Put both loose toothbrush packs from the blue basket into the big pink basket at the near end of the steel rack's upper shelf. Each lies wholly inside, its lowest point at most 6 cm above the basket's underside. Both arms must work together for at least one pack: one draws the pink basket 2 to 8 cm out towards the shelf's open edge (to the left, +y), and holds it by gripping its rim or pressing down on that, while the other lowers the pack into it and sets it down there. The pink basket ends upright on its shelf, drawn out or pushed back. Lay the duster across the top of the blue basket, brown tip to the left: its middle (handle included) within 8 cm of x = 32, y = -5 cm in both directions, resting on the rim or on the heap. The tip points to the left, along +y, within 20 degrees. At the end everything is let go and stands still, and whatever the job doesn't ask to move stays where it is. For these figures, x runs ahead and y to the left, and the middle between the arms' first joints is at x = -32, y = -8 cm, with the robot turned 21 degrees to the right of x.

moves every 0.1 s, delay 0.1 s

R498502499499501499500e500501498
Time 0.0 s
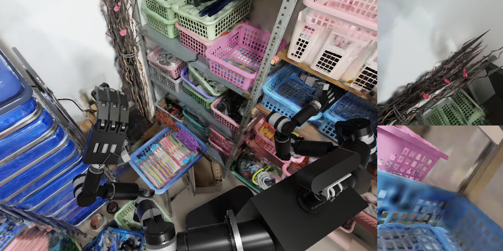C555 R633669435460537584409472468114e618751376 L426653362461535585483406531114e445738317

R495507498497504496500e500502494
R489511493496507493500e501504487
R483515487495510490500e501506481
R477517481496512486500e502507476
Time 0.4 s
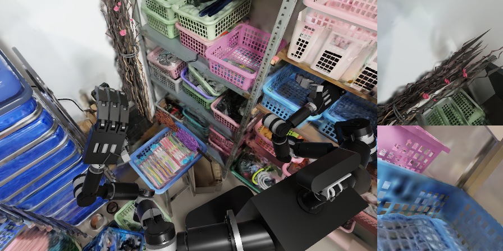C555 R629672432469543585405479476114e618752372 L426653362461535585483406531114e445738317

R470516474497512483500e503507472
R464514467499512480500e502506469
R457513460502511478500e504505466
R454511455505508479500e504503467
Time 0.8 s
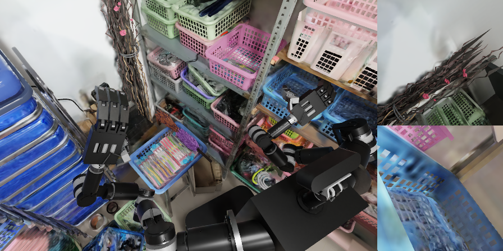C555 R614678420497550587400505493114e619754360 L426653362461535585483406531114e445738317

R452510452507505479500e504502468
R452510450508503480500e504501469
R456510452508501483500e504499473
R465509458507500486500e503498478
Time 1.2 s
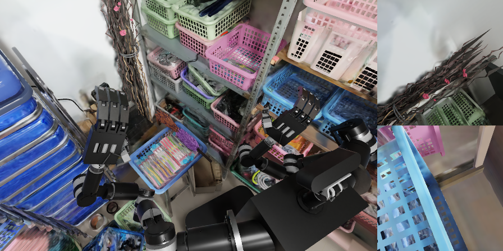C555 R593682399516538591407536501114e621755346 L426653362461535585483406531114e445738317

R474508467506499490500e503499484
R485505481504499495500e501499491
R495502494e500499497
hold
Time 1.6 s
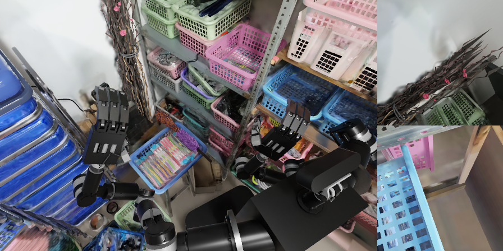C555 R583684387518528594412547503114e622755340 L426653362461535585483406531114e445738317

R502501502
R502501501
R501501501
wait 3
R498499503500501499500e498499501
R489494510500503495500e494497505
R478487520500506490500e488494510
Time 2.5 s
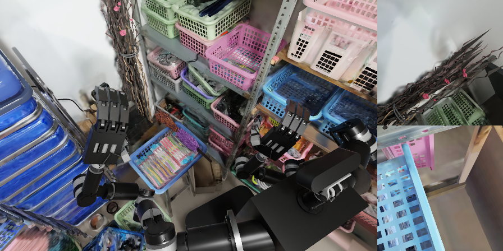C555 R582684388520528594413549504114e621754340 L426653362461535585483406531114e445738317

R469482531499508486500e483490514
R462479541498510482500e479486517
R455479552496511479500e476483521
R451481562493511477500e474479523
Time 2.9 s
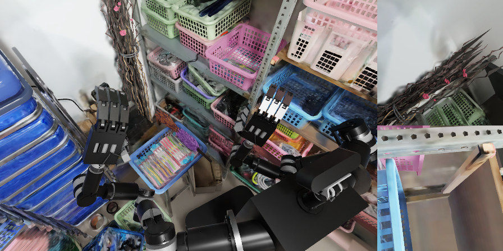C555 R568677403538524589428568513114e614749347 L426653362461535585483406531114e445738317

R450483569490511476500e474475524
R452489574488510476500e474472525
R453494577486508476500e476469525
R455499573485505477500e478468524
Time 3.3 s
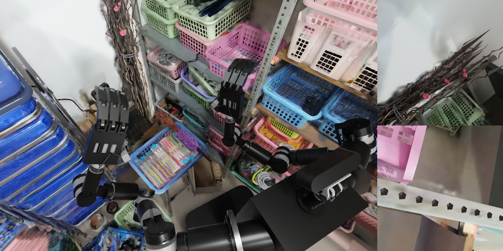C555 R547672434560519578459591509114e603738357 L426653362461535585483406531114e445738317

R458504568484503479500e480467523
R461507557484501481500e484468520
R464508548485500483500e486469518
R470508537487498487500e489472515
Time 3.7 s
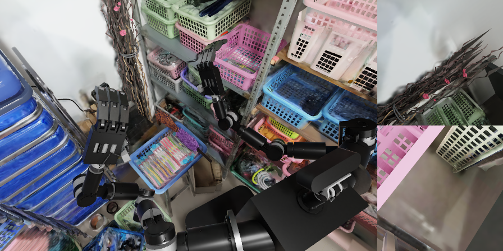C555 R529674462568517571489599487114e595725366 L426653362461535585483406531114e445738317

R474507526489497490500e493478511
R481505517492498492500e495484508
R489502508496498495500e497491504
R496500502e499497501
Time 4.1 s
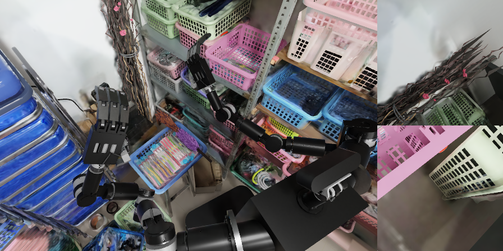C555 R519678472569517571504596473114e592717371 L426653362461535585483406531114e445738317

hold
hold
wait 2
L504511508496501500500e503503498
L514541528486503501500e510512494
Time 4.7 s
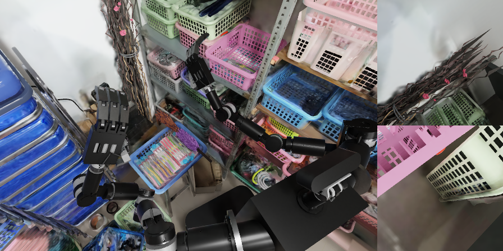C555 R518678472568517571505596472114e592716371 L427654362461536585483407532114e446739317

L529580546473506502500e518521487
L544618550462509504500e525529480
L555642538456512505500e529531474
L564654516453514505500e532532469
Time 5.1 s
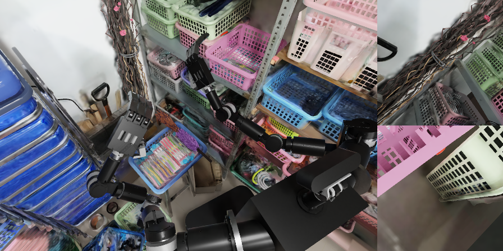C555 R518678472568517571505596472114e592716371 L441693380466568565493429570114e454748311

L565649490455515505500e532529467
L558628471461514505500e529523468
L546596464469512504500e522517473
L528556473481507502500e513509483
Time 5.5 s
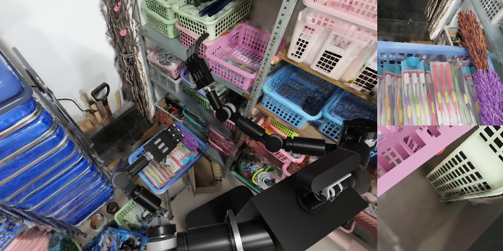C555 R518678472568517571505596472114e592716371 L467750375469593521514483597114e465759298

L510521489493503501500e505503494
L501504499
hold
hold
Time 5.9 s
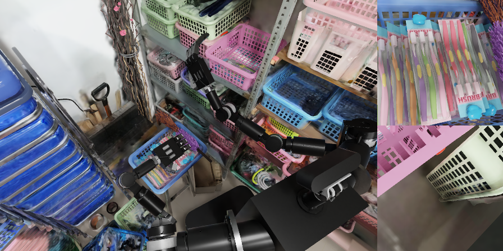C555 R518678472568517571505596472114e592716371 L472760370469594512519494598114e468761295

hold
R500501501500500500493 L496504502500500500493
R501501502500500500493 L492508505500500500493
R502501502 L492508505
R502501504500500500481 L492508505500499500494
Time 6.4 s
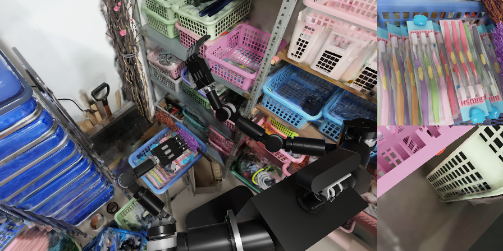C555 R519678472568517571505596472108e592716371 L470762371469594512519494598108e468761294

R503501506500500500482 L492509505500499500495
R504501505 L493509505
R505502506500501500474 L492508505500500500495
R505503508500501500476e504506509 L492509505
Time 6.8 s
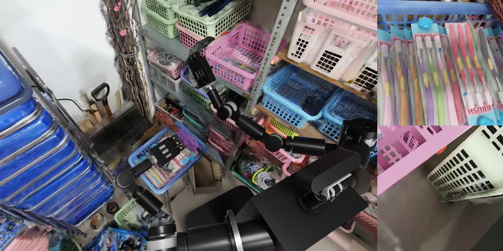C555 R520677474568517571504596472074e592717372 L466766374469594512518494598099e466761294

R505501507500500500505e505508509 L493508504
R506502509499500500485 L493508504500500500495
R506503510500500500487 L492508505500500500495
R505502508 L493507504
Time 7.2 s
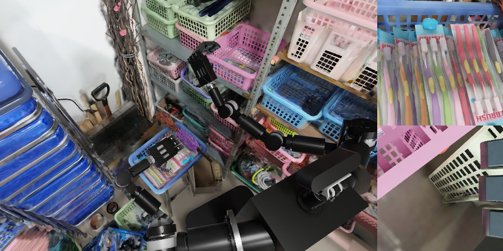C555 R522678478569518571504596472048e594719375 L463770376469594512518494598090e465761294

R506502508 L493507504500500500496
R506502509 L492508505
R505502507 L494506504
R505501506 L494507504
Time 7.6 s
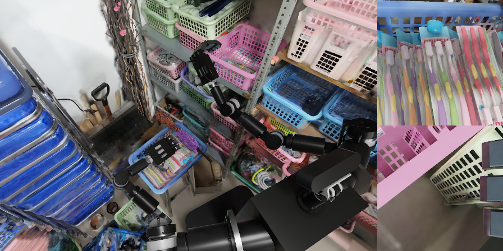C555 R525679481568518571504596472049e595720377 L460773378469594512518494598085e463760295

R505502507 L492509505
R503502505 L494506503
R502501503 L494506503
R502500503 L492508505
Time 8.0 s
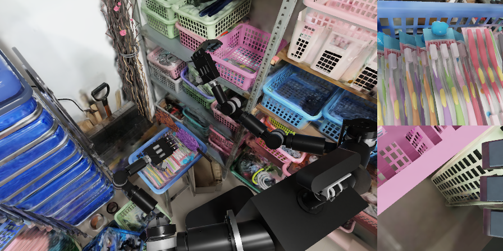C555 R526680483568518571504596472048e596721378 L457776379469594512518494598085e461760295

R502500502 L492508505
R501501501 L492508505
R500500501499500500492e502502505 L492508505
R500499501499500500492e502502505 L492508505
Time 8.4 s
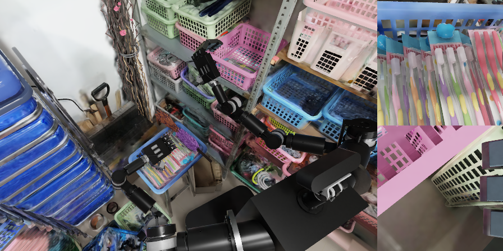C555 R527680484568518571504596472043e596722378 L454779382469594512518494598085e459759296

R500499501500500500493 L493508505
R500499500500500500490 L494507504
R501498500500500500493 L494507504
R500498500500500500491 L493507504
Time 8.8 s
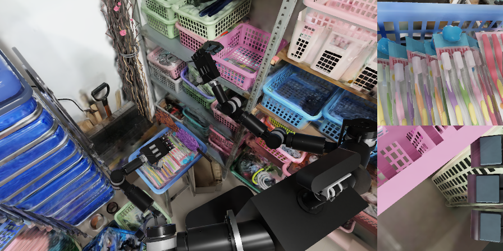C555 R527679484569517570505596472025e596723379 L451783384469594512518494598085e457758297

R500499501500500500493 L494506503
R500499501500500500491 L494506503
R500499500500500500492 L495505503
R500498500500500500491 L495505503
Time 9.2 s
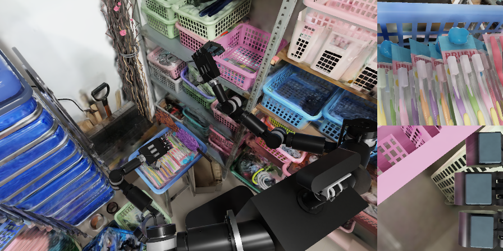C555 R527678484569517570504596472006e596722379 L449785385469594512518494598085e455757298

L495505503
L496504503
R498500498 L496504503
R497500497 L496504502
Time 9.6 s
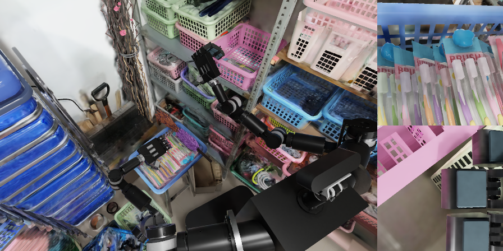C555 R527679484569517570505596472000e596722379 L447787386469594512518494598085e453756299

R496500495501499499500e502503502 L497503502
R496500494e503505502 L497503502
R495500494501500499500 L497503502
R495499494502500499500 L497503502
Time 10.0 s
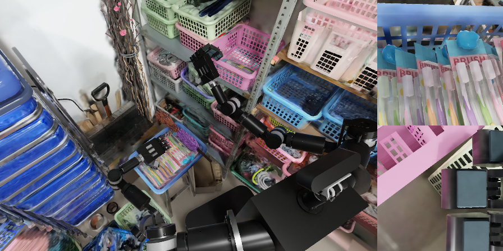C555 R525679482568517571506596472000e597723379 L445789387469594512518494598085e452755299

R496500494502499498500 L498502501
R495500494 L498502501
R495499494 L499502501
R496498494502500499500 L499501501
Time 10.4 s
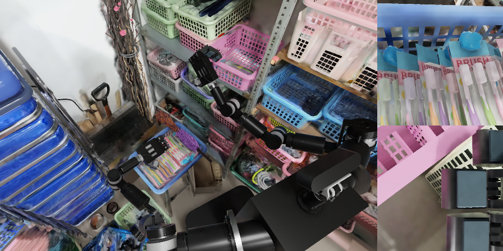C555 R523679479568514572508596474000e597723379 L445790388469594512518494598085e451755300

R495500493
R496500494501499499500
R496499494 L500504500
R495499494502500499500 L500508500
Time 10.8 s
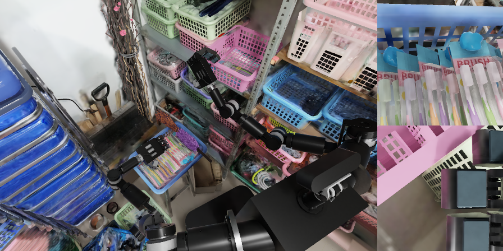C555 R521678477567512573509597476000e596723378 L444790388469594512518494598085e451755300

R495499494502500498500 L500508500
R495500494 L500507500
R496500494501499499500 L499505500
R496499494 L499503500
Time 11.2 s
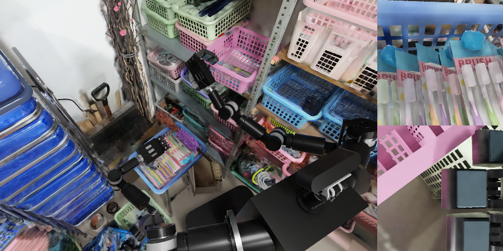C555 R519678475567509573511597477000e596723377 L444792389469594513518493598085e451755300

R496499495501500499500 L500502500500500500489
R496500496501500499500 L500501500500500500488
R497500496501499499500 L499501500500500500494
R497499496 L499501501500500500492
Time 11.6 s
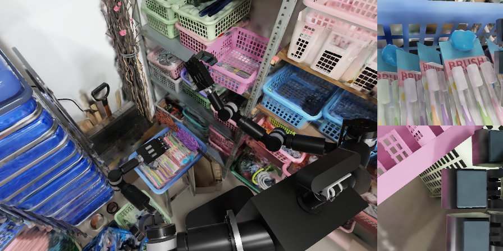C555 R517678472566508574512597479000e596723376 L444793389469594513518493598068e451755300

R497500496501500499500 L499501501500500500495
R497500496 L499501501500500500492
R498499497 L499501501500500500494
R498500497501499499500e502503504 L499501501500500500493
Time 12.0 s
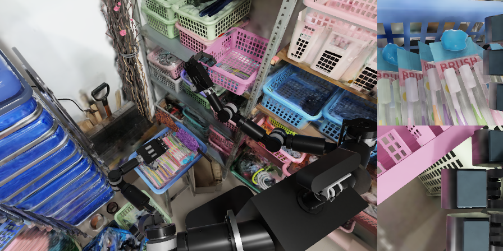C555 R516678471566506575514597480000e596724376 L444794389469594512518493598051e451754300

R498500498e503504504 L499499501
L500497500
R500500499 L500496500
L500497500
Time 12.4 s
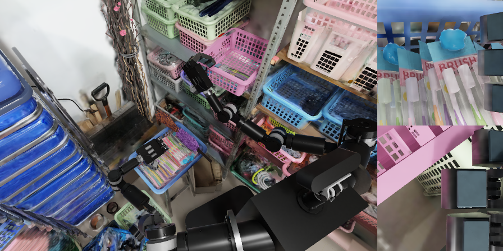C555 R515678470565505576514597481000e596724376 L444794389469594512518494598048e451754300

L500498500
R500500500 L500498500
hold
R500500499 L500498500
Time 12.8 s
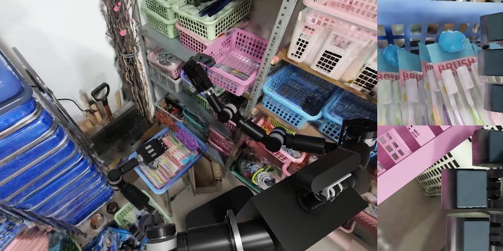C555 R515678470565505575515597481000e596724376 L444793389469594512518494598048e451754300

R500500499 L500498500
R499500500 L500498500
L500498500
L500498500
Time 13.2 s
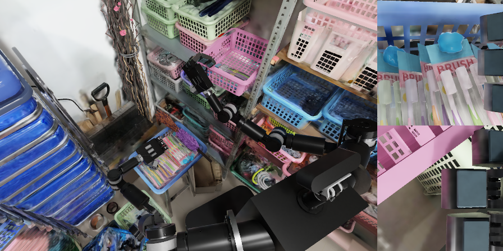C555 R515678470566505575515597481000e596724376 L444792389469594512518494598048e451754300

L500497500
R499500499 L500497500
hold
L500499501500500500536
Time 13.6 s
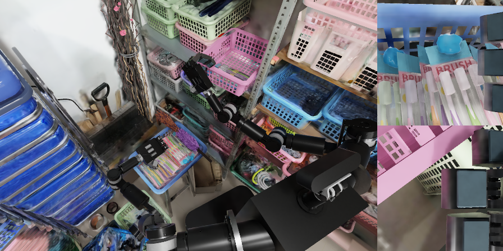C555 R515678469566505575515597481000e596724376 L444791389468594512518494598048e451754300

L500498501500500500536
L500499500500500500510
hold
Re502502504
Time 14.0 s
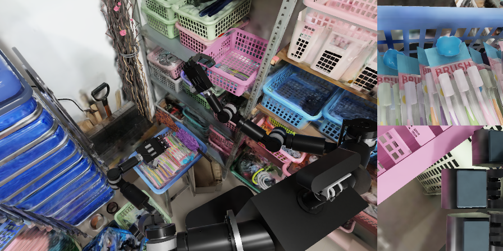C555 R515678469566505575515597481000e596724376 L444790389468594512518494598083e451754300

Re502502504
hold
hold
hold
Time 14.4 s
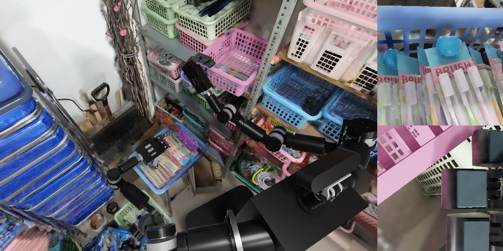C555 R514678469565505576515597481000e596724377 L444790389468594512518494598083e451754300

hold
hold
hold
hold
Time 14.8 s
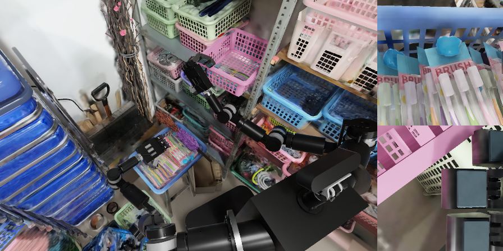C555 R515678469565505575515597481000e596725377 L444790389468594512518494598083e451754300

L503501500500496500500
L506503500499493500500
L504502500500495500500
L504504500500496500500
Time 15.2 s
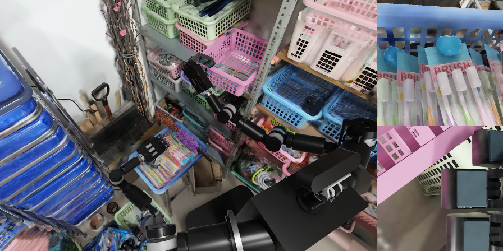C555 R515678469565505575515597481000e596725377 L445790389468594510513494599083e454756299

L504505500500495500500
L503503500500497499500
L502504500500498499500
L501505500
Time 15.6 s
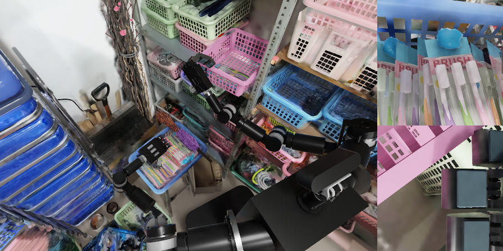C555 R515678469565505575515597481000e596725377 L446792389468594508507494600083e458758297

L501505500
L501504500
L501503500
L500503500
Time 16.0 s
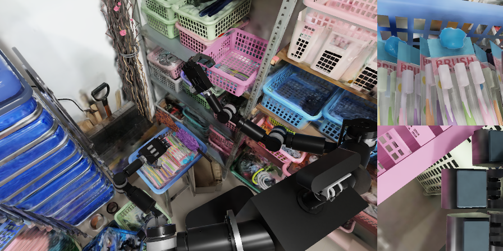C555 R515678469565505575515597481000e596725377 L446793390468594508506493600083e459759297

L500504500
L500503500
L500503500
L500503500
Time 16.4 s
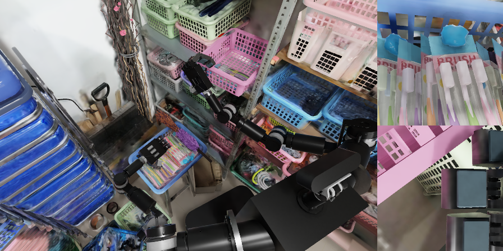C555 R515678469565505575515597481000e596725377 L446794390468594508506493600083e459759296

L500502500
L500502500
L500502500
L500503500
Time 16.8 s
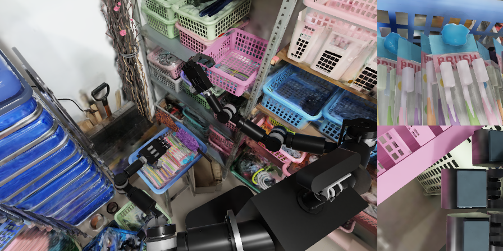C555 R515678469565505575515597481000e596725377 L446795390468594508506493600083e459759296

L500503500
L500503500
L499503499
L500503499
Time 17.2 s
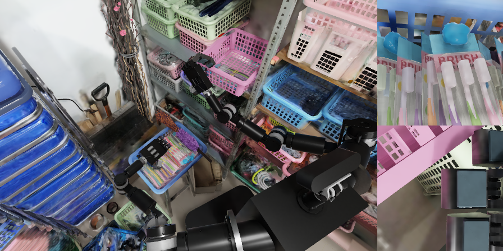C555 R515678469565505575515597481000e596725377 L446796390468594509506493600083e459759296

hold
hold
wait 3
L500501500499499500494
L500501500499499500494
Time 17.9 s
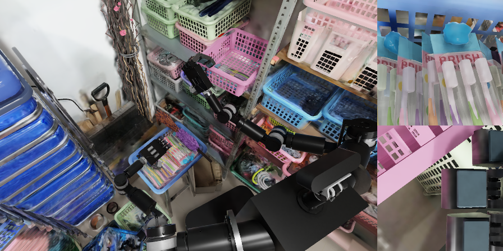C555 R515678469565505575515597481000e596725377 L446796390468594509506493600079e459759296

L500502499500500500496
L500501499500500500495
L500501499499500500496
L499500500500500501494
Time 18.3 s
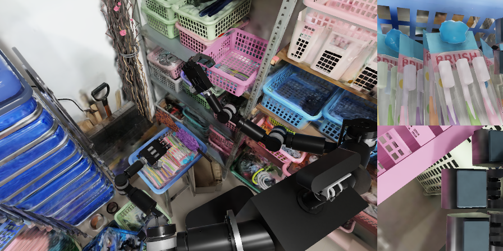C555 R515678469565505575515597481000e596725377 L446797390468594508505493600066e459759296

L500501500500500501496
L500501500500500500494
L500501500500500500496
L500500501500500500495
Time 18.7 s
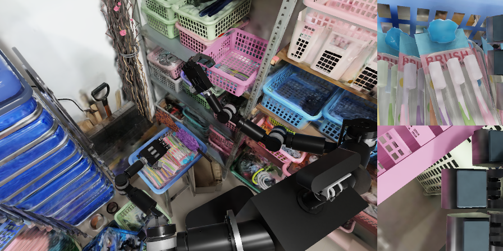C555 R515678469565505575515597481000e596725377 L446797389468594508505494600054e459759296

L500500500500500500506
hold
L500497500
L500495501
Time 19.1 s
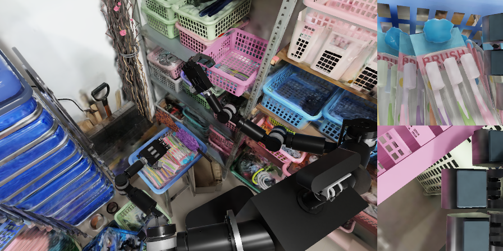C555 R515678469565505575515597481000e596725377 L446797389468594508505494600053e459759296

L500491500
L500488500
L500480500
L500474500
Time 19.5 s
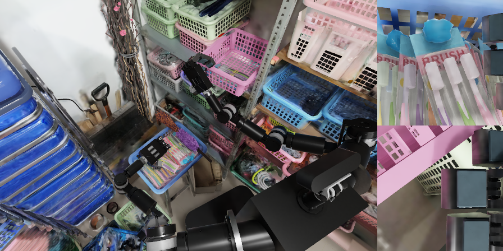C555 R515678469565505575515597481000e596725377 L446794389468594506506495600053e459759296

L502463498
L505456495
L511453490
L517453485
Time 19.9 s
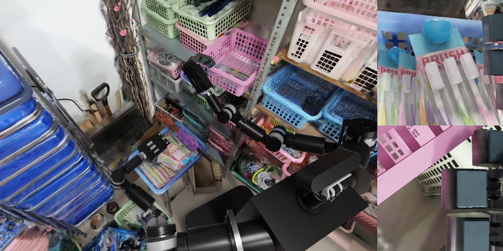C555 R515678469565505575515597481000e596725377 L448778387468594506506496600053e459758298

L511473491
L502493498
hold
hold
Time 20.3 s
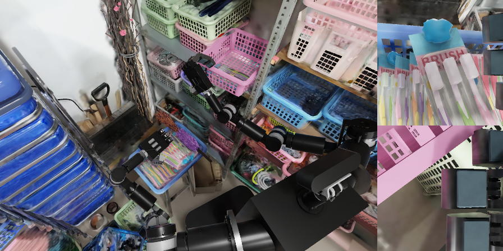C555 R515678469565505575515597481000e596725377 L452767384467594508506494600053e460758299

hold
R500500499 L499497505500498499500
R499500499 L499495511499496498500
L500496509499497499500
L499494509500497499500
R500500499 L499493511500496498500
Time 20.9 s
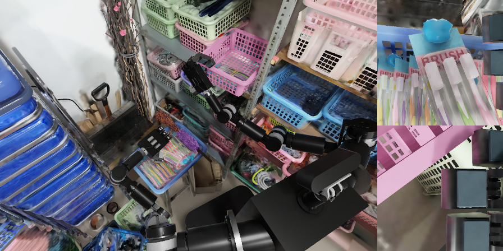C555 R515678469566505575515597481000e596724377 L451766387469595505502495600053e461757300

R499500499 L499493512499495498500
L499494511499495498500
L499493511500496498500
R499500499 L499492511500496498500
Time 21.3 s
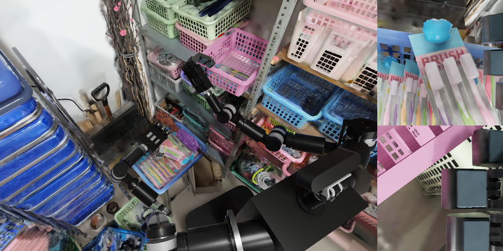C555 R515678469566505575515597481000e596724377 L451764392472596502494496600053e462755304

L499492512499495498500
R499499499 L499492511499496498500
L500494508500497499500
L500495507500497499500
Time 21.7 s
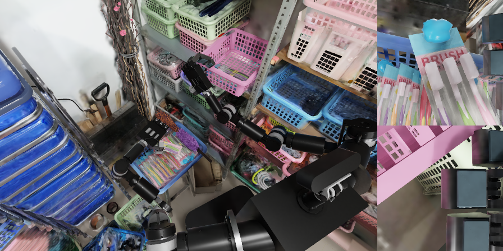C555 R514678468566505575515597481000e596724377 L451760396474597499488498599053e464753307

L500494508499497498500
R500500499 L499493508500497498500
L499494507500497499500
R499500500 L500495506500498499500
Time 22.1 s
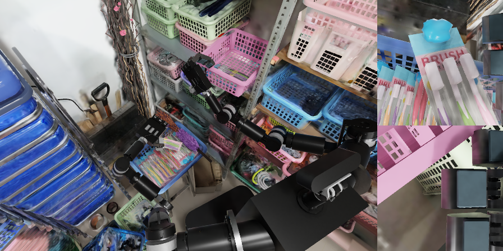C555 R514678468566504575515597481000e596724377 L450758399477597498484499599053e465752309

R499501500 L500495506500498499500
L500496506500498499500
L500496505500498499500
L500496504
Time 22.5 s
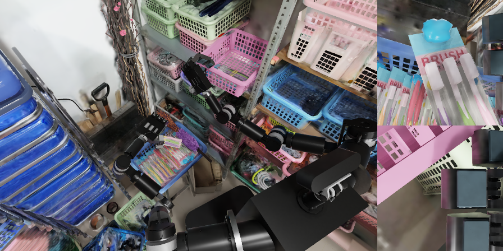C555 R514678468566504575515597481000e596724377 L450756402478598497481499598053e465751310

L500497503500499499500
L500497503
R500500499 L500497503499499499500
L500497503
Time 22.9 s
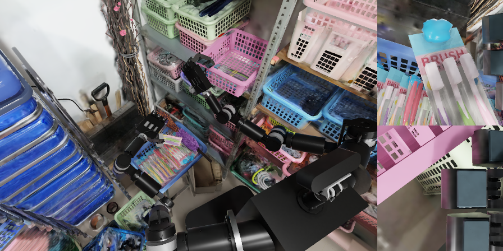C555 R514678468566504575515597481000e596724377 L450755403479598496479500598053e466750311

L500497503500499500500
L500498502
L500499502500499499500
L500498502
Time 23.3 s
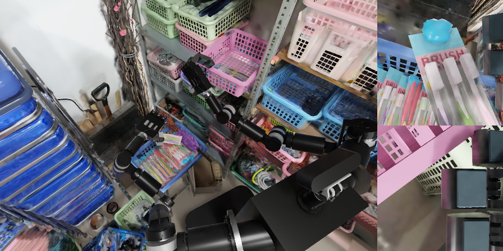C555 R514678468566504575515597481000e596724377 L450754404480598495478500598053e466749312

L500498502
L500498502500499500500
L500498501
L500498501
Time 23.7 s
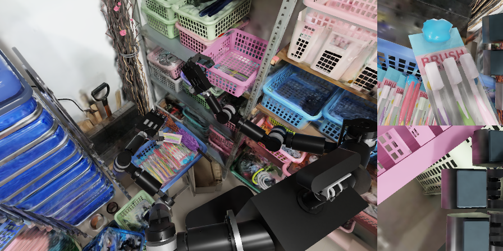C555 R514678468566504575515597481000e596724377 L450754405481598495477501597053e466749313

L500498502500499499500
R499500500 L500498502
L500499502
Re502502505 L500499502
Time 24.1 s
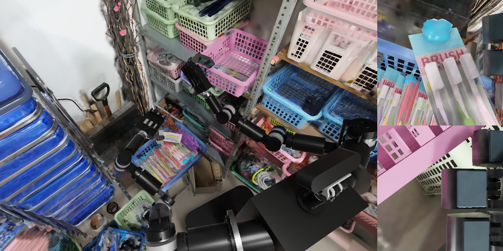C555 R514678468566504575515597481000e596724377 L450753406482598495476501597053e466748313

Re502502505
hold
hold
hold
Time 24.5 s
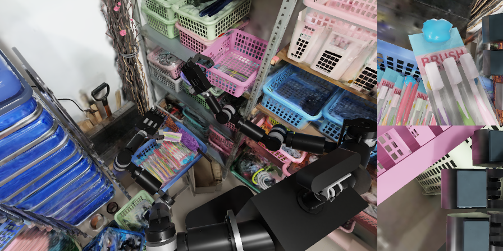C555 R513678468565505576515597481000e596724378 L450752406482598495476501597053e466748314

hold
hold
hold
hold
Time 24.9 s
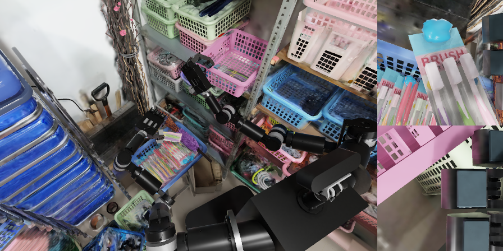C555 R513678468565505575515597481000e596724378 L450752406482598495476501597053e467748314

L500497502500498499500e503499502
L499490509500495498500e506494507
L498481518500493496500e510487515
L497471526501490495500e513479522
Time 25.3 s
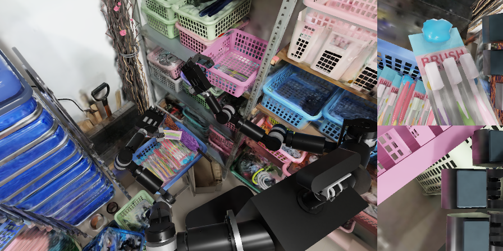C555 R513678468565505575515597481000e596724378 L450750409484599494472502596053e469746316

L497461531501487493500e517473526
L498451535502485492500e520465529
L499443535502485491500e523459529
L500434535503485491500e524451529
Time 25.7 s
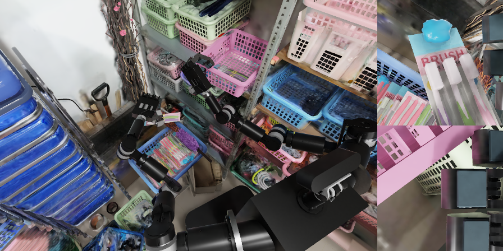C555 R513678468565505575515597481000e596724378 L449732422497600493454504588053e476733327

L501430531504484491500e526448525
L504424527505485491500e527446520
L505420521506486493500e526443516
L506418515507487493500e526444510
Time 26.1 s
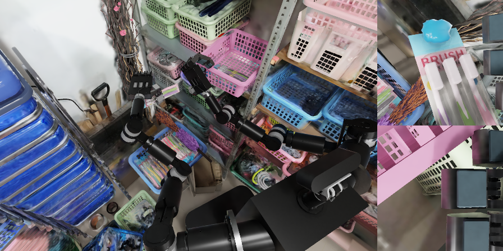C555 R513678468565505575515597481000e596724378 L450701435512599501435507576053e487711337

L505421509507489494500e523446505
L507427504506490496500e521451501
L508435500506491497500e519458497
L506445497506493498500e516466496
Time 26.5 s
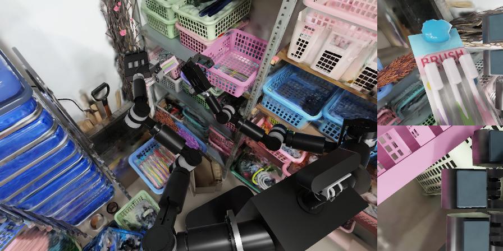C555 R513678468565505575515597481000e596724378 L453669438520597513424507565053e496690339

L505460497504496499500e511475496
L503477498502498499500e506485497
L501491499e503495499
hold
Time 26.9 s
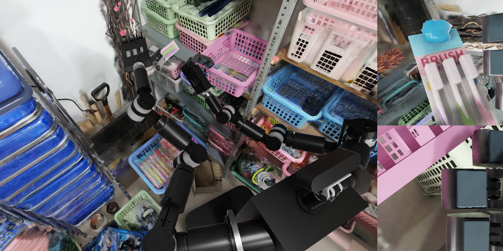C555 R513678468565505575515597481000e596724378 L455654437520596519421504561053e500680338

hold
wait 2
L503498502501500501500e501501500
L511491509502500503500e502502499
L522484518504501506500e502501499
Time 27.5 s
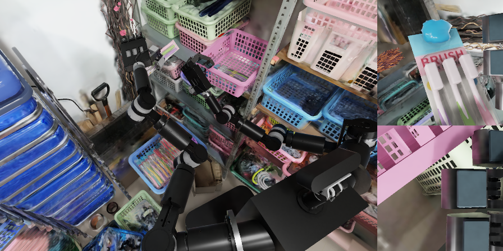C555 R513678468565505575515597481000e596724378 L455653438519596520420504560053e501680338

L535477525506502509500e502501499
L547472529507503511500e502502499
L557472531508504513500e502501498
L568478531509505514500e503503498
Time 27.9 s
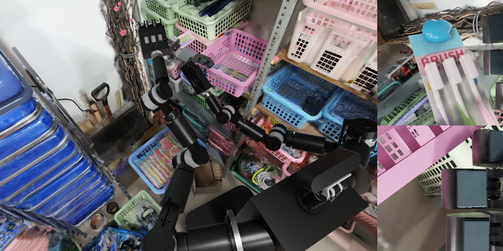C555 R513678468565505575515597481000e596724378 L473644449507596528424487563053e502682337

L577483529510505515500e503504498
L581492525511506516500e502504498
L583503522511507517500e501505498
L582514517510507516500e500504498
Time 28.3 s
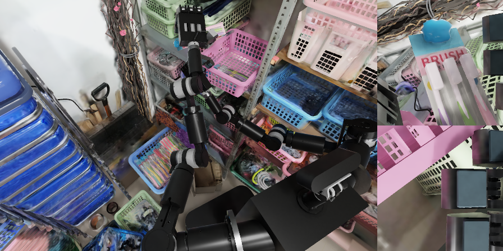C555 R513678468565505575515597481000e596724378 L507638461488590543435460565053e503683336

L576523512509507516500e500504499
L566529507509507516500e499504499
L555534504507507513500e498504499
L544534501506507512500e499503499
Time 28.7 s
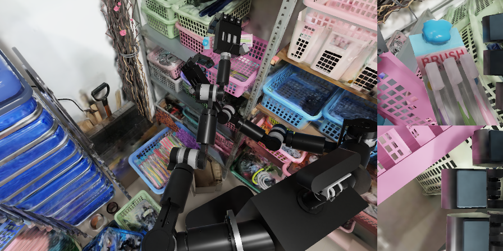C555 R513678468565505575515597481000e596724378 L538649466475579556454439565053e503685335

L532530500505506510500e499503500
L521525500503504507500e500501500
L512513499502502504500e500500500
L504505500e500499500
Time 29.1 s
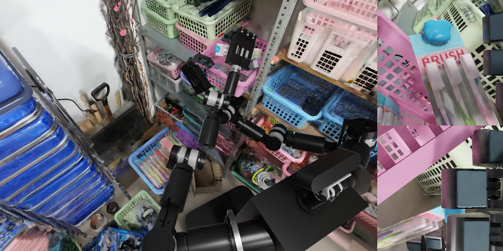C555 R513678468565505575515597481000e596724378 L550661466470572562467431564053e502686335

hold
hold
hold
hold
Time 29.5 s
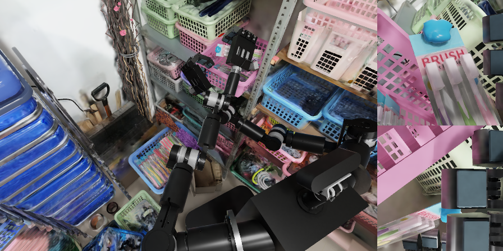C555 R513678468565505575515597481000e596724378 L551662466469572563468430564053e502686335

L497509503497499499500e500500500
L490534508489498498500e502499500
L486560511481497498500e503497500
L489574507477496497500e505494499
L496571500478498497500e505495499
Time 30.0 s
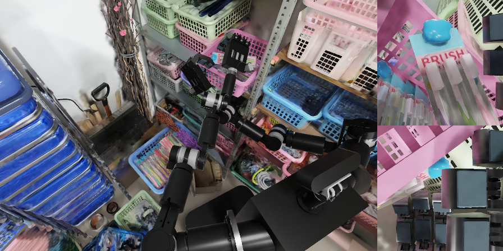C555 R513678468565505575515597481000e596724378 L547679469469583547464444575053e503685335

L502545496485500497500e503499500
L500518498494500500500e502501500
L500520498494500501500
L500505499
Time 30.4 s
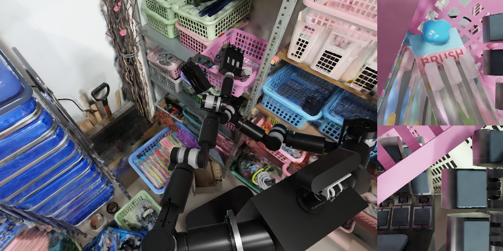C555 R513679468565505575515597481000e596724378 L546693469472590532461459582053e504683335

hold
hold
hold
hold
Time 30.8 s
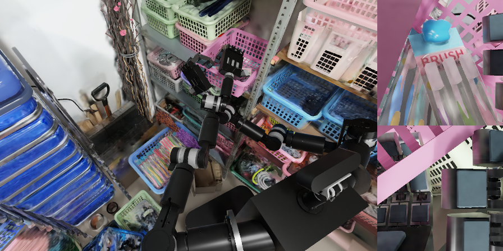C555 R513679468565505575515597481000e596724378 L546694469472591532462459583053e504683335

hold
L500501500500500500532
L500501500500499500532
L500501500500499500508
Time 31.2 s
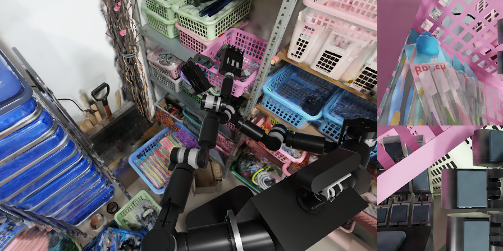C555 R513679468565505575515597481000e596724378 L546694469471590532461459583080e504683335

hold
hold
hold
hold
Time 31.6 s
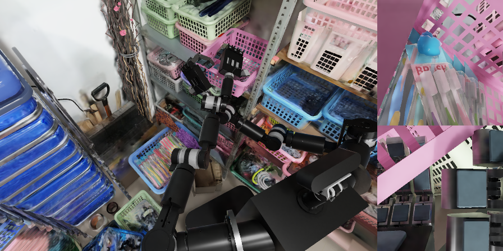C555 R513679468565505575515597481000e596724378 L546694469472591531461459582083e504684335

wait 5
L498489502503500501500e498500500
L497458504512500502500e497501500
L501425501522501502500e495505500
L509411492527503502500e495506501
L516418484524504502500e496505500
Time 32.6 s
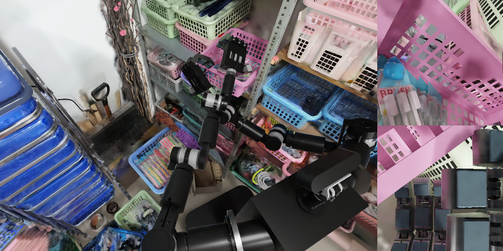C555 R513679468565505575515597481000e596724378 L547674469469581550463441572083e503685335

L515448486515504501500e499502500
L506479493507502501500e499501500
L500496499
hold
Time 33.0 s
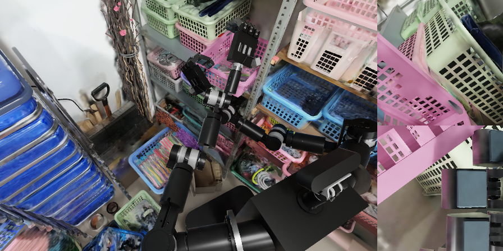C555 R513679468565505575515597481000e596724378 L552654464471568567467427560083e502686335

hold
hold
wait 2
L498498500499500499500e500501500
L493493499498499496500e501502500
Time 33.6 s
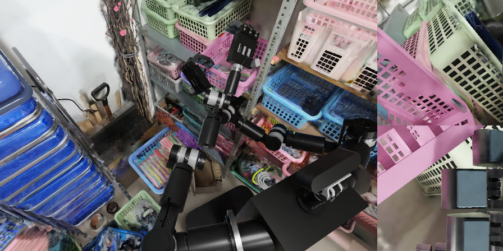C555 R513679468565505575515597481000e596724378 L551655464471569566467428561083e502686335

L486486499496498492500e501502500
L479481499494498488500e502501500
L470478497493498485500e502502500
L462478495491498483500e502504500
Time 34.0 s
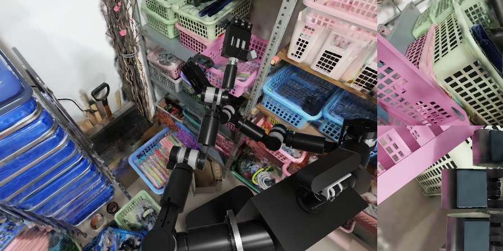C555 R513679468565505575515597481000e596724378 L544647464479576561456437564083e503687335

L454481492490499482500e502503500
L447483488490499481500e501504501
L444489485490500480500e502503501
L440494481491500482500e501504501
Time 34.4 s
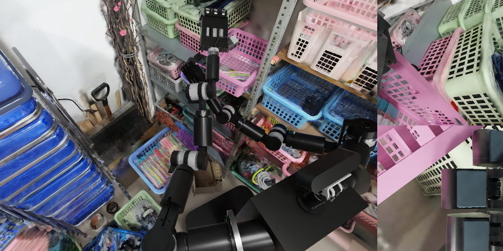C555 R513679468565505575515597481000e596724378 L523639459501587549441461571083e503688336

L440500477492501482500e501505501
L441505474493501483500e500505501
L446511473494501485500e500505501
L451514472495501488500e500505501
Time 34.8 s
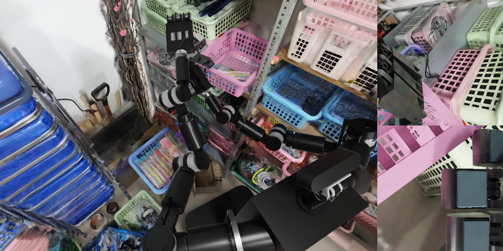C555 R513679468565505575515597481000e596724378 L497639449524589539434485574083e504690336

L459512473497501490500e499504501
L470512477497501492500e499503501
L479510482498500495500e500502500
L487507490e500502500
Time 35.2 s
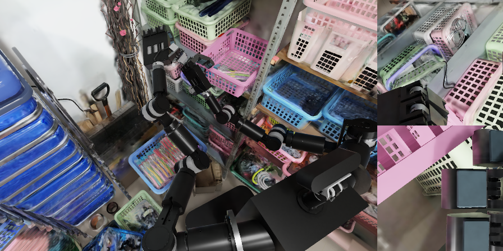C555 R513679468565505575515597481000e596724378 L480644439536587534434499575083e503692336

L495503497e499500500
hold
hold
hold
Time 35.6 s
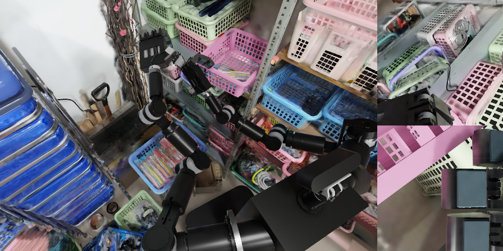C555 R513679468565505575515597481000e596724378 L478646437537587533434500575083e503693336

hold
L500505500499501500500e499501500
L498521500497502501500e496509501
L496541499495504504500e492522500
L495561496493507506500e488533499
L496576491492509508500e485542496
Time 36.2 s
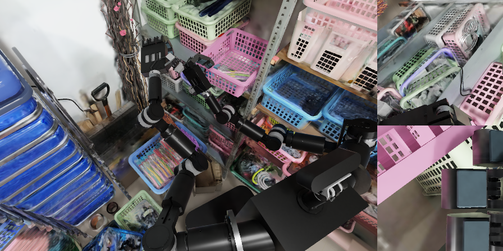C555 R513679468565505575515597481000e596724378 L478658437535590527438501578083e501699336

L497585484491510511500e484549492
L498593476491512513500e482554486
L499595467492515515500e480557480
L502595459493517516500e480558474
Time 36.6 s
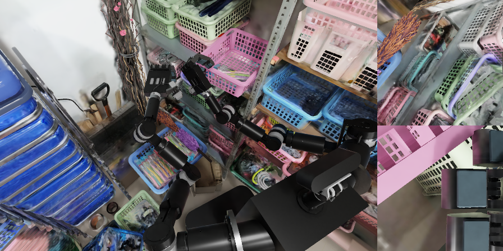C555 R513679468565505575515597481000e596724378 L477695429520597511452500588083e494720331

L503589451495518518500e480557467
L504585444496519518500e480554462
L506577440498521518500e480549459
L508569440498521517500e482542458
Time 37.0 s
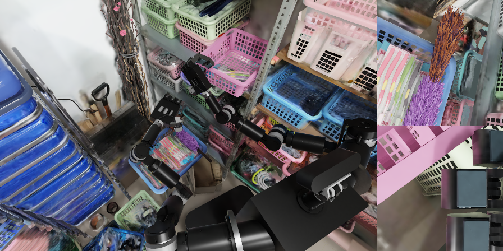C555 R513679468565505575515597481000e596724378 L478732407494600503478496597083e485743318

L507558441499521516500e482535459
L506547446500519514500e484528462
L506537453500516511500e487521467
L505524465501513508500e491514476
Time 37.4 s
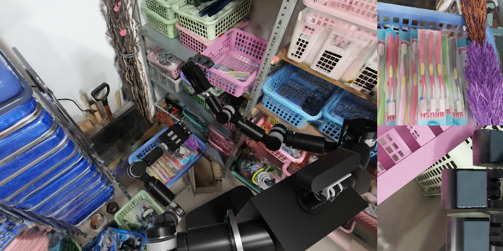C555 R513679468565505575515597481000e596724378 L480755384473596508508494599083e478757303

L502514480501507504500e495507486
L500505493e498503495
hold
hold
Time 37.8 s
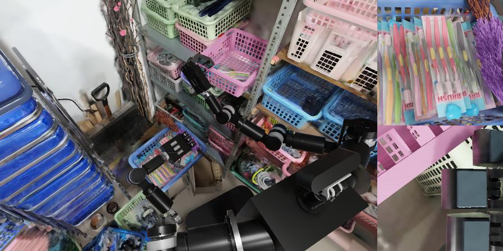C555 R513679468565505575515597481000e596724378 L481761376469594511518494598083e476760296

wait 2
L499501502e498499502
L494506508e495498503
L488512515500501499500e492497506
L483517520e488496508
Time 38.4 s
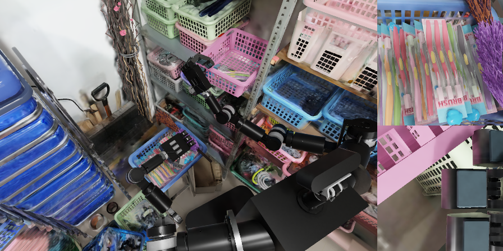C555 R513679468565505575515597481000e596724378 L479762378469594512518494598083e475760297

L480521524e486495508
L477526526501500500500e485495508
L476531525e484494509
L478531523e484493509
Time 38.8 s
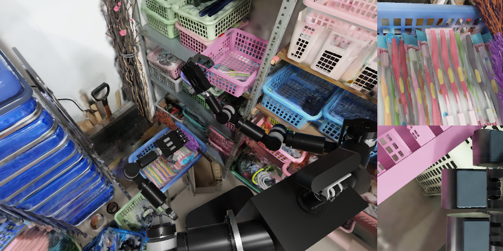C555 R513679468565505575515597481000e596724378 L470772389469594513519492598083e469758300

L479531520e484493509
L481530516499499500500e486493508
L484526511e488494506
L488520508498499501500e490495505
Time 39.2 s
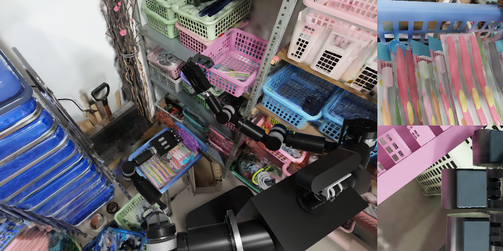C555 R513679468565505575515597481000e596724378 L461786397469594513518493598083e463755304

L494512504e494497503
L498504502e498499501
hold
hold
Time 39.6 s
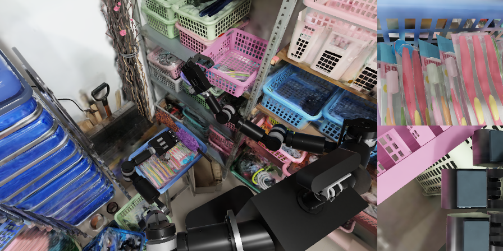C555 R513679468565505575515597481000e596724378 L459790399468594511517494598083e461754305

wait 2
L499503500
L499507499501500499500
L500507499
L500506500
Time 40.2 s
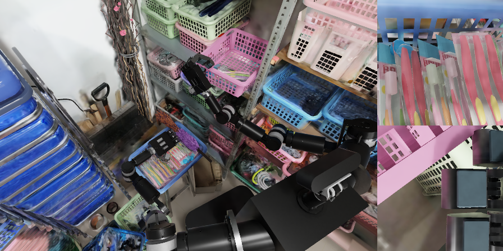C555 R513679468565505575515597481000e596724378 L459791399469594512518493598083e461754305

L500504500
L500503500
L499503501499500500490
L498502501499500500490
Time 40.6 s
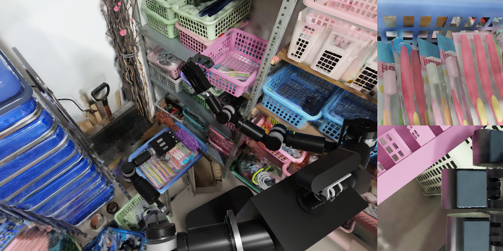C555 R513679468565505575515597481000e596724378 L459792400469594513517493598077e461754305

L497501502500500501495
L498501502500500500492
L498501502500500500495
L498501502500500500492
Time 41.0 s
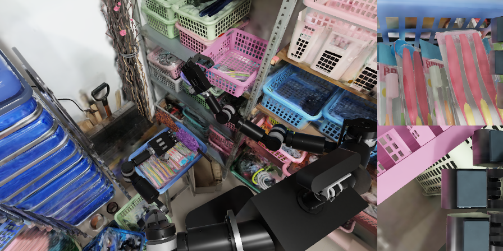C555 R513679468565505575515597481000e596724378 L458793400469594512517493598060e460753305

L498501502500500500494
L498500502500500500492
L498496501
L499492500
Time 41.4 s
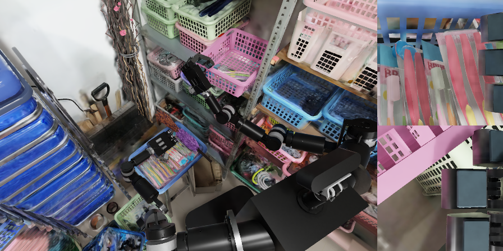C555 R513679468565505575515597481000e596724378 L457793401469594512517494598048e459753306

L500492500
L500492500
L500495500500500500537
L500497500500501500537
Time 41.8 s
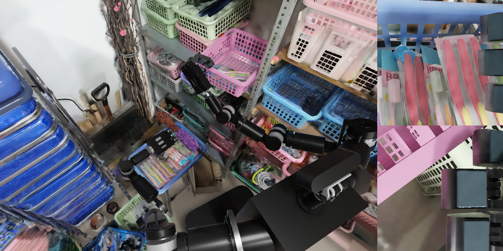C555 R513679468565505575515597481000e596724378 L457791401469594511517494598060e459752306

L500498500500501500511
hold
hold
hold
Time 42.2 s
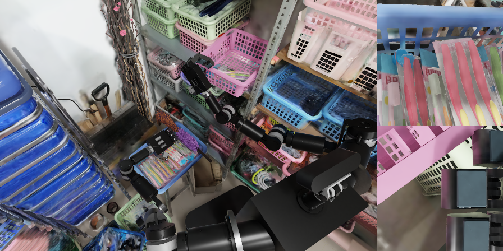C555 R513679468565505575515597481000e596724378 L457789401469594512518493598083e459752306

L504502500500498500500
L508503501500496500500
L507502501500496500500
L506504501
L506505501500498501500
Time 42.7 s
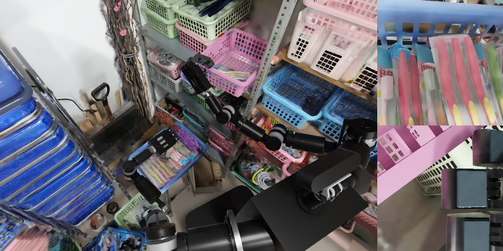C555 R513679468565505575515597481000e596724378 L459790401469594511514493599083e462754305

L504503501
L503504500500499500500
L502505500
L501505500500499500500
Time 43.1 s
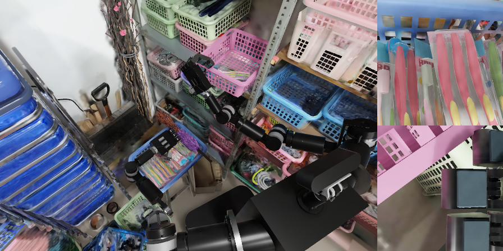C555 R513679468565505575515597481000e596724378 L461792401468594510512494599083e465755304

L501504500
L501504500
L500504500
L500504500
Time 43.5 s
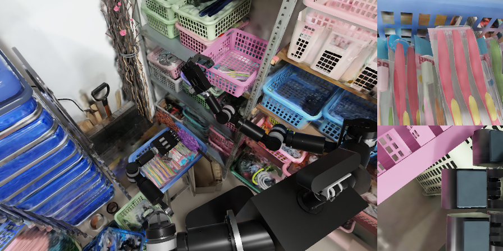C555 R513679468565505575515597481000e596724378 L461793402467594510511493599083e465755304

L500503500
L500503500
L500502500
L500502500
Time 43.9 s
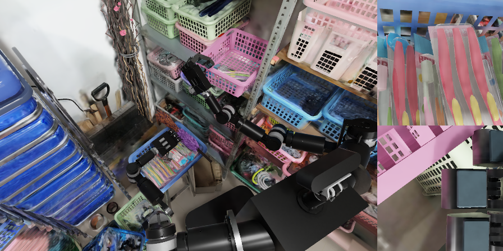C555 R513679468565505575515597481000e596724378 L461794402467594510511493599083e465755304

L500503500
hold
L500502500
L500502500
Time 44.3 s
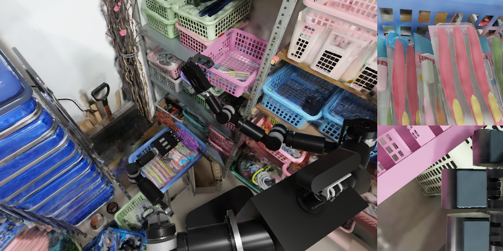C555 R513679468565505575515597481000e596724378 L461795402467594511511493599083e465755304

L500503499
L500503499
L500503500
L500503500
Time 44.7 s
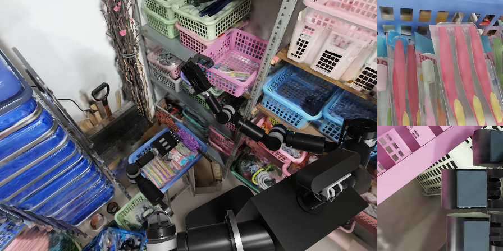C555 R513679468565505575515597481000e596724378 L461796402468594511511492599083e465755304

L500502500
hold
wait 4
L500501499499500500494
L500502499499500500494
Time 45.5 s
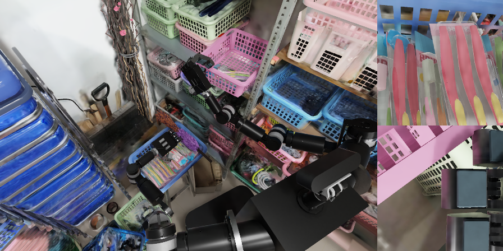C555 R513679468565505575515597481000e596724378 L461796402468594511511493599079e465755304

L500502499500500500496
L500501500500500500494
L500501500499500500496
L500501500500500500494
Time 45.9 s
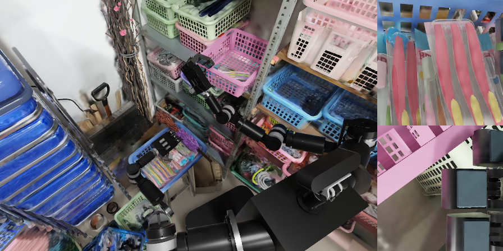C555 R513679468565505575515597481000e596724378 L461796402468594510511493599066e465755304

L499501499500500500496
L500500500500500500495
L500501500500500500496
L500501500500500500494
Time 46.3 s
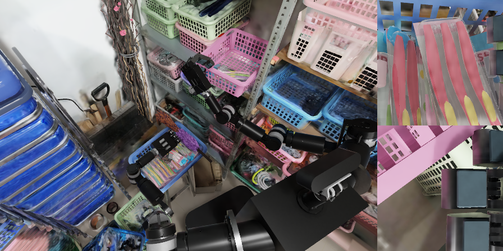C555 R513679468565505575515597481000e596724378 L461797402468594510511493599058e465755304

L500500500500500500505
hold
L500497500
L500495500
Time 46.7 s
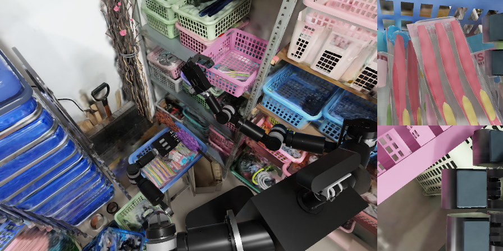C555 R513679468565505575515597481000e596724378 L461797402468594510511493599053e465755304

L500492500
L500488500
L500480501
L500474500
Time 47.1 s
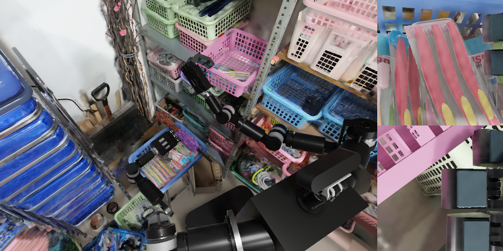C555 R513679468565505575515597481000e596724378 L461794401468594509510494599053e465755304

L503464497
L506455495
L511453490
L517454485
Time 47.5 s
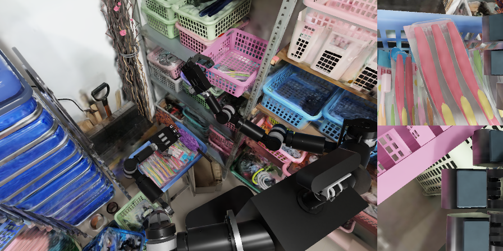C555 R513679468565505575515597481000e596724378 L463777399468595508511495599052e466755305

L511474491
L502494499
hold
hold
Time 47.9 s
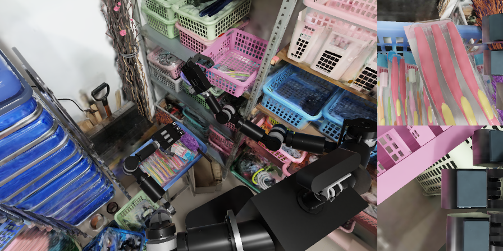C555 R513679468565505575515597481000e596724378 L467767396468594510511494599052e468755305

hold
L499498502500499500500e501499501
L497493509499496499500e504496507
L494485518498491497500e507490515
L491475526498487495500e510485522
L489467532498485493500e512479527
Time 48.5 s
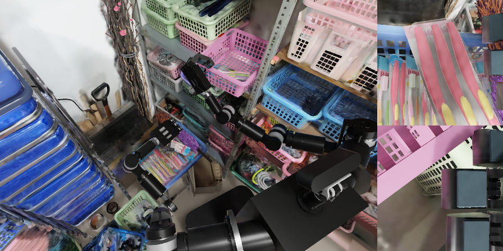C555 R513679468565505575515597481000e596724378 L465764401470595504502497600052e470751310

L488460537498482491500e514473531
L487451540499480489500e516467533
L488444541499479487500e518460535
L489438539500480486500e518455534
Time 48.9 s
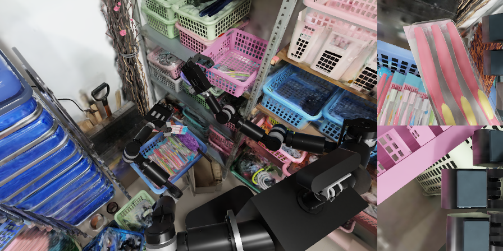C555 R513679468565505575515597481000e596724378 L460746417486599494474502596052e476739322

L490431537501480485500e519450531
L491429533501480485500e520447527
L493427528502481485500e521446522
L495422524504483485500e520444517
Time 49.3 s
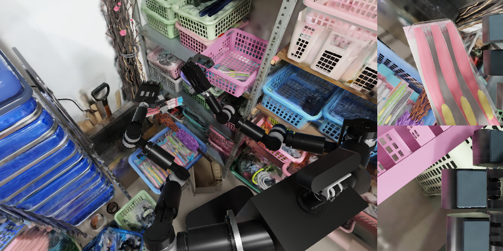C555 R513679468565505575515597481000e596724378 L456717432511599494447511584052e485718335

L497423519504484486500e520444512
L499428514505486487500e519448507
L500431509505488489500e518451503
L501439505505489491500e516457499
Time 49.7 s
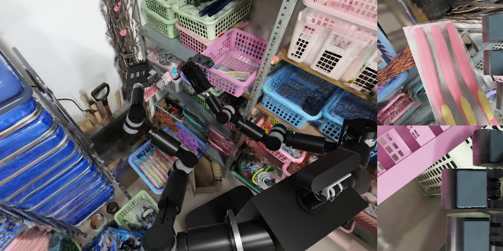C555 R513679468565505575515597481000e596724378 L455685439533594505433520571052e493696339

L502445502505491492500e515463497
L502455500504494494500e511470497
L501467499503496496500e508478497
L501481499502497498500e505487498
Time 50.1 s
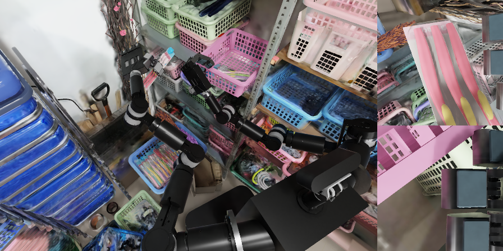C555 R513679468565505575515597481000e596724378 L455664440542590515427523565052e498682339

L500493500e503496499
L500498500
hold
hold
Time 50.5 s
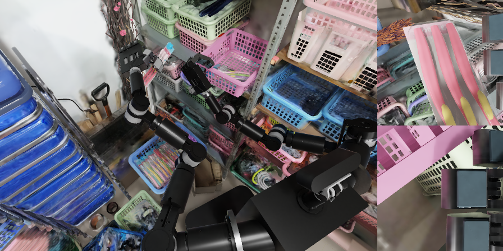C555 R513679468565505575515597481000e596724378 L455661440542589517426523563052e499679338

hold
L503498502e500500500
L509491508502501503500e501501500
L517483515504501507500e502501499
L527476521505500510500e503502499
L539471526506501513500e503502498
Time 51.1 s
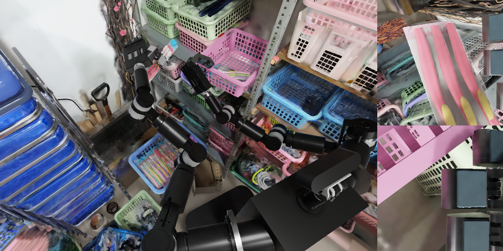C555 R513679468565505575515597481000e596724378 L460657445537591520425516564052e500679338

L548470528507502515500e503502498
L557471529509502517500e503503498
L564476528510502519500e503505498
L573483525511503520500e503506498
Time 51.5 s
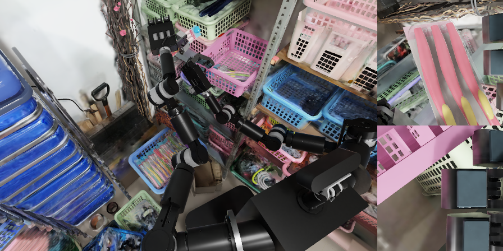C555 R513679468565505575515597481000e596724378 L484644457516594530427491567053e501680337

L577492520511504520500e503506498
L579503517511505520500e501506498
L573512512511505520500e500506499
L567521508510506519500e500506499
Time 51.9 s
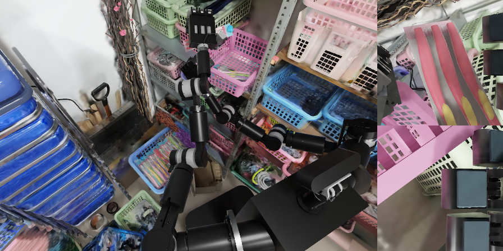C555 R513679468565505575515597481000e596724378 L517643465491589545438459567053e502683336

L561528505509506518500e499505499
L551532502508506517500e499504499
L541531500506506514500e498504499
L530528500505504512500e499502499
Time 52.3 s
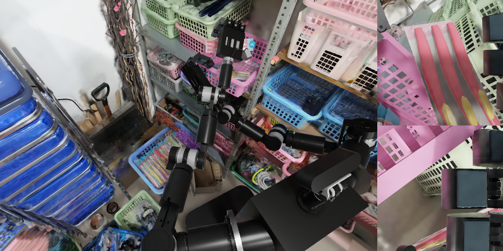C555 R513679468565505575515597481000e596724378 L542655467475578558458438566053e502686336

L521522499504503508500e500502499
L511512499502502505500e499502500
L503505500e499501500
hold
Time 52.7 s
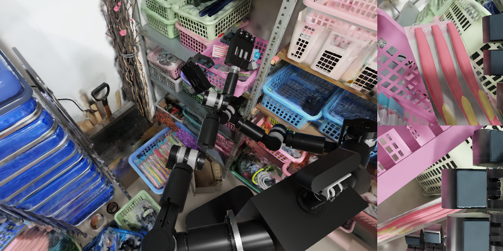C555 R513679468565505575515597481000e596724378 L550663467468572562468431565053e502686336

hold
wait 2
L497518504494499498500e502500500
L495561509481498494500e506497499
L500589505472499492500e507494499
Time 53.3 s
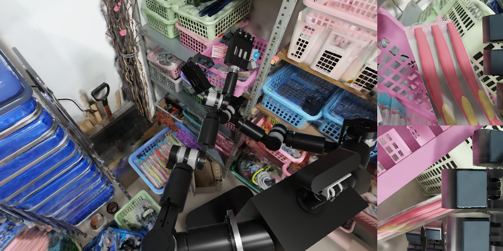C555 R513679468565505575515597481000e596724378 L549668468470577557466436568053e502686335

L506576498476501493500e506495499
L505533497490501497500e504499499
L501505500
hold
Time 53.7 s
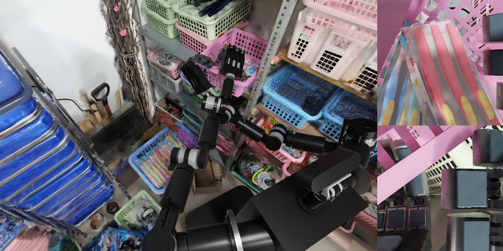C555 R513679468566505575515597481000e596724378 L549693468476591535462458582053e504684335

hold
hold
hold
Le500504500
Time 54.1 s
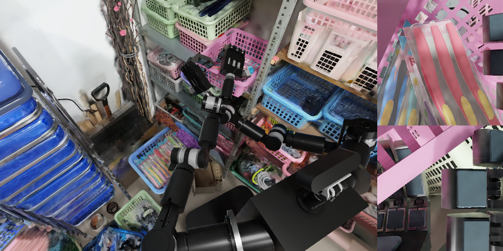C555 R513679468566505575515597481000e596724378 L549693468475590535462458582053e504683335

L500500500500500500532
L500501500500500500532
L500499500500500500509
hold
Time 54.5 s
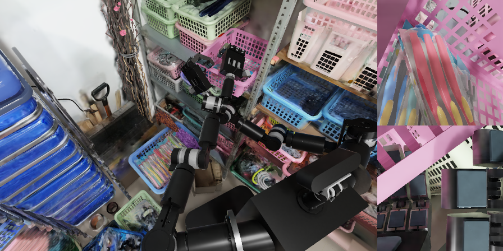C555 R513679468566505575515597481000e596724378 L549693468476590535462458582083e504684335

hold
hold
hold
hold
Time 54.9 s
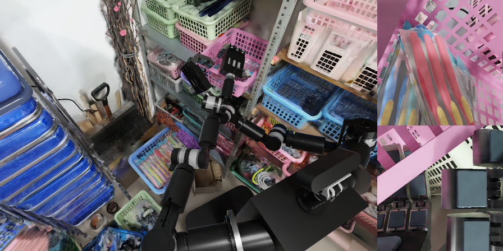C555 R513679468566505575515597481000e596724378 L549693468475590535462458582083e504684335

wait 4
L496476502507499502500e499504500
L492424502522499505500e495506501
L499388492533501506500e491505502
L506405485528502505500e492503501
L505461490511501502500e497501501
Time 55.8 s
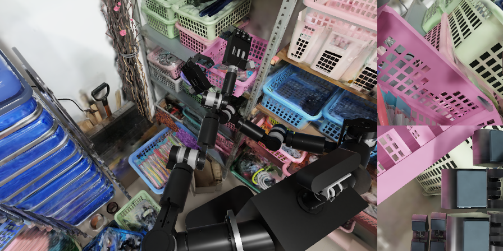C555 R513679468566505575515597481000e596724378 L548666468470575558465434567083e502686336

L502493497
hold
hold
hold
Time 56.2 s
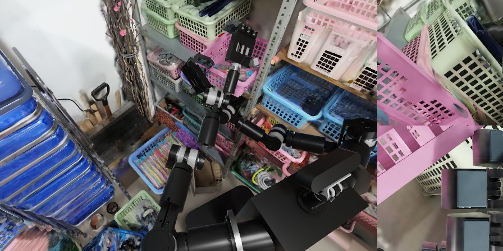C555 R513679468566505575515597481000e596724378 L549655465469569566467427560083e502686336

L499499500e499500500
L496496501499500498500e500499500
L491493501497499495500e500499500
L486489501495498493500e500498500
L482487501493498490500e501497500
L476486500492498488500e501498500
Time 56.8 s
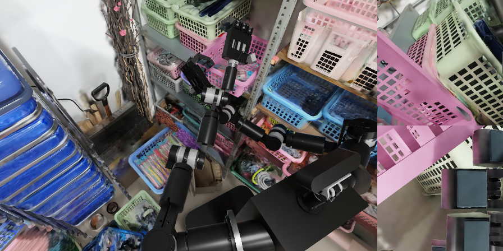C555 R513679468566505575515597481000e596724378 L545652466474575561460434564083e502686336

L473486499491499486500e500498501
L470486497490499485500e500497501
L466487494488500484500e501496501
L464489492488501483500e499496501
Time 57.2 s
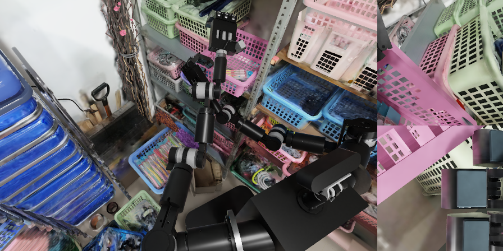C555 R513679468566505575515597481000e596724378 L532645465489586549447453571082e502684336

L462491488489502482500e499497501
L461494485489503482500e499498501
L461497482489504481500e499496501
L460499478489505482500e499496502
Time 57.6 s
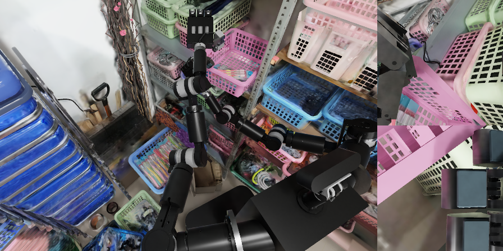C555 R513679468566505575515597481000e596724378 L515642459516593533441482578082e502682337

L462500474491505482500e498496502
L464504472492506483500e498498502
L465506470493506484500e497497502
L467508467494507484500e498498502
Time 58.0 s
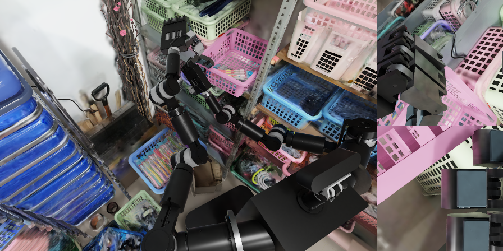C555 R513679468566505575515597481000e596724378 L498643448542589518446508584082e501681337

L470510467496506485500e497498502
L473511465497506486500e497499502
L477512466497506488500e496498502
L479512468497505490500e496498502
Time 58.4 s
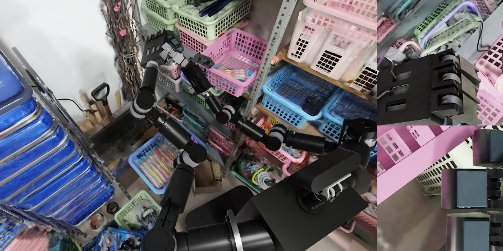C555 R513679468566505575515597481000e596724378 L486647434561579508458525587082e500680338

L484512470498505492500e497498501
L488511472499504493500e498499501
L490509476500503494500e498500501
L492508481500503495500e498500501
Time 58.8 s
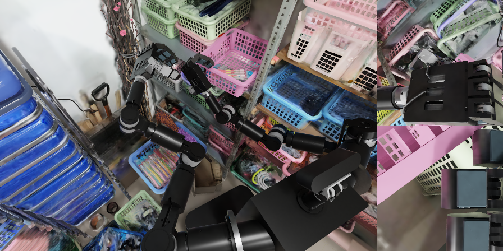C555 R513679468566505575515597481000e596724378 L479652421571571502466532589082e498679339

L495505487500502497500e498500501
L498502492e499500500
L499500497e500500500
hold
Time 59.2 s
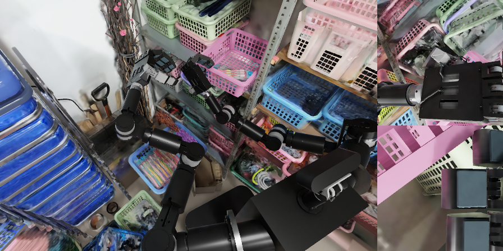C555 R513679468566505575515597481000e596724378 L477654416573568500470533589082e498680339

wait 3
L501503500500501501500e499503501
L502511500501503507500e494511502
L502523500503505514500e488522504
L503536500505508520500e483533504
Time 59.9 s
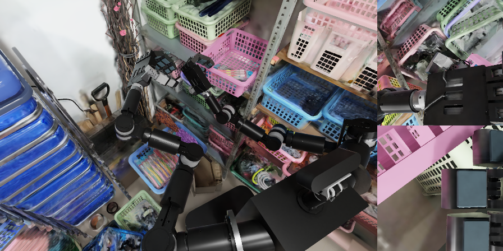C555 R513679468566505575515597481000e596724378 L477658416568573499470529591082e496683339

L505547498506511525500e479541503
L508560495506515528500e475549499
L509569491506518529500e472553495
L510576486506520530500e471555489
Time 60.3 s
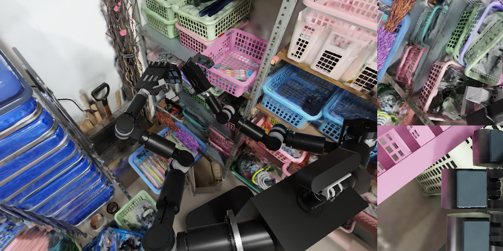C555 R513679468566505575515597481000e596724378 L480680415534594498480510598082e487701340

L510581481506523528500e471554484
L510583476505525525500e471552480
L510578471503524521500e474547477
L508571469503523517500e476540476
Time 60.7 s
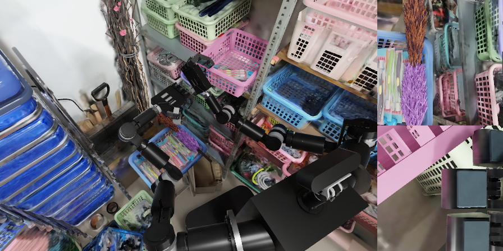C555 R513679468566505575515597481000e596724378 L484714407493600503513498599082e475723333

L506559471502520512500e480532478
L505543476501515508500e485523482
L502525485501509504500e491513489
L501509494500503501500e497505496
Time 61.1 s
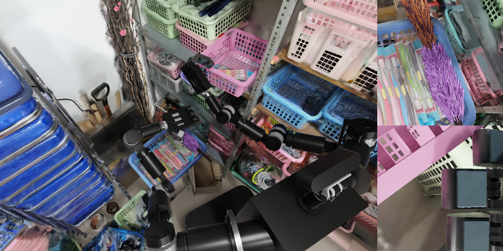C555 R513679468566505575515597481000e596724378 L487737396478597510539500592083e467735325

hold
hold
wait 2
L499503505500499499500e500500500
L498510519501496498500e502502499
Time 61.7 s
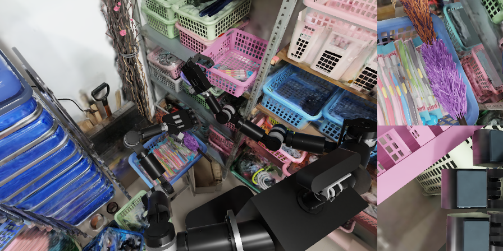C555 R513679468566505575515597481000e596724378 L487738395478597510540500592083e467737324

L496521534501491497500e503503498
L492533543501488497500e505505497
L488545545500486498500e505506496
L487551540499485500500e505506496
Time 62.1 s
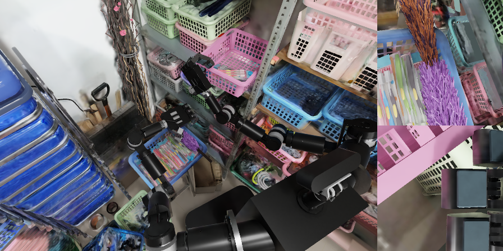C555 R513679468566505575515597481000e596724378 L484748411480597510527496596083e468738323

L487553532497487502500e505505496
L489545522497490503500e503503498
L493529512498494502500e502502498
L498511504e501501499
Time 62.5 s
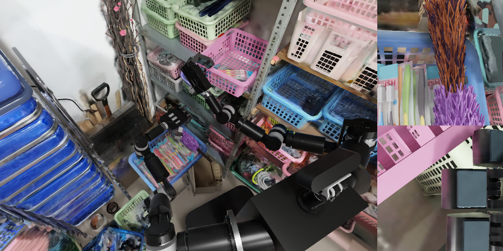C555 R513679468566505575515597481000e596724378 L478768423476597503510499599083e469740322

L500502500
hold
hold
hold
R500501500501500500524 L500501500500500500534
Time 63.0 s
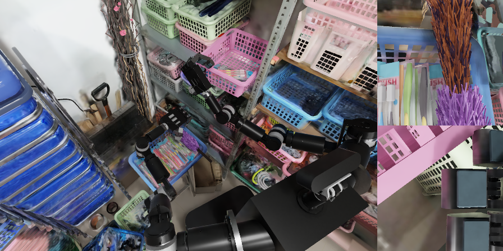C555 R513679468566505575515597481000e596724378 L478770423476597502509500600083e469740322

R500501500501500500524 L500502500500500500534
R500501499500500500523 L500504500500500500509
R500502499500500500513 L499507500
R499502499500500500513 L500509500
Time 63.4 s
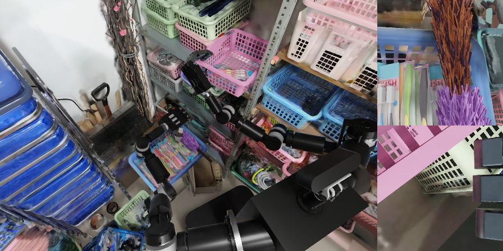C555 R514678468566504575515597482039e596724378 L478771424476597503509500600114e469740322

R499502500500500500510 L500509500
R500502500 L500510500
R500502499 L500511500
R499502499 L500512500
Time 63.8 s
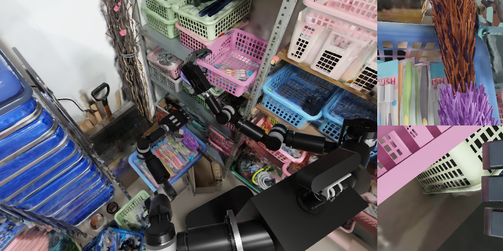C555 R513678467566504575515597482049e596724378 L479775424476597503510499600114e470740321

R499501499 L500512500
R499500497 L500512500
R499501496500499500500 L499511500
R499501494 L500511500
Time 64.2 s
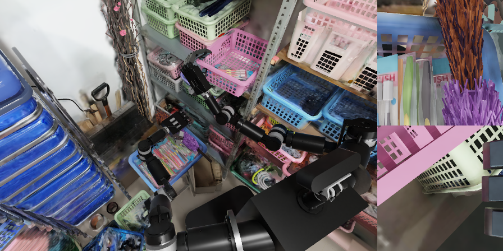C555 R513678467566504575515597482049e596724378 L479780424476597503510499600114e469741321

R498501493501498500500 L500510500
R497501492 L500508500
R498501492500499499500 L500507500
R498501492500498500500 L500505500
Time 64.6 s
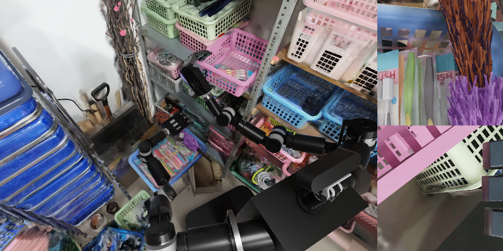C555 R513679464564504577515597483049e597726376 L479784424476597503510499600114e469741321

R497501491 L500503500
R497501491500498500500 L500502500500500500490
R498501492 L500501501500500500490
R498501494
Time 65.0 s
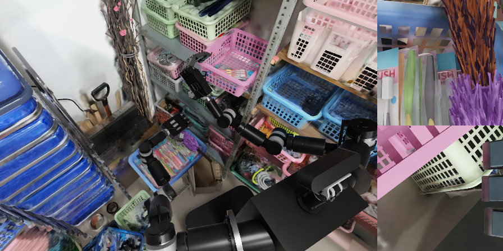C555 R512678461562504578515597483049e597728374 L479785424476597503510500600104e469741321

R498501494500498500500 L501500501500500500490
R498501494 L501500501500500500492
R498501494
R499501496
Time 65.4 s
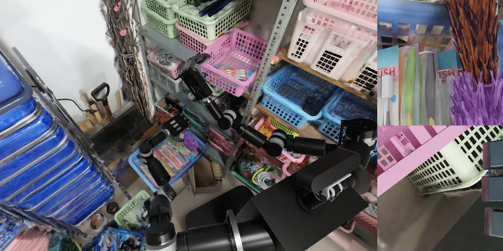C555 R511678458561504579516597483049e598729373 L479786424476597502509500600096e469741321

R499501497500499500500 L501501500500500500491
R499500496e503504503 L501500501500500500491
R499501496500499500500
R498501497
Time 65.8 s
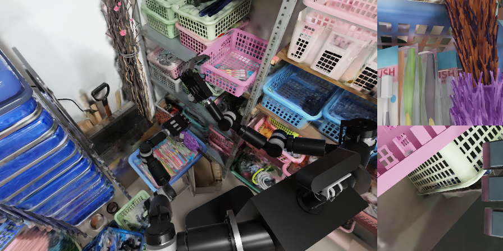C555 R511679456560504580516597483049e598730372 L479786424476597502509500600086e469741321

hold
R499501498 L501501500500500500492
R499501497501499500500 L501500501500500500491
R499501497
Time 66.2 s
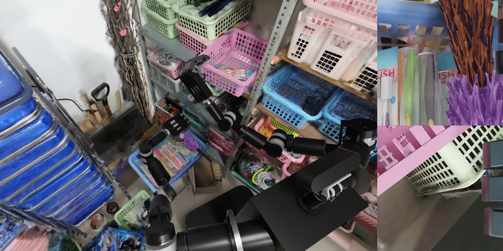C555 R510679455559504580516597483049e598731372 L479786424476597502509500600075e469741321

R500501497 L501500501
R500501498
R499500499
R499501498500499500500 L501500501500500500492
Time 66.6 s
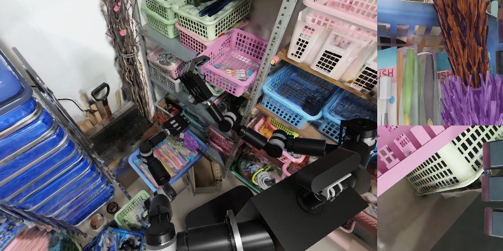C555 R510679454559504581516597484049e599731372 L479786424476597502509500600075e469741321

R499501497 L501500501500500500492
R499501498
R499501498 L501500501
R499500498 L502500501500500500491
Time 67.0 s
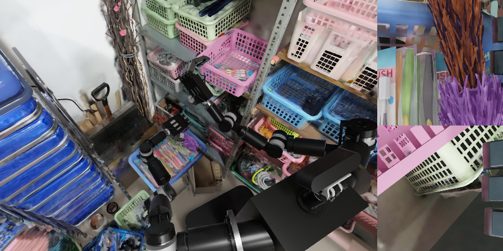C555 R510679454558504581516597484049e599732372 L479786425476597502509500600066e469740321

R499501498 L502500501500500500491
L501500502500500500493
L502500502500500500491
hold
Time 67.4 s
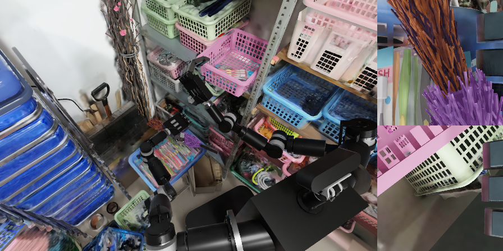C555 R510679453558504581516597484049e599732371 L480786425477597502509500600046e469740322

hold
hold
hold
L500493497
L500485495
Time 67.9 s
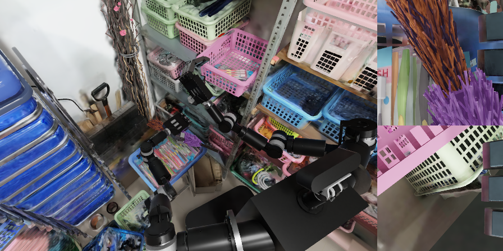C555 R510679453558504581516597484049e599732371 L480786425477597502509500600047e469740322

L501476491
L501469488
L501467488
L500466488
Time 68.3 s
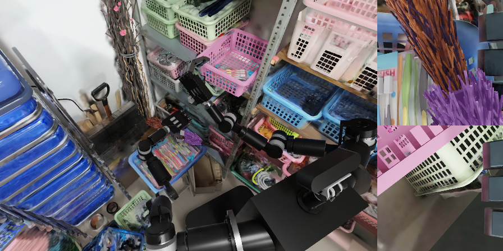C555 R510679453558504581516597484049e599732371 L480773422477597502509500600047e471742320

L500482493
L500496499
hold
hold
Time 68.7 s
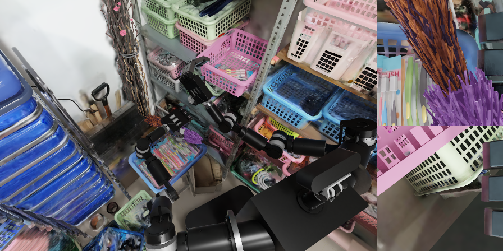C555 R510679453558504581516597484049e599732371 L480766419476597503509499600047e472743319

hold
L501499501501499501500e502502498
L501496507504498501500e504503497
L502492514508496500500e507504496
L502488519511494500500e511506494
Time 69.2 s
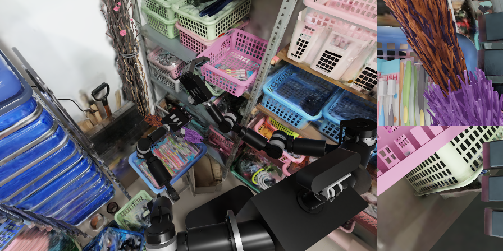C555 R510679453558504581516597484049e599732371 L481765421475597506507495600047e473744318

L502483522513492500500e513508492
L500479524515489499500e516509490
L496476523517486498500e519510488
L492474520516484498500e520510486
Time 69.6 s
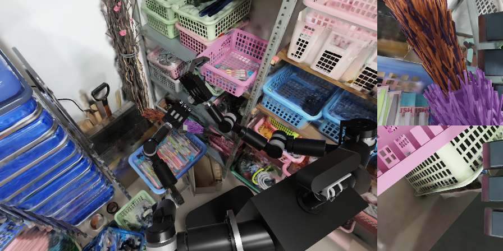C555 R510679453558504581516597484049e599732371 L480757431473593523492474596047e479747315

L487474516515482497500e521509485
L481477509513480496500e523509484
L474481502511478495500e524508483
L470489495508477494500e524507481
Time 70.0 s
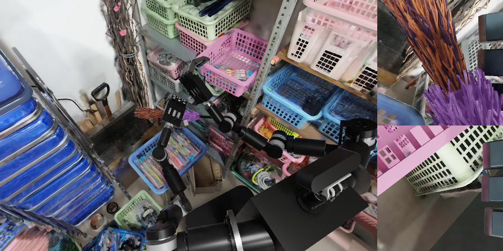C555 R510679453558504581516597484049e599732371 L473747437467588535465455582047e488751308

L469499487504476492500e524506480
L468509479500476492500e524505480
L470519473496477491500e524503480
L475529468493479490500e522502481
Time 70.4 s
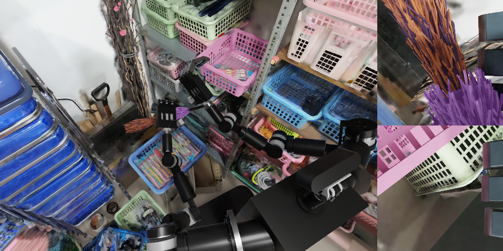C555 R510679453558504581516597484049e599732371 L459747431464590526435456562047e499753299

L481537463491481489500e522501480
L488542461489484489500e521500481
L496543462487487489500e518499483
L502543462486489489500e515499485
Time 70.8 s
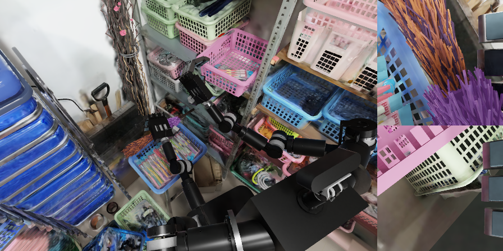C555 R510679453558504581516597484049e599732371 L451763415473596503415475546047e508754291

L506539465487492490500e515498486
L509534469489494492500e513497488
L511528475491496493500e510498490
L508520480492498496500e507498493
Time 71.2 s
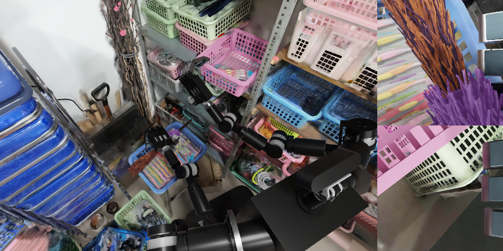C555 R510679453558504581516597484049e599732371 L453779401487598483408495539047e513753286

L505511489496499497500e504499496
L503504496e501500499
hold
hold
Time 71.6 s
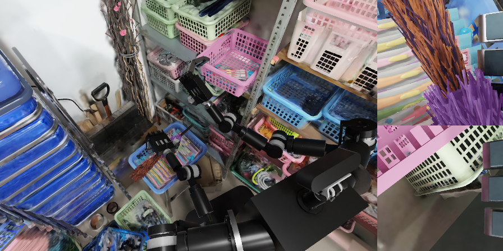C555 R510679453558504581516597484049e599732371 L456783396491597478407500538047e515753284

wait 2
L500502500
L500504500
L499505500e487508496
L499504500e483512495
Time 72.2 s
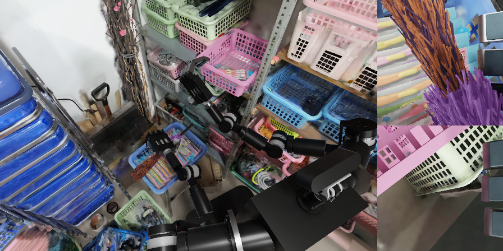C555 R510679453558504581516597484049e599732371 L456783397492597479407500538047e515753284

L498504499
L499503500
L500502500e485508496
L500502500e480511495
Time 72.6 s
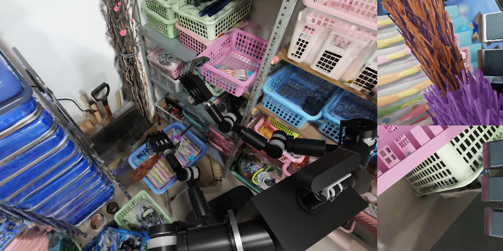C555 R510679453558504581516597484049e599732371 L456784397492597479407500538047e511756282

L498503499
L498503499
L500502500e488506498
L500502500e484507497
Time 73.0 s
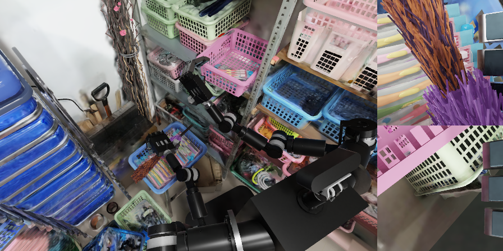C555 R510679453558504581516597484049e599732371 L455785397491597478407500538047e507758281

L498502500
L499502500
L500502500
L500502500e489504498
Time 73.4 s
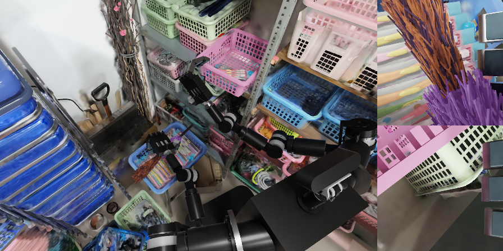C555 R510679453558504581516597484049e599732371 L456786397491597478407500538047e503760280

L500502500e487505498
L498502499
L499501499
L501501500
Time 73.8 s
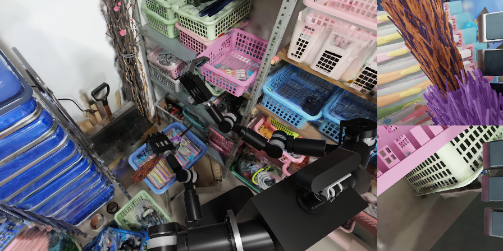C555 R510679453558504581516597484049e599732371 L455787397491597478407500538047e500761279

hold
Le494502500
Le494502500
hold
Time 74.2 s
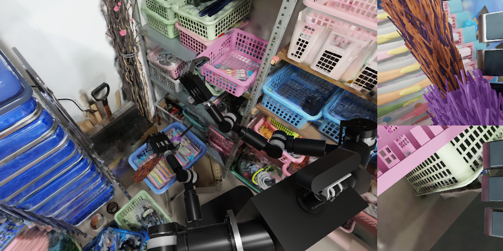C555 R510679453558504581516597484049e599732371 L456788397491597478407500538047e499761279

hold
hold
hold
L500500500500500499518
L500500500500500499518
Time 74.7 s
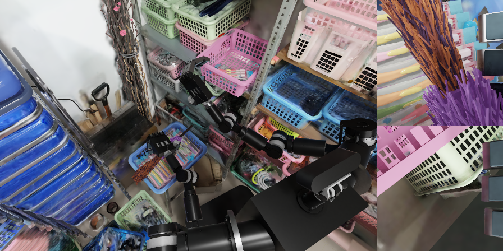C555 R510679453558504581516597484049e599732371 L456788397491597478407500538053e499761279

L499500500500500500519
L499500500500500500515
L500499500500500500519
L500499500500500500516
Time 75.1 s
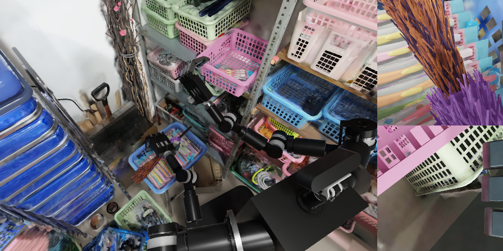C555 R510679453558504581516597484049e599732371 L456788396491597478407501538085e498762279

L500500500500500500519e493502500
L500500500500500500514e492502500
L500497500
L501495500
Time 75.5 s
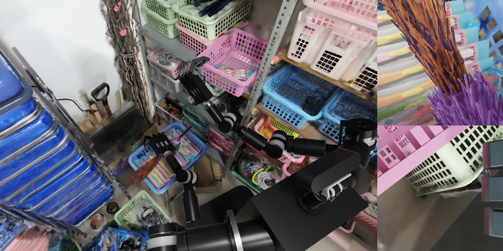C555 R510679453558504581516597484049e599732371 L455788396491597477407500538109e497762279

L501490499
L502485498
L504473498
L505462497
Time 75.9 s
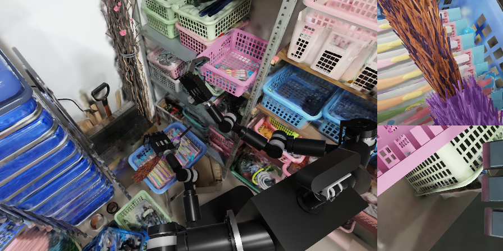C555 R510679453558504581516597484049e599732371 L455783395490597477407500538109e497762280

L506458497
L507456496
L507456497
L507458497
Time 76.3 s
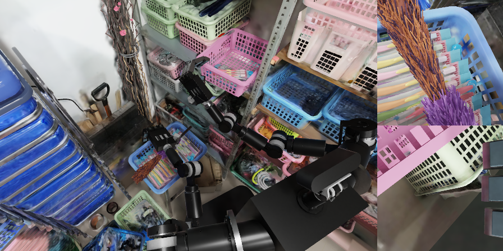C555 R510679453558504581516597484049e599732371 L457764394490597477407500538108e498760285

L505477498
L503494500e492500504
Le491502501
hold
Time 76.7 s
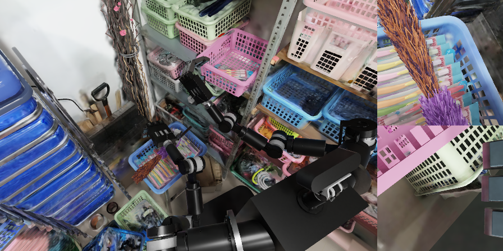C555 R510679453558504581516597484049e599732371 L459755393491597478407500538109e498757290

hold
hold
hold
hold
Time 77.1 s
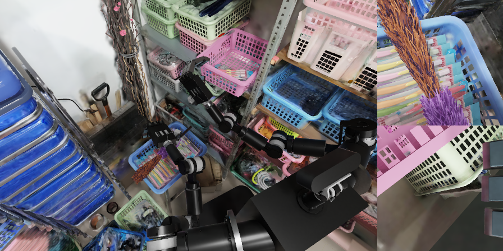C555 R510679453558504581516597484049e599732371 L459755393491597478407500538109e497758290

hold
hold
hold
hold
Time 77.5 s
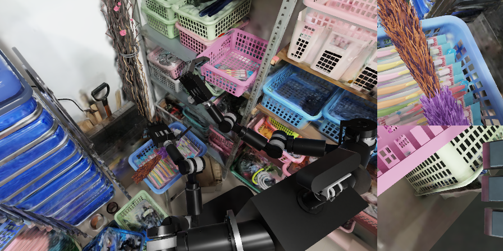C555 R510679453558504581516597484049e599732371 L459755393491597478407500538109e497758290

hold
hold
hold
hold
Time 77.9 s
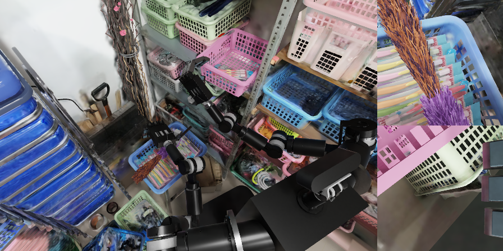C555 R510679453558504581516597484049e599732371 L459755393491597478407500538109e497758290

hold
hold
hold
hold
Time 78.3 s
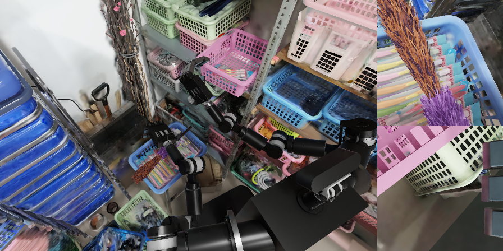C555 R510679453558504581516597484049e599732371 L459755393491597478407500538109e497758290

done
